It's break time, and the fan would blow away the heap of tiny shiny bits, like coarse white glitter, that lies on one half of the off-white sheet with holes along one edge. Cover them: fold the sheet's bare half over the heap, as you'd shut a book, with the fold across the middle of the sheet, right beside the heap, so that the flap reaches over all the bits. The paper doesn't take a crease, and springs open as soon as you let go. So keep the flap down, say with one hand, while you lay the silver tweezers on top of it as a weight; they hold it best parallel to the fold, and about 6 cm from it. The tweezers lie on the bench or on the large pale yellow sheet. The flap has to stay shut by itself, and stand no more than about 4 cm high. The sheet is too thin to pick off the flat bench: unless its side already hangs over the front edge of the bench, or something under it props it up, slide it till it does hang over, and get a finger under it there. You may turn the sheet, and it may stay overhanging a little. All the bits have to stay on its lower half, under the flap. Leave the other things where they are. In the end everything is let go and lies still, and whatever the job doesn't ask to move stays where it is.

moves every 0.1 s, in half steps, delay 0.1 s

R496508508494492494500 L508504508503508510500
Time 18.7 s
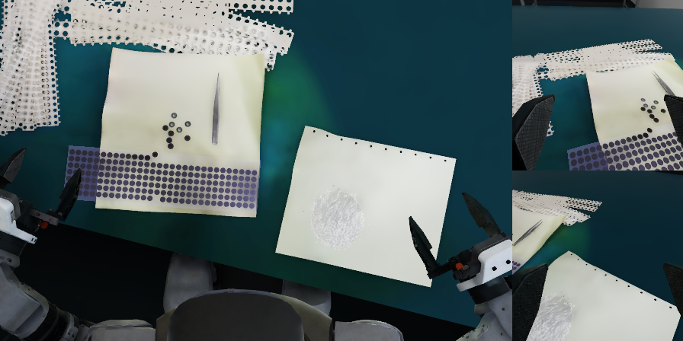C585 R571677253460526588592506540083e560680184 L434677270534525590594495466082e444687199

R495518516487486489500 L519506515505516518500
R491534528477474477500 L534512530510532534491
R488546537470466470500 L546514540514542543491
R490554539466462466500 L552518543517548549489
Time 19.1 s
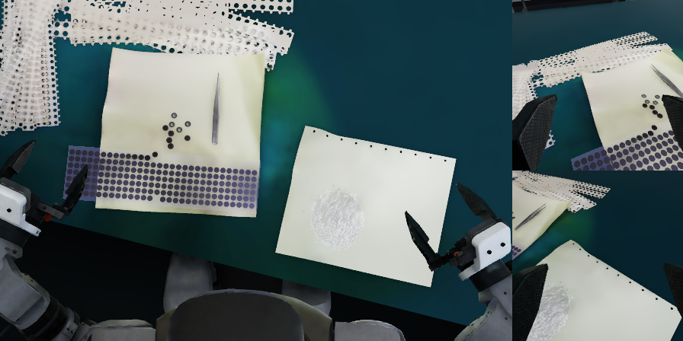C585 R570680256453537580587502549083e565677186 L437679273542527587589508455077e443686201

R492560536466462466500e565452547 L554520541517550551493
R498562532466462466500e559448551 L552522537515550553490e468478532
R500562530466462466500 L552522535515550551493e466474536
R504560530468462466500 L554524533515550549491
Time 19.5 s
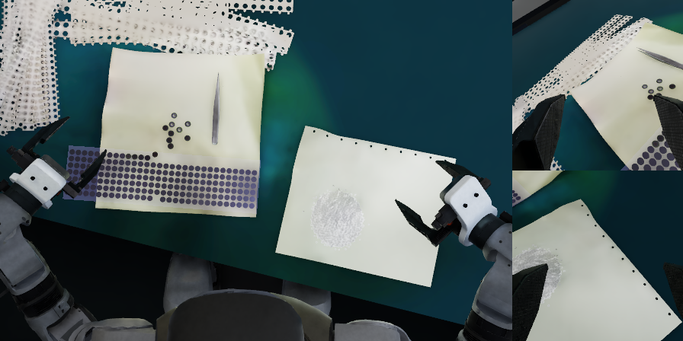C585 R568689263446563557571497570083e577669195 L446683280556536574564538433064e439684207

R507562526468462464500 L554524533515552549493
R511566519468462464500 L552528527513552551490
R515568517466462462500e512462579 L549530523513550551493
R519568513466460460500e504468582 L549532521513550549490e485468553
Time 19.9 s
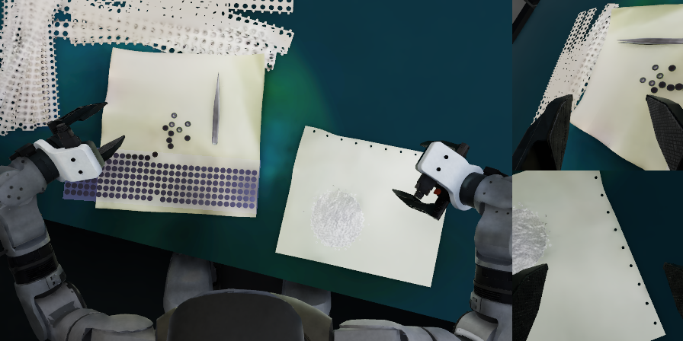C585 R568699269451582531551498586083e582663209 L455687285564549559527558423053e435680216

R522568509466460460500 L547530520513550549493e487464557
R522564503470466466500 L547530518511550550491
R526552503474472467500 L547532518511550548494
R522536499483482475500 L543534516511550550493
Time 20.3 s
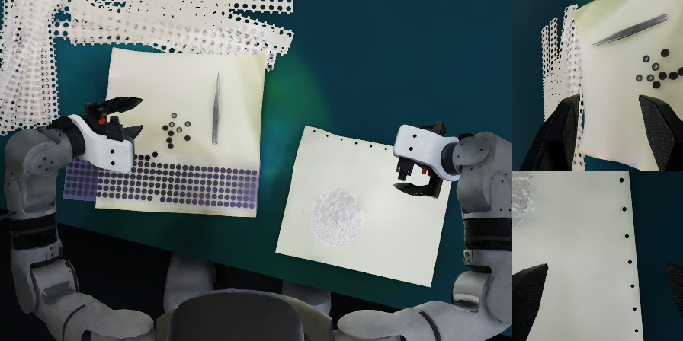C585 R569710271465594505529506595083e581661223 L464693289563565543484564425042e434675226

R518520501489488483500e493488526 L541534514509550552500
R514506503495494490500e501482514 L545536510509552552500e521470559
R506498506 L543536510509550552500e525468557
R500496506 L540536508509550550500
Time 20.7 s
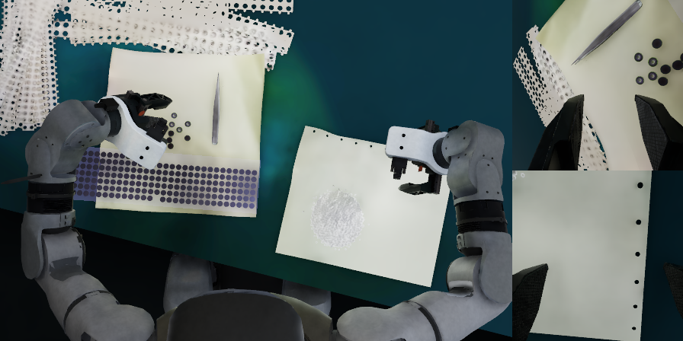C585 R572715270475597495522511597083e579660228 L472699291551581528443556440037e438671237

R501490510 L542536508509550550500
R503488512 L542534506509550550500
R503488512 L538534506509550552500
R501490510e504482506 L536534504509548552500
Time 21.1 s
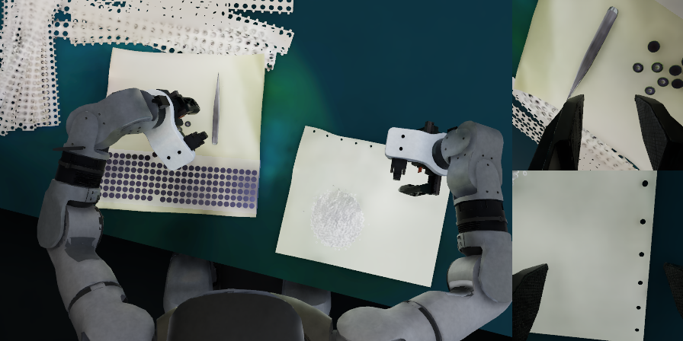C585 R572715270475597494522512597083e579660228 L480707291532593518414536465037e446668245

R500494508e504480504 L536534504509548552500
L530528504506542546500
R498504498 L524522507506534538500
L514510507505522526500
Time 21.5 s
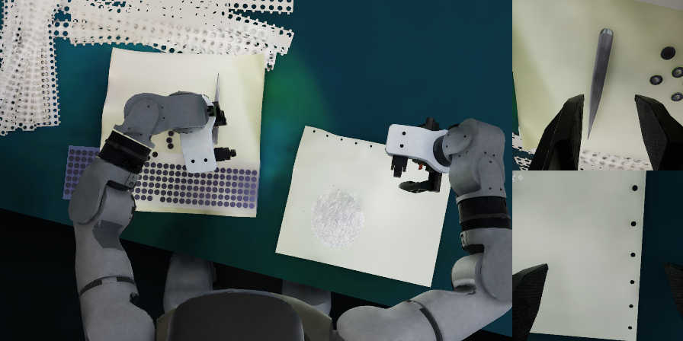C585 R572714271474597496522510597083e579658229 L487714290509599515401510493037e456666251

L511502509507516518500
L507492512507508510500
L507488512506504504500
L507484512
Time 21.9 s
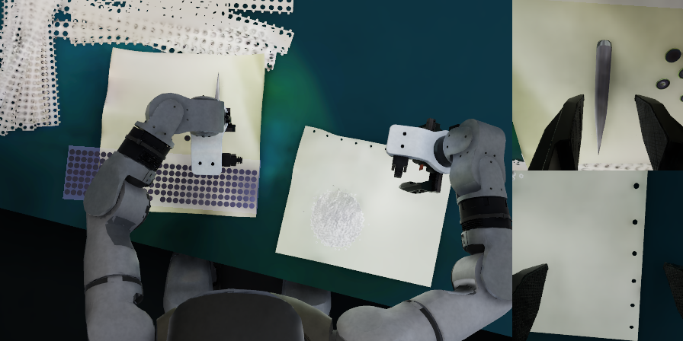C585 R572714271474597496523510597083e579657229 L488717289499599515400499502037e460665253

L509484514e500484508
L509484512
L513484511504502496500
L510488505
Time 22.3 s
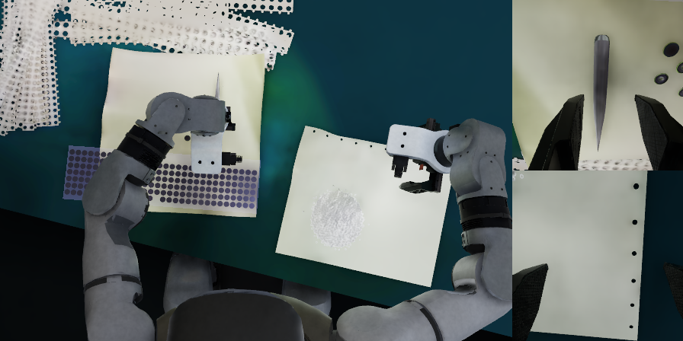C585 R572714271474597496522510597083e580657229 L488717290498599516400498503037e460664253

L506490506
L504494504
L500498502
L500500500
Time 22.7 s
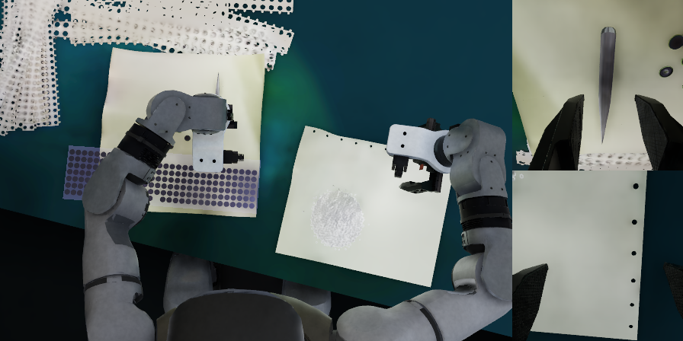C585 R572714271474597496522510597083e580657229 L489715291500599517400499503037e461663254

hold
hold
hold
R500504500 L500504504500500500494
R500506500 L500506506500500500494
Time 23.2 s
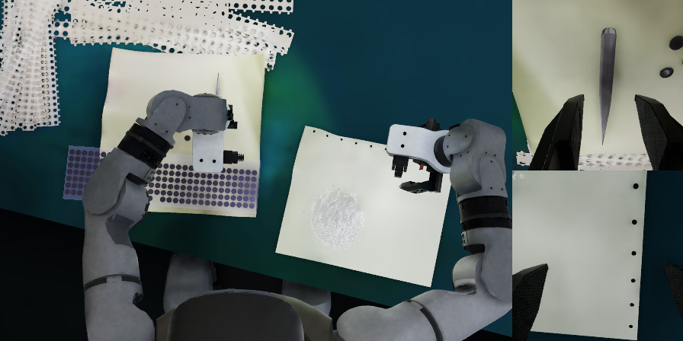C585 R572714271474597496522510597083e580657229 L489715291500599517400499503036e461663254

R500508500 L498510508
R498508500 L496512508
R498510502 L496512508
R498512502 L496514508
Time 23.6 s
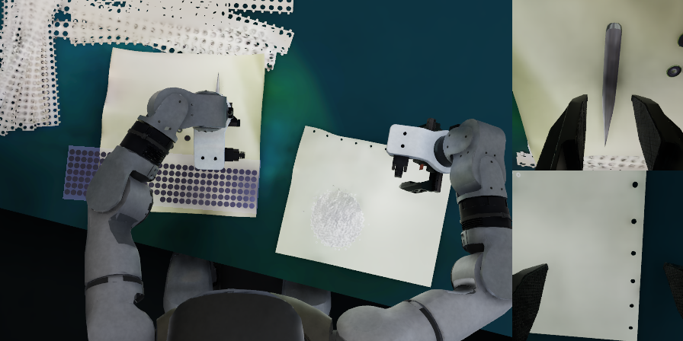C585 R572715271474597496523510597083e579658229 L489717292501599517400500503032e462663254

R500514502 L498514508
R502512500 L496510506
R502512500e500494504 L494510502500498502493
R500514498e500494504 L494512500500498502493
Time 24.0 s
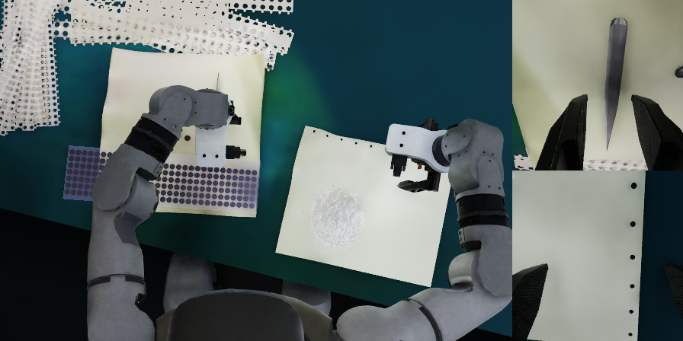C585 R572716272474597496523510597083e579658230 L490718293501599517400501503030e464662255

R496512496 L496510500
R498514494 L496514498
R498514498 L496516498
R498512498 L496516498
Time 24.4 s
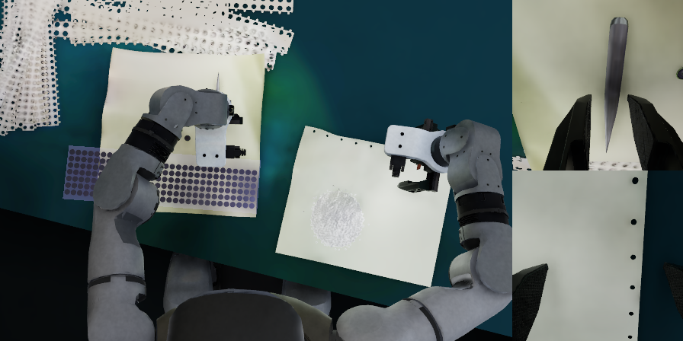C585 R572718272475597496523510597083e579658230 L490719293502599517400501503026e464662255

R498512498 L494518498
R500514498 L496518498
R500512496 L494516496
R500500500 L500500500500500500500
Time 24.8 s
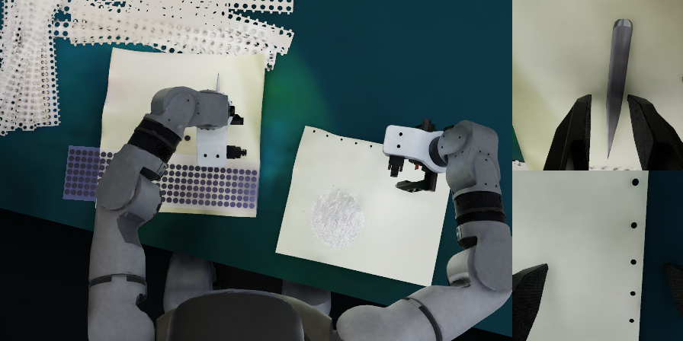C585 R572719272474596496523510597083e578659231 L490721293502599517400501503026e465662255

R500500500500500500500
hold
hold
R502506498 L498502500500500502475
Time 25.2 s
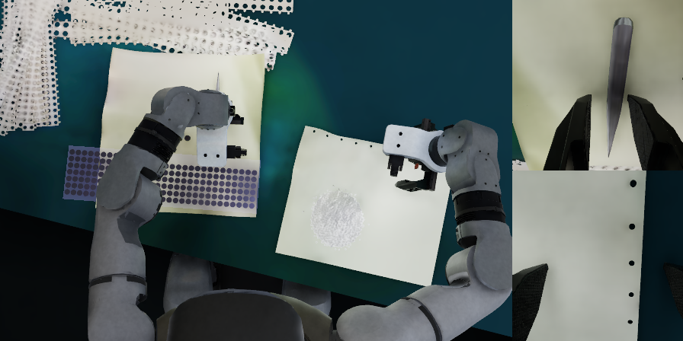C585 R572719272474596497523509597083e578659231 L490720294502599517400501503026e465662255

R502508498 L498502500500500502475
R500508498 L496502500500500502488
R498506498 L498502500500500502491
R500506496 L498502500500500500491
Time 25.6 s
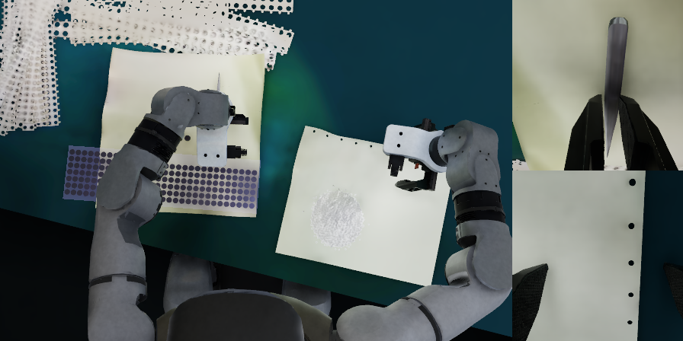C585 R572720272474596497523509597083e578659231 L490720294502599517400501503010e465662255

R500506496 L498502500500500500491
R500506496
hold
hold
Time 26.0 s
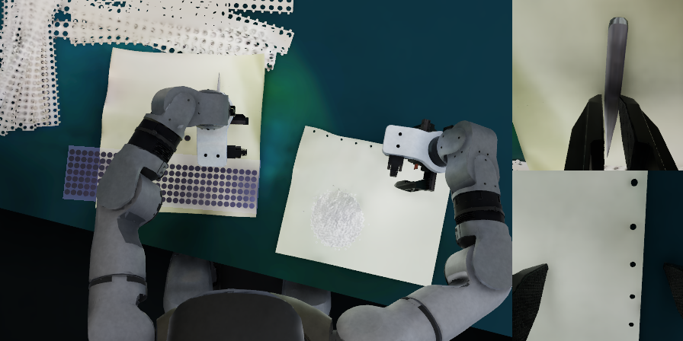C585 R572720272474596497523510597083e578659231 L490720294502599517400501503010e465662255

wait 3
R500504500
R500508500
R500510500
R500500500
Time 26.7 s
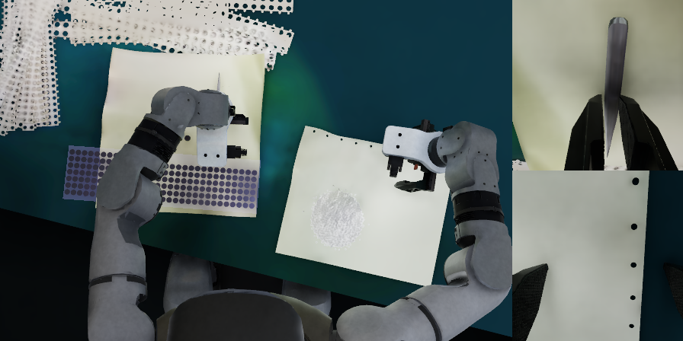C585 R572721272474596497523509597083e578659231 L490721294502599517400501503010e465662255

R500500500
hold
hold
hold
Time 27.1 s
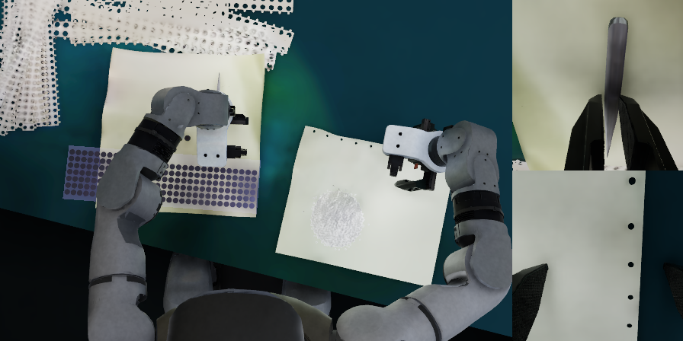C585 R572721273474596497523509597083e578660231 L490721294502599517400501503010e465662255

hold
R500500498
R500502498
R497502490
R497502482
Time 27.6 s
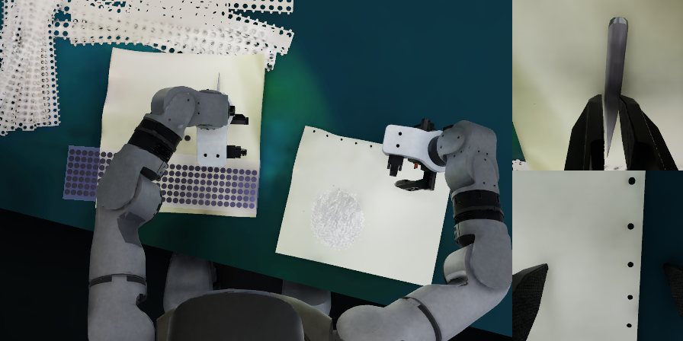C585 R572721273474597497523509597083e578659231 L490721294502599517400501503010e465662255

R496502470502504506500
R496500462501510512500
R496500460503516518500
R496500462503520522500
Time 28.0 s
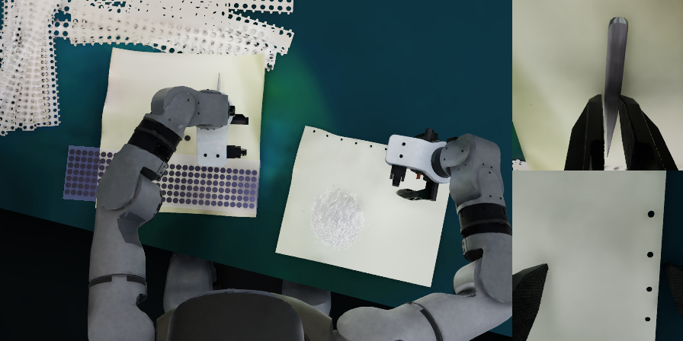C585 R573721268472596501526507596083e580658226 L490721294502599517400501503010e465662255

R498500462503522524500
R498498462503522524500
R498498460505522522500
R498500460505522522500
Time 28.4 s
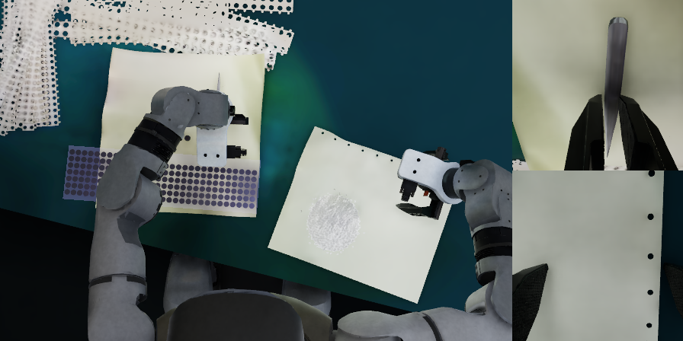C585 R574721262462592508537507593083e583656219 L490721294502599517400501503010e465662255

R496498462507522522500
R496498466507520520500
R497502476505514516500
R497502480503512512500
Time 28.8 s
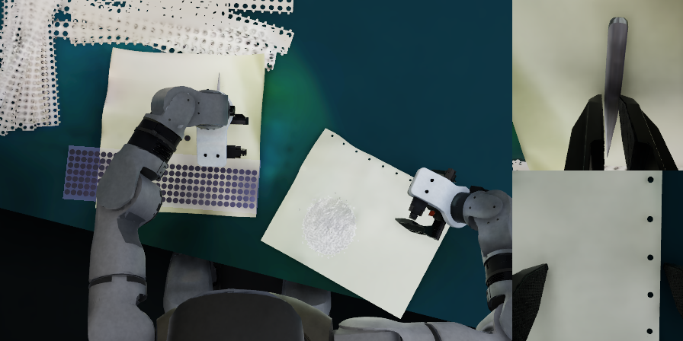C585 R574721256454587518547507588083e584654212 L490721294502599517400501503010e465662255

R497502478503512512500
R499500476501512510500
R499500478500512508500
R499500482500510508500
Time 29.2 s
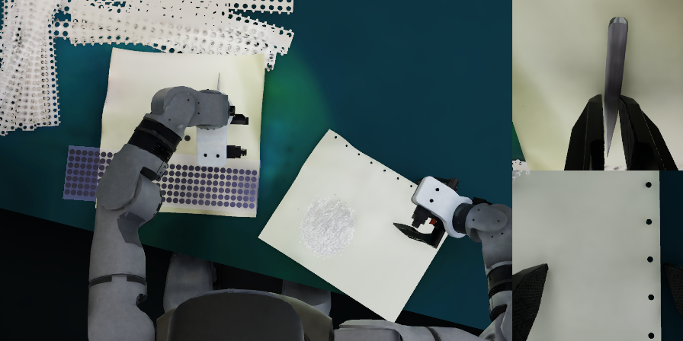C585 R574721254450583523552507585083e585653210 L490721294502599517400501503010e465662255

R499500484500508508500
R501502482500508508500
R501502482500510508500
R501502486500508504500
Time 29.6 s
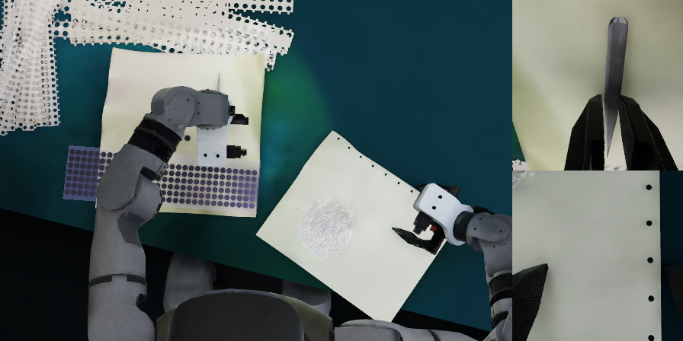C585 R573720252448581527554508584083e585653208 L490721294502599517400501503010e465662255

R501502490498506502500
R502502494
R502504494
R500500500500500500500
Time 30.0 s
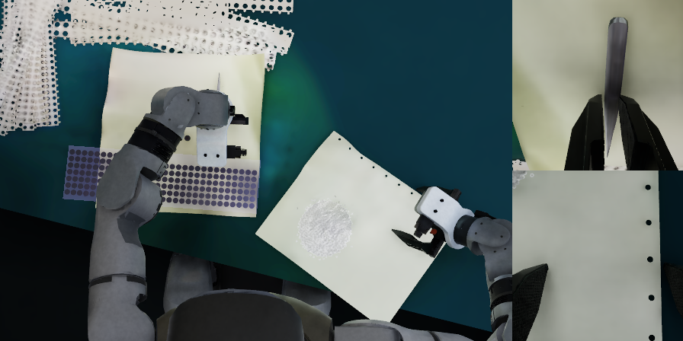C585 R574721251448580528556507583083e585653207 L490721294502599517400501503010e465662255

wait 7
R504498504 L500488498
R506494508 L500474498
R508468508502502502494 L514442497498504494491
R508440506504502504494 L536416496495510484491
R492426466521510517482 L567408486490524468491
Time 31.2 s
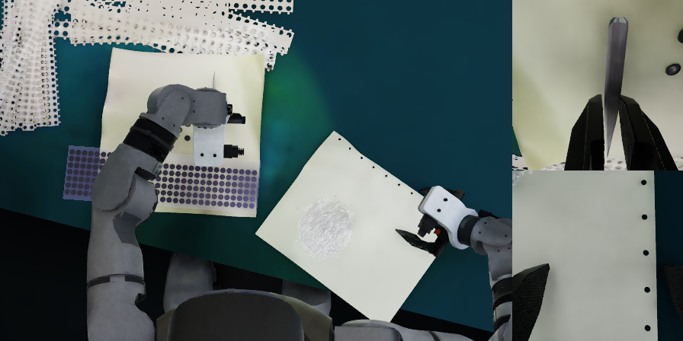C585 R576718250449581527557509582080e585651206 L489716293500599516400500503010e464661255

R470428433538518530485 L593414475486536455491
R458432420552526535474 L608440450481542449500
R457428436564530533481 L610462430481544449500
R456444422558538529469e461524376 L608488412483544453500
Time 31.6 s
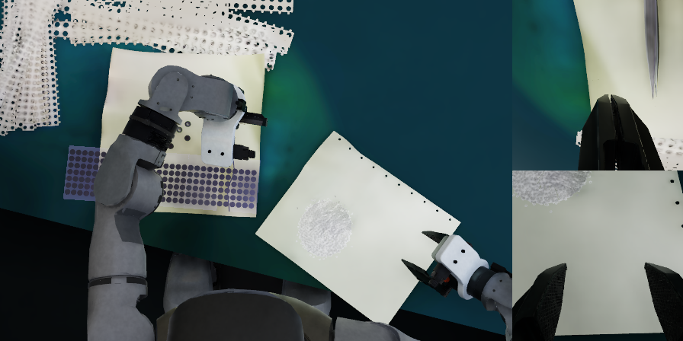C585 R572709234442568545566506575051e584641199 L503704288524597505405523520000e467656257

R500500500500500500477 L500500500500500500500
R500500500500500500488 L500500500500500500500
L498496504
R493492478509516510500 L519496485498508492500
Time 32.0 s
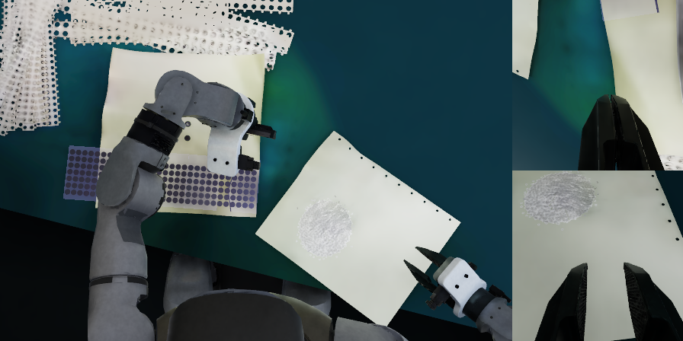C585 R570706231443559557571501570025e582642192 L507706284531595499408530525000e467657257

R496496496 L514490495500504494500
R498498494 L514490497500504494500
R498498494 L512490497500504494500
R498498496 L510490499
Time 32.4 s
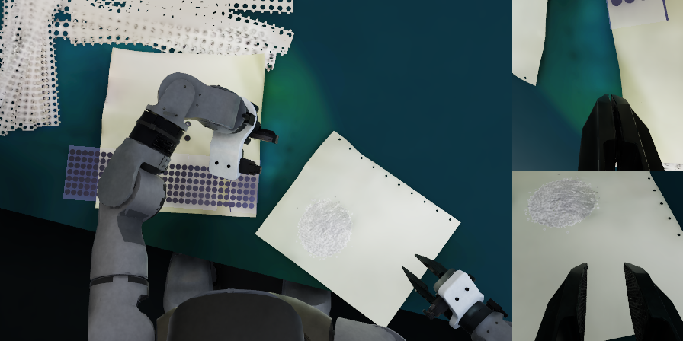C585 R570705230443556560573501568025e581643188 L508706282532595498409532527000e467658256

L508490502
L506492502
L504496500
L504496500
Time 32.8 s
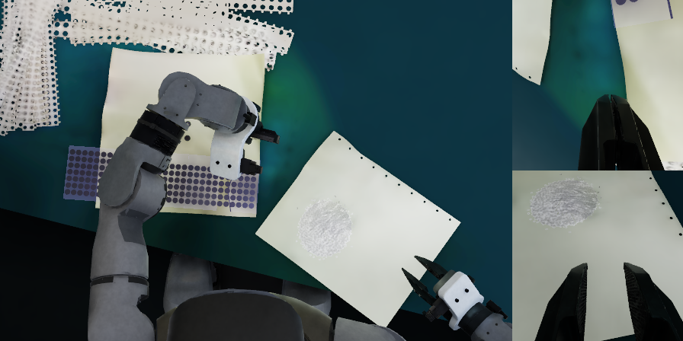C585 R570705229443556560573502568025e581643188 L509705283533594498410533528000e467658256

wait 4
R497494478510508501500 L490506503502492506514
R492488454520516505500 L478510503507486512509
R478486419530532506486 L464520506509476520516
R465490398534542508486 L452524509511468527510
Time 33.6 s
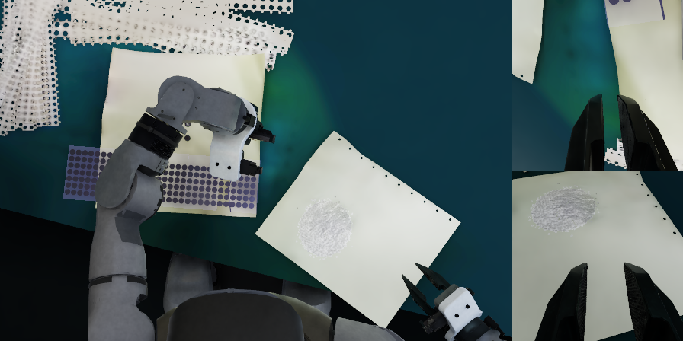C585 R569704225449549570580498560022e577646182 L506706283529596501407528524011e465660256

R448508395526552507488 L448530509514464531518
R441522407518556505494 L446536509514464531512
R432544427502558506493e361552443 L452534509513470527510
R423560440494558508500e354550466 L456532510513474523505e480504493
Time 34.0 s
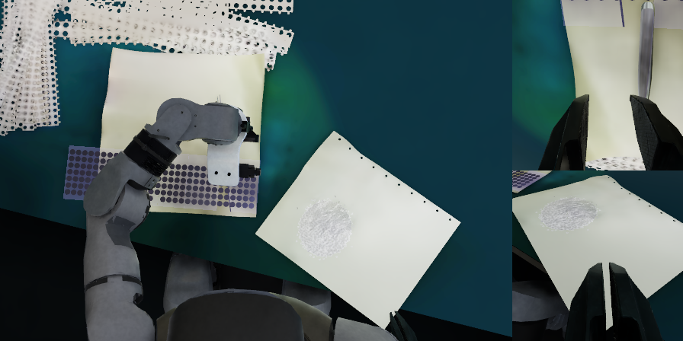C585 R561705208477533592596495526002e559655167 L498711284511599512401511506030e460665253

R434564459484548509500 L472520507509484516500e484492499
R444560469480538507500 L486512503502492508500
R459544482484524505500 L502506498
R467532486488516505500 L498502500
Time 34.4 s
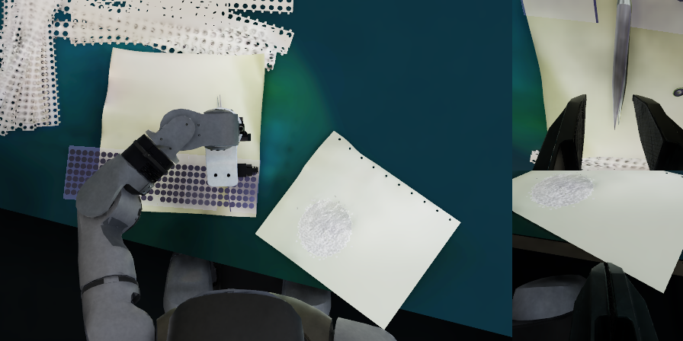C585 R550715202506537593600500494000e538662163 L494714285502599517400502498033e458665252

R481518491492506502500
R488510495e480504503
R490506499e486502503
R492504498
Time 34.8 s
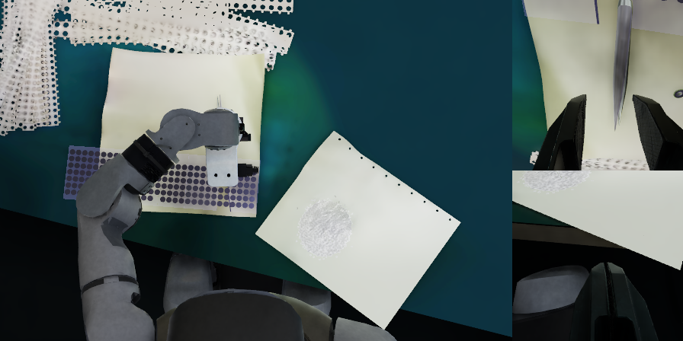C585 R548718201512541590599500487000e533664164 L494714285502599517400502498033e458665252

R492502496
R492502496
R492502496
R494500496
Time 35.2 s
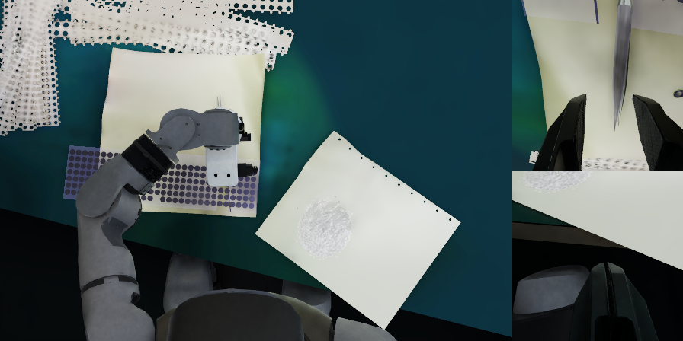C585 R548718201511541590599500488000e533664164 L494714285502599517400502498033e458665252

R496500498
hold
hold
hold
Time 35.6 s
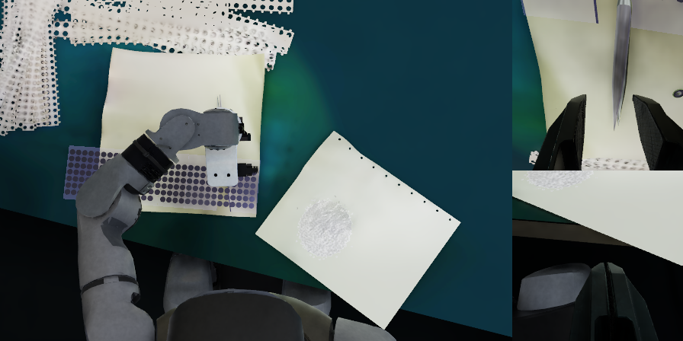C585 R547719200510542590599501488000e532663164 L494714285502599517400502497033e458665252

hold
L496506498
L494512496500498502500
L494516492500496504500
L494516492
L496512494e492494500
L494512494500498502495e492492500
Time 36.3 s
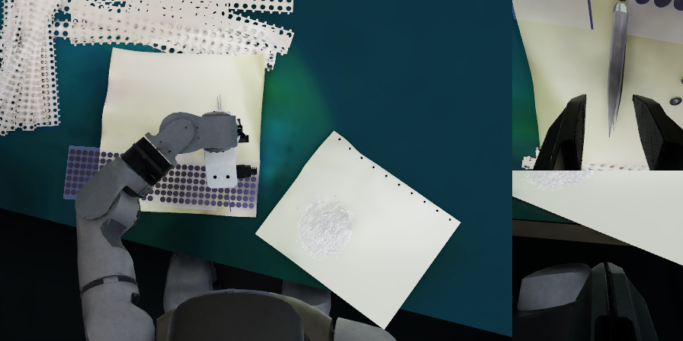C585 R547719200510542590599501488000e532663164 L493716285500599517400501495033e457666252

L494514492500498504495
L501512490
L500512492
L500514494
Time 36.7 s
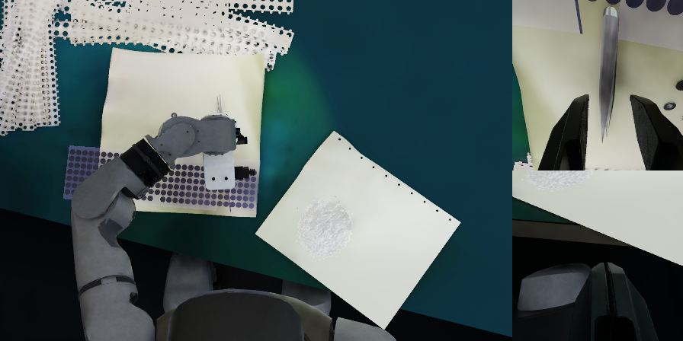C585 R547719200510542590599501488000e532663164 L491718284498598518400499494030e456666252

L500516496
L500518498
L500520496
L500518496e502496502
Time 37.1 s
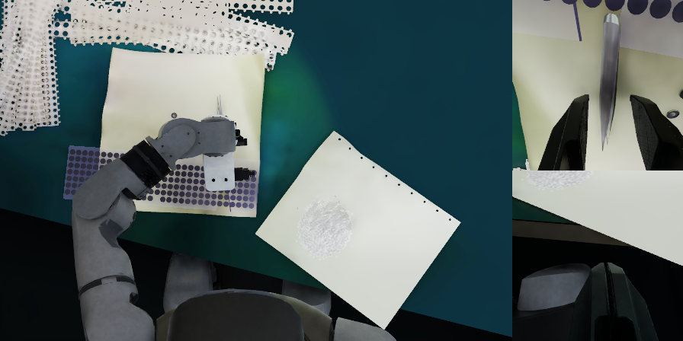C585 R547719200510542590599501488000e532663164 L491720284498598518400500494030e456666251

L500518496e502496502
L500500500500500500500
L500500500
hold
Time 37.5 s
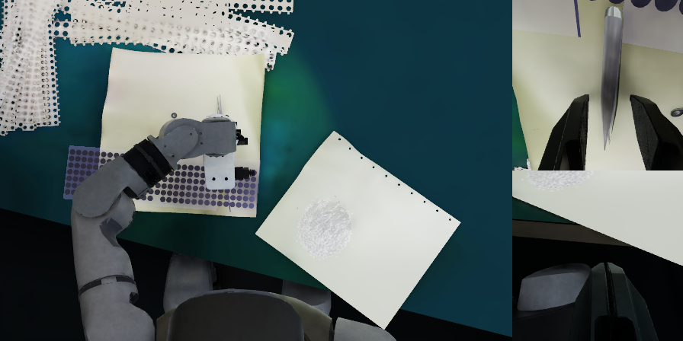C585 R547719200510542590599501488000e532663164 L491721285498598520400499495029e456665252

hold
L502502496500502500471
L502502496500502500471
L504502496500502500485
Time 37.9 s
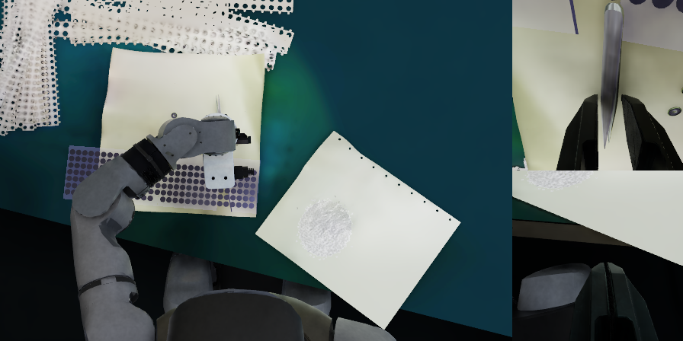C585 R547719200510542590599501488000e532663164 L491721285498598520400499494012e456665252

L502502498500500500492
L502502498500500500492
L502502498500500500492
hold
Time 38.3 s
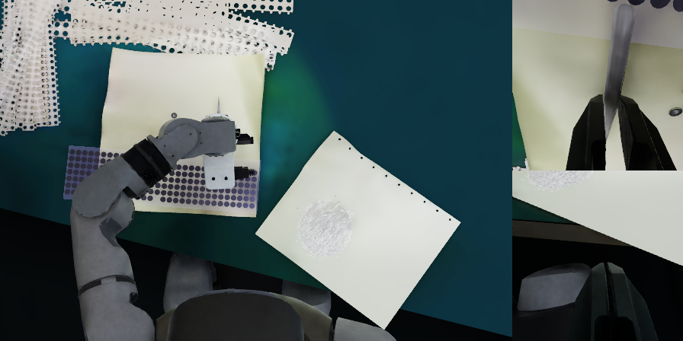C585 R547719200510542590599501488000e532663164 L491721285498598520400499494009e456665252

hold
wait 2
L500488498
L500474498
L504446500498502496492
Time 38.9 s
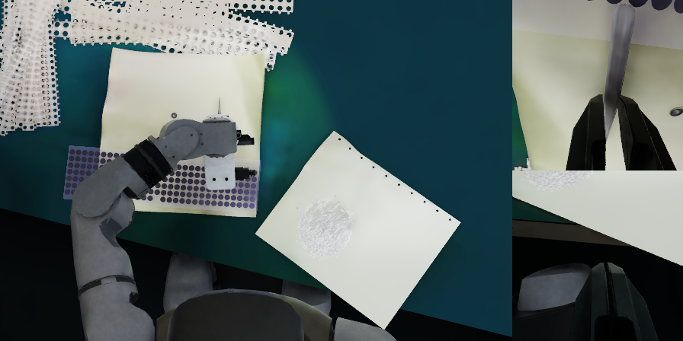C585 R547719200510542590599501488000e532663164 L491720284498598520400499495009e456665252

L506422506500502494492
L542410500503518478492
L574414492504532464492
L593432477502542456492e503468510
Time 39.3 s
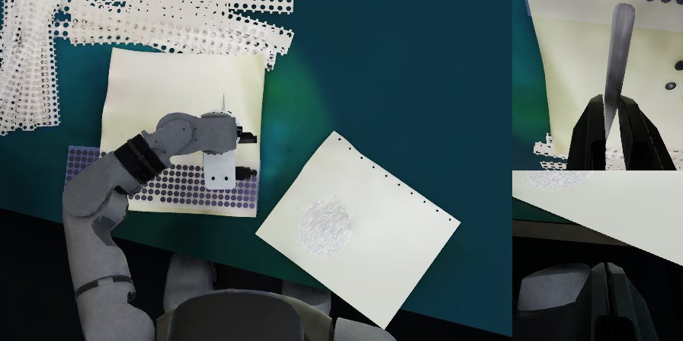C585 R547719200510542590599501488000e532663164 L495709284506598519400505502009e455661253

L596448469498544454492e509478510
L591480449492546458492
L587500437488548461492
L580522428484548465492
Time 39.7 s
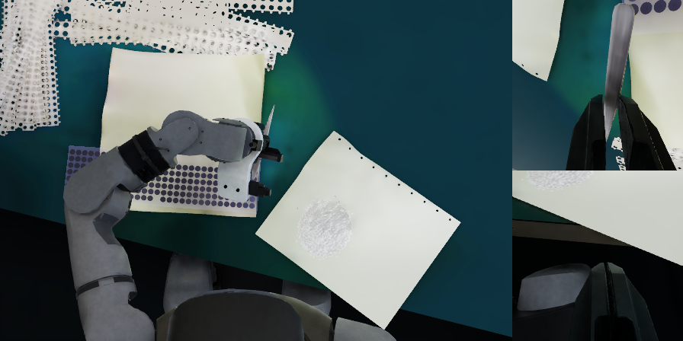C585 R547719200510542590599501488000e532663164 L512703276536593510409532528009e457660254

L572540422482546469492
L556546431485538477492
L539546444487530485492
L522534467491520490492
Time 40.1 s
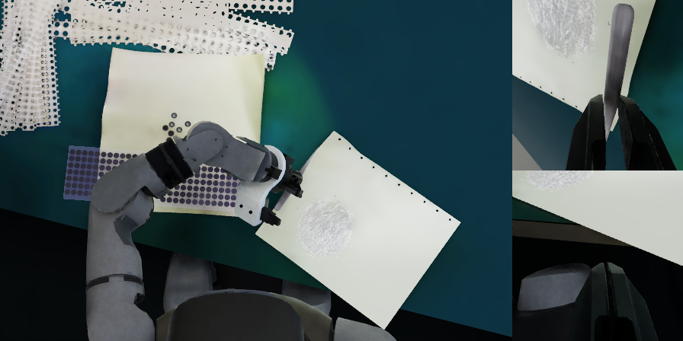C585 R547719200510542590599501488000e532663164 L526710261552584487428552546009e463665253

L513524479494512496492
L504512494
hold
hold
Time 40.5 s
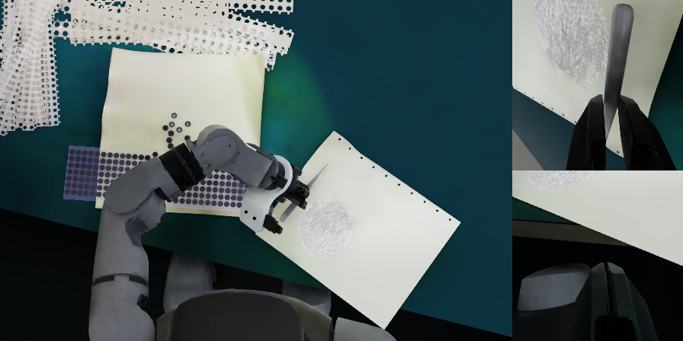C585 R547719200510542590599501488000e532663164 L528714257554582480433556549009e466667253

hold
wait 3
L498504500
L498508502
L498512502
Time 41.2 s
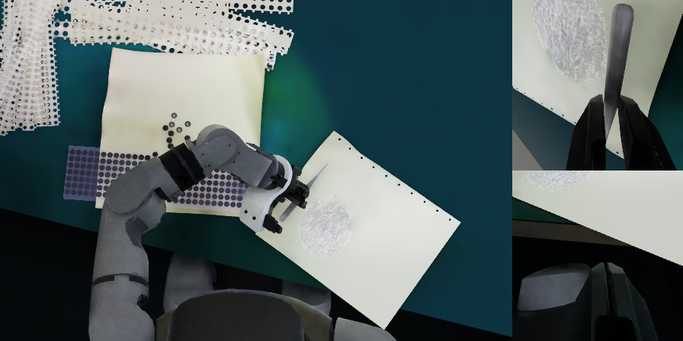C585 R547719200510542590599501488000e532663164 L528714257554582480433556549009e466667253

L496516502
L496518500
L498512500
L498512500
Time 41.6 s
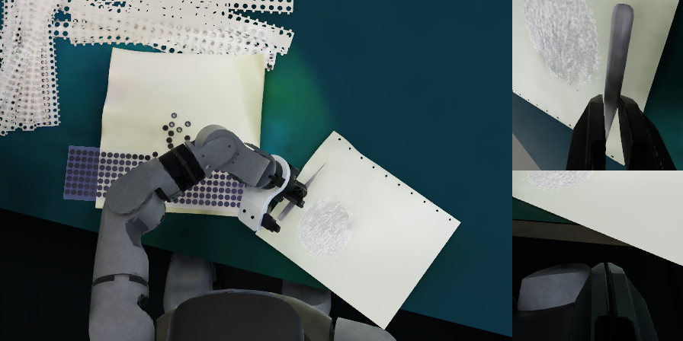C585 R547719200510542590599501488000e532663164 L528716258554582480433556549009e466668252

L500514500
L500516500
L500516502
L500516502
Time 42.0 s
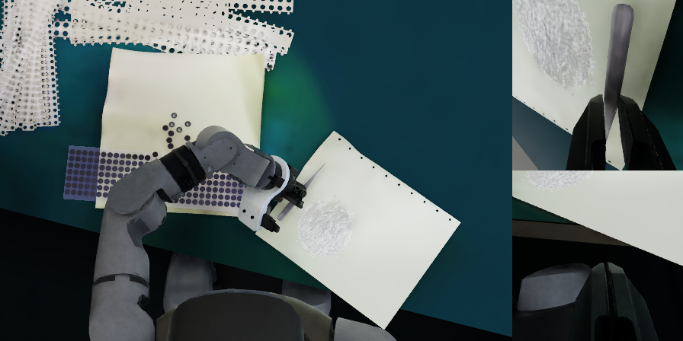C585 R547719200510542590599501488000e532663164 L528718258554582480433556549009e467669252

L500518500
L498518500
L498520500
L500500500500500500492
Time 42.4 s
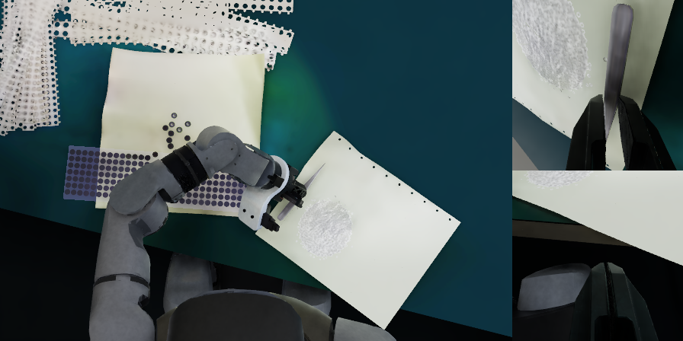C585 R547719200510542590599501488000e532663164 L528720258555581479434557549009e467669252

hold
hold
hold
hold
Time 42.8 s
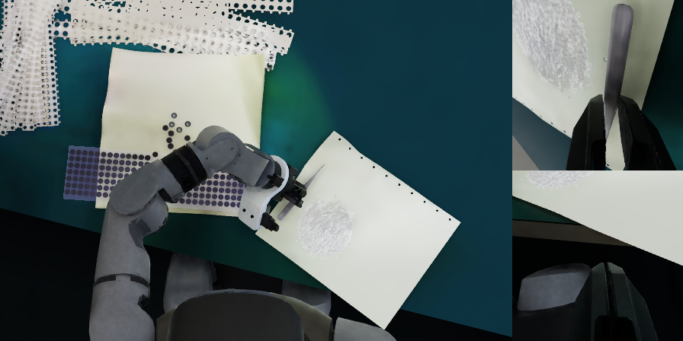C585 R547719200510542590599501488000e532664164 L528720258555581479434557549009e467669252

R504512506 L498504500
R509522512 L498506500
R515540521 L498506500
R517548527 L498506500
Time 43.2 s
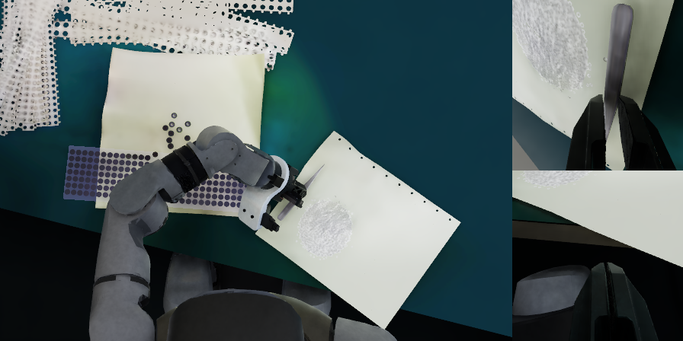C585 R548721202510541591599501489000e533666165 L528720258555581479434557549009e467669252

R522538531 L498506500
R526522531 L498506500
R524502529e498492494 L498504500
R520490529e493484490 L498504500
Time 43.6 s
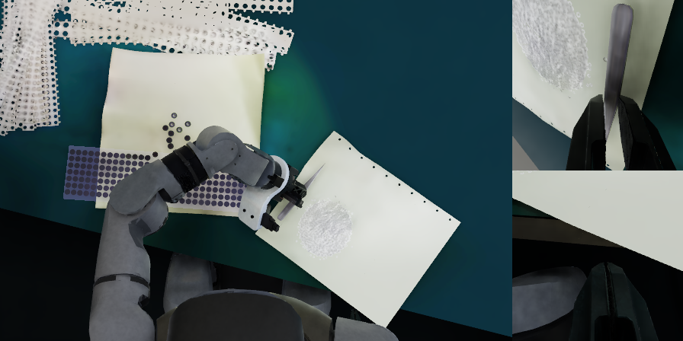C585 R552726207510542590599501488000e535670167 L528720258555581479434557549009e467669252

R515476517 L498504500
R507468512 L498506500
R499460516 L498506500
R493460524 L498506500
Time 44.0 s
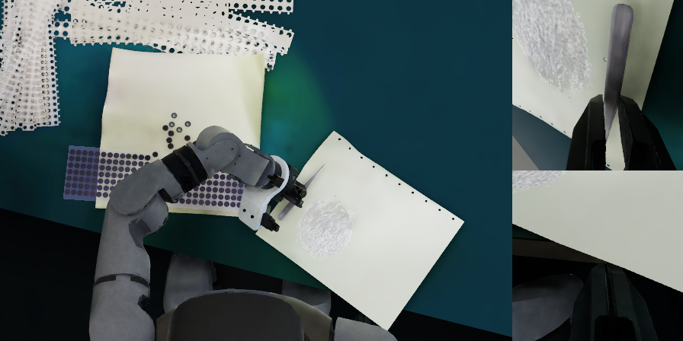C585 R554722209511543589599501488000e534665165 L528720258555581479434557549009e467669252

R486460539 L498504500
R482462547 L498504500
R481464555502496500500 L498506500
R483464557500492500500 L498506500
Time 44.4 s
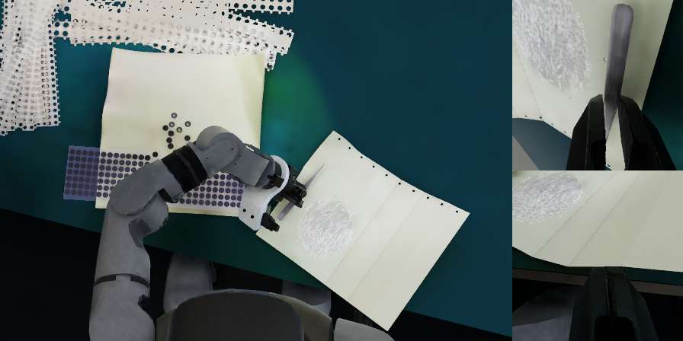C585 R552716214511543589599501488000e531658162 L528720258555581479434557549009e467669252

R483468559498488500500 L498504500
R483470561498484500500 L498504500
R481478561498482500500 L498494500
R479484561498482500500 L498484500
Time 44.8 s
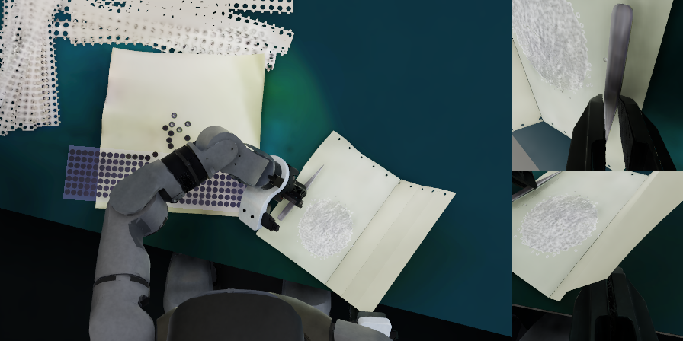C585 R550711223505546589600501494000e531654161 L528720258555581479434557549009e467669252

R471490558496480500500 L496466502
R467492554498480500500 L492450506502500500492
R474494539500486500500 L500452504
R476498531500488500500 L498462506502502500492
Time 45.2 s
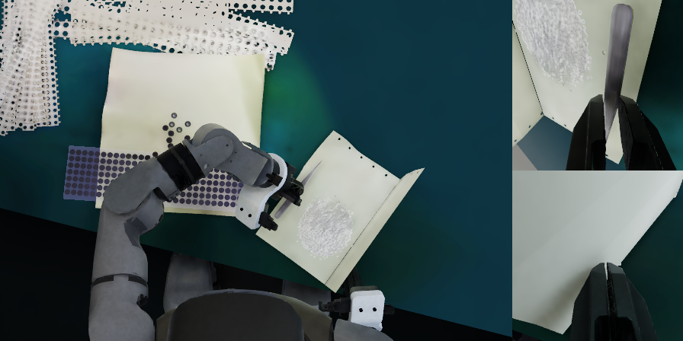C585 R545710231495549587600501505000e533655161 L526716259553583481432554549009e465667253

R475502527500488500500 L493470510504502502492
R475502525502490500500 L491474513504502504492
R479502523502492500500e494518506 L496480506
R483502521504494500500 L502486502
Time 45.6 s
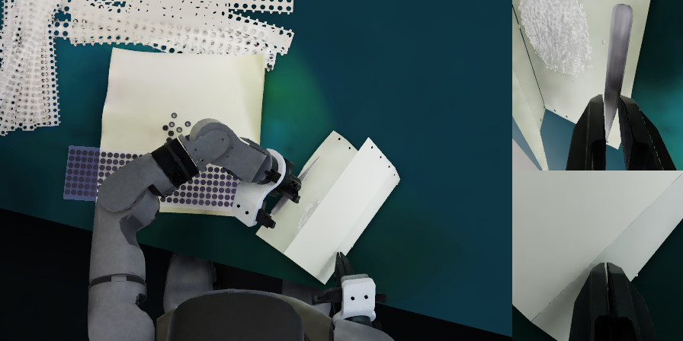C585 R542712233491551585599501510000e534658162 L525712260550585483431551551009e465665254

R485502519504494500500 L502490500
R485502517504494500500 L502490502
R487504515 L502490502
R489500513 L502490502
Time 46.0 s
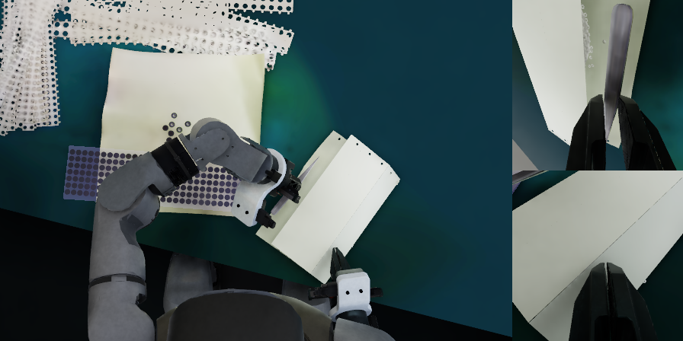C585 R541713235489551585599500512000e533660163 L524712260550585483431551551009e465665254

R491500513 L504492502
R493502512504496500500 L504494500
R495500512
R495498510
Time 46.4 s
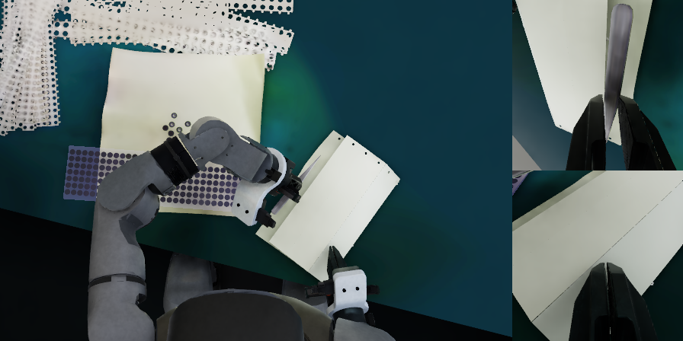C585 R539714236489551585599500513000e533661163 L525711260550585483431552551009e465664254

R494498508
R494498508
R494498508
R494498508
R496498506
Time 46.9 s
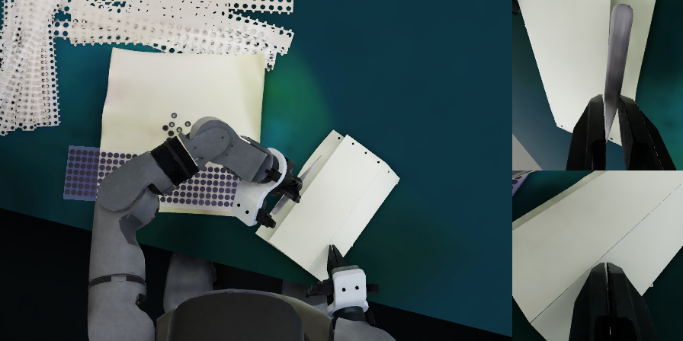C585 R539714236489551585599500513000e533661163 L525711260551584482431552551009e465664254

R496498506
R498498504
hold
hold
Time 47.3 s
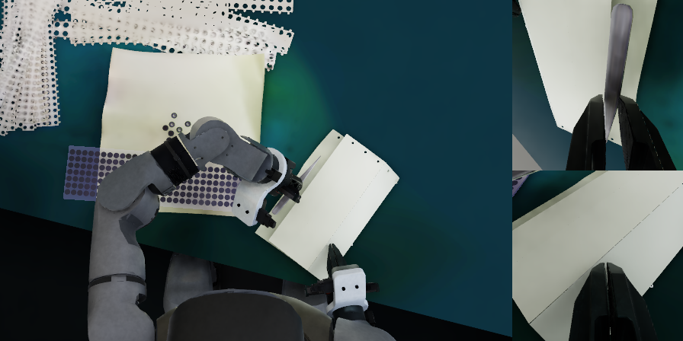C585 R539714237488550586599500514000e533662163 L525711260551584483431552551009e465664254

hold
L512500491
L523500483
L542498466502498502492
L553500451
L555506449
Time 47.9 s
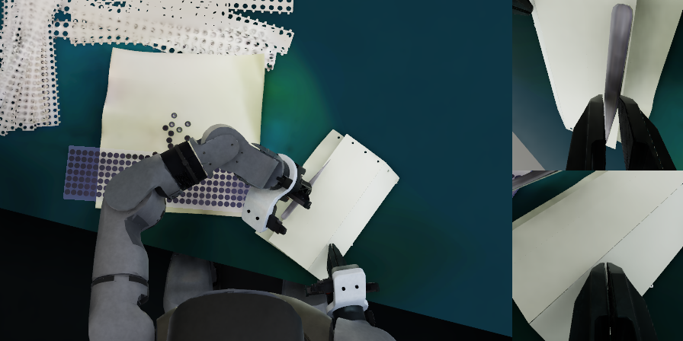C585 R539714237488550586599500514000e534662163 L530710257550585484431551552009e467666253

L550512455500496504492
L534526470
L523536479
L508540494
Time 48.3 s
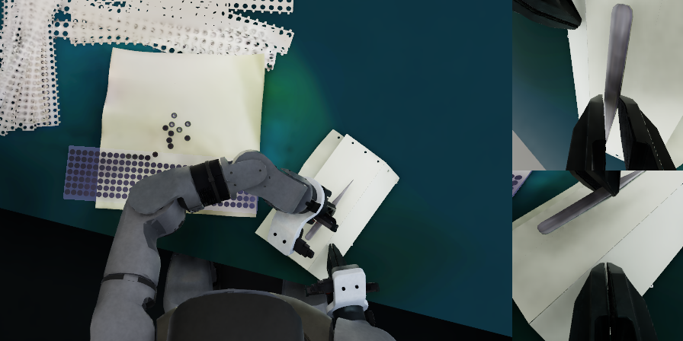C585 R539714237488550586599500514000e534662163 L539711249550585484430550551009e473669252

L502536498
L498526498
L498520496
L498514498
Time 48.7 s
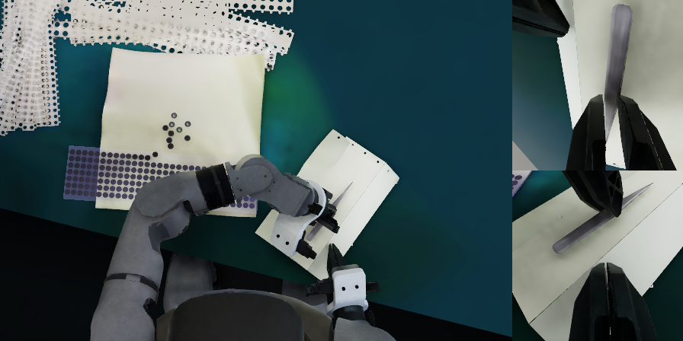C585 R539714237488550586599500514000e534662163 L540716249550586485430550551009e475670250

L498512498
L498510496500502502515
L498508496500502502515
L498508496500502502512
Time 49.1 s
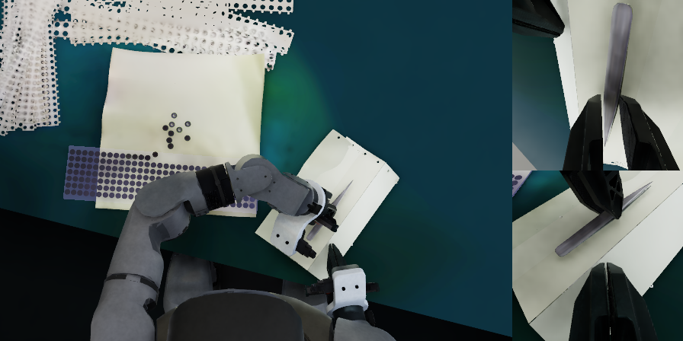C585 R539714237488550586599500514000e534662163 L540717249550586485429550551016e475671250

L498506496
L500504496
L500504496
hold
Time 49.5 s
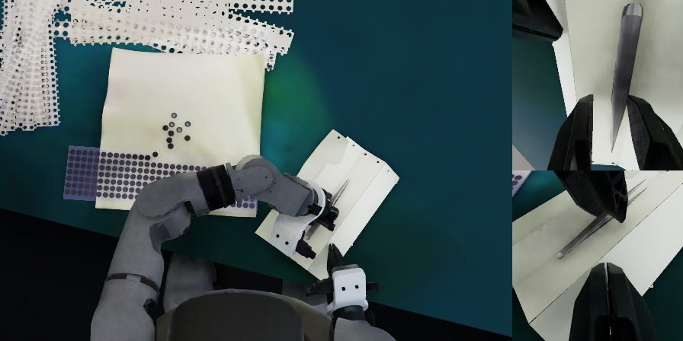C585 R539714237488550586599500514000e534662163 L540717249549586485430549551023e475671250

hold
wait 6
R498494502 L496492500
R498488502 L492484502
R498476502500500502514 L482464505
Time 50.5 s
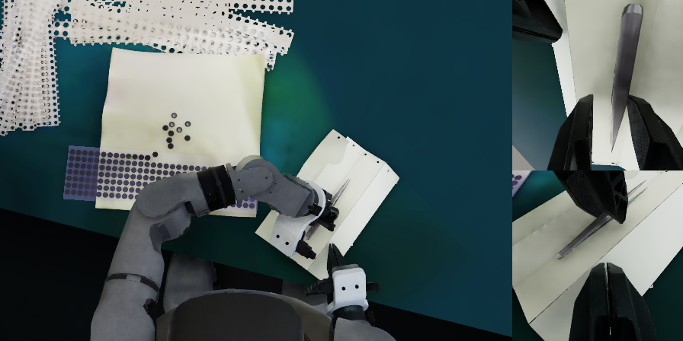C585 R539714237488551585599500514000e534661163 L539717249549586485429548552023e474671250

R500466502502500500505 L476446509
R522450501502500500509 L453426519500500496513
R544440500504500502506 L433418526500500494513
R570434498504502502524 L433422524500502494514
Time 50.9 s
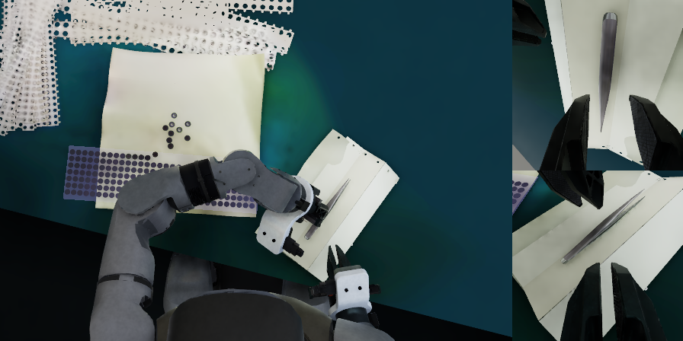C585 R541709236487552585599500515009e534658162 L532710251547587485428548550031e468668252

R586434497504504502519 L447430517500504494509
R580440498504504500521 L467448512500504494507
R572446498504504500512 L476460509
R552460499504504500510 L490474507
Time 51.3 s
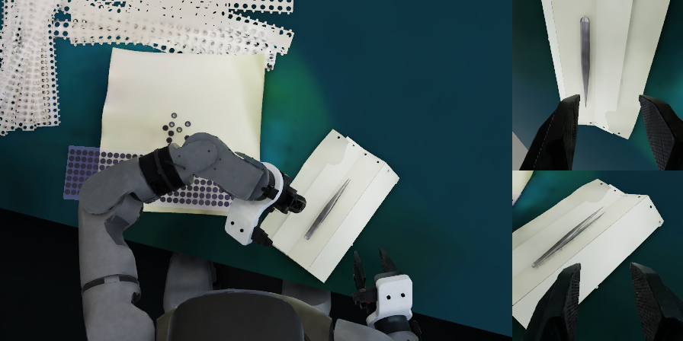C585 R553700235487552585599501515037e541653160 L522702254548586484429549551044e459664253

R538470500504504500505 L498480508
R522480499 L502484506
R514488499 L502486508
R508492500 L502486508
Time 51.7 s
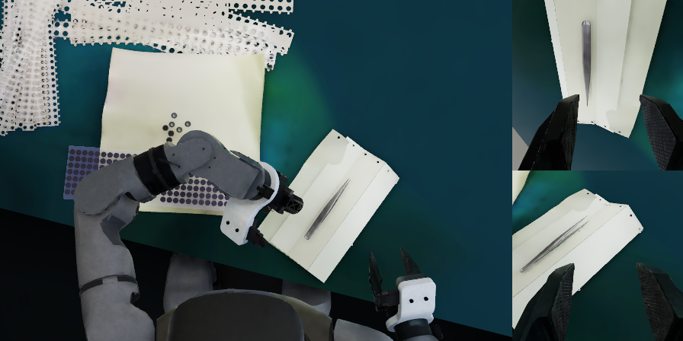C585 R558696235487550585599501514044e544651160 L521701254548586483430549551044e458663253

R506494500 L503486510
R506494500 L502490506
R506494500 L500494504
R506494500
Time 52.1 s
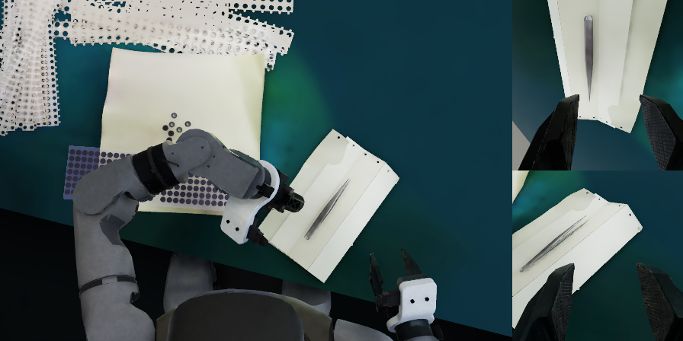C585 R558696235488551585599501514044e544651160 L521699255549586484430550551044e458662254

R504496500
hold
hold
hold
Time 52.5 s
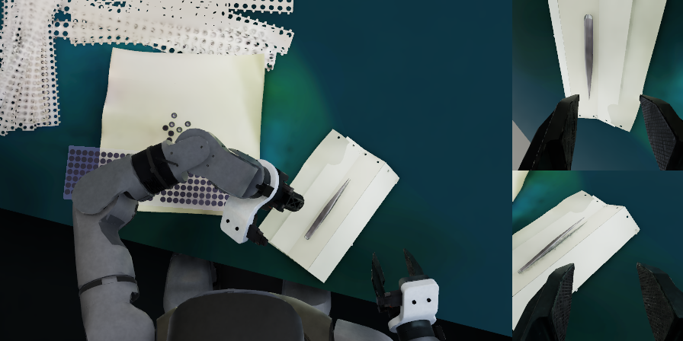C585 R559695235488550586599500513044e544650160 L521699255549586484430550551044e458662254

hold
hold
hold
hold
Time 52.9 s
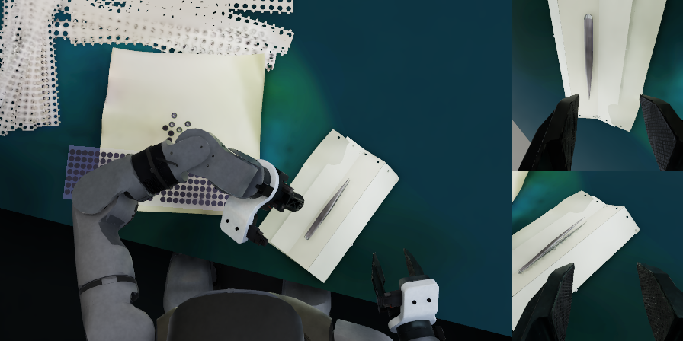C585 R559695235488550586599500513044e544650160 L521699255549586484430550551044e458662254

hold
hold
hold
hold
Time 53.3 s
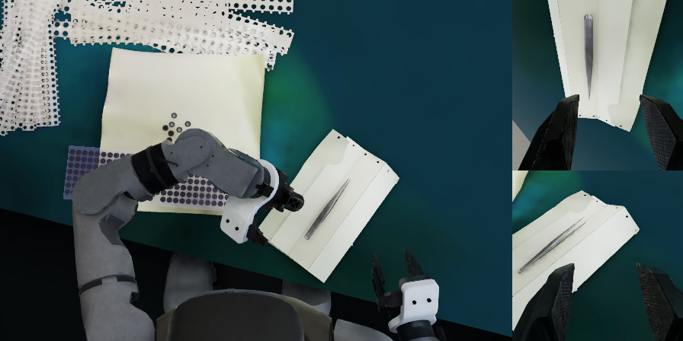C585 R559695235488550586599500513044e544650160 L521699255549586484430550551044e458662254

hold
hold
hold
hold
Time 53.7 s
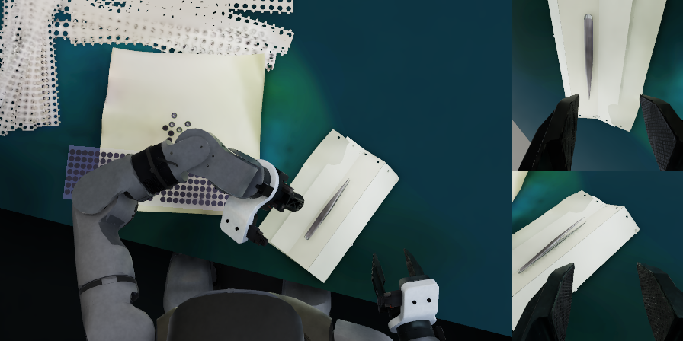C585 R559695235488550586599500513044e544650160 L521699255549586484430550551044e458662254

done
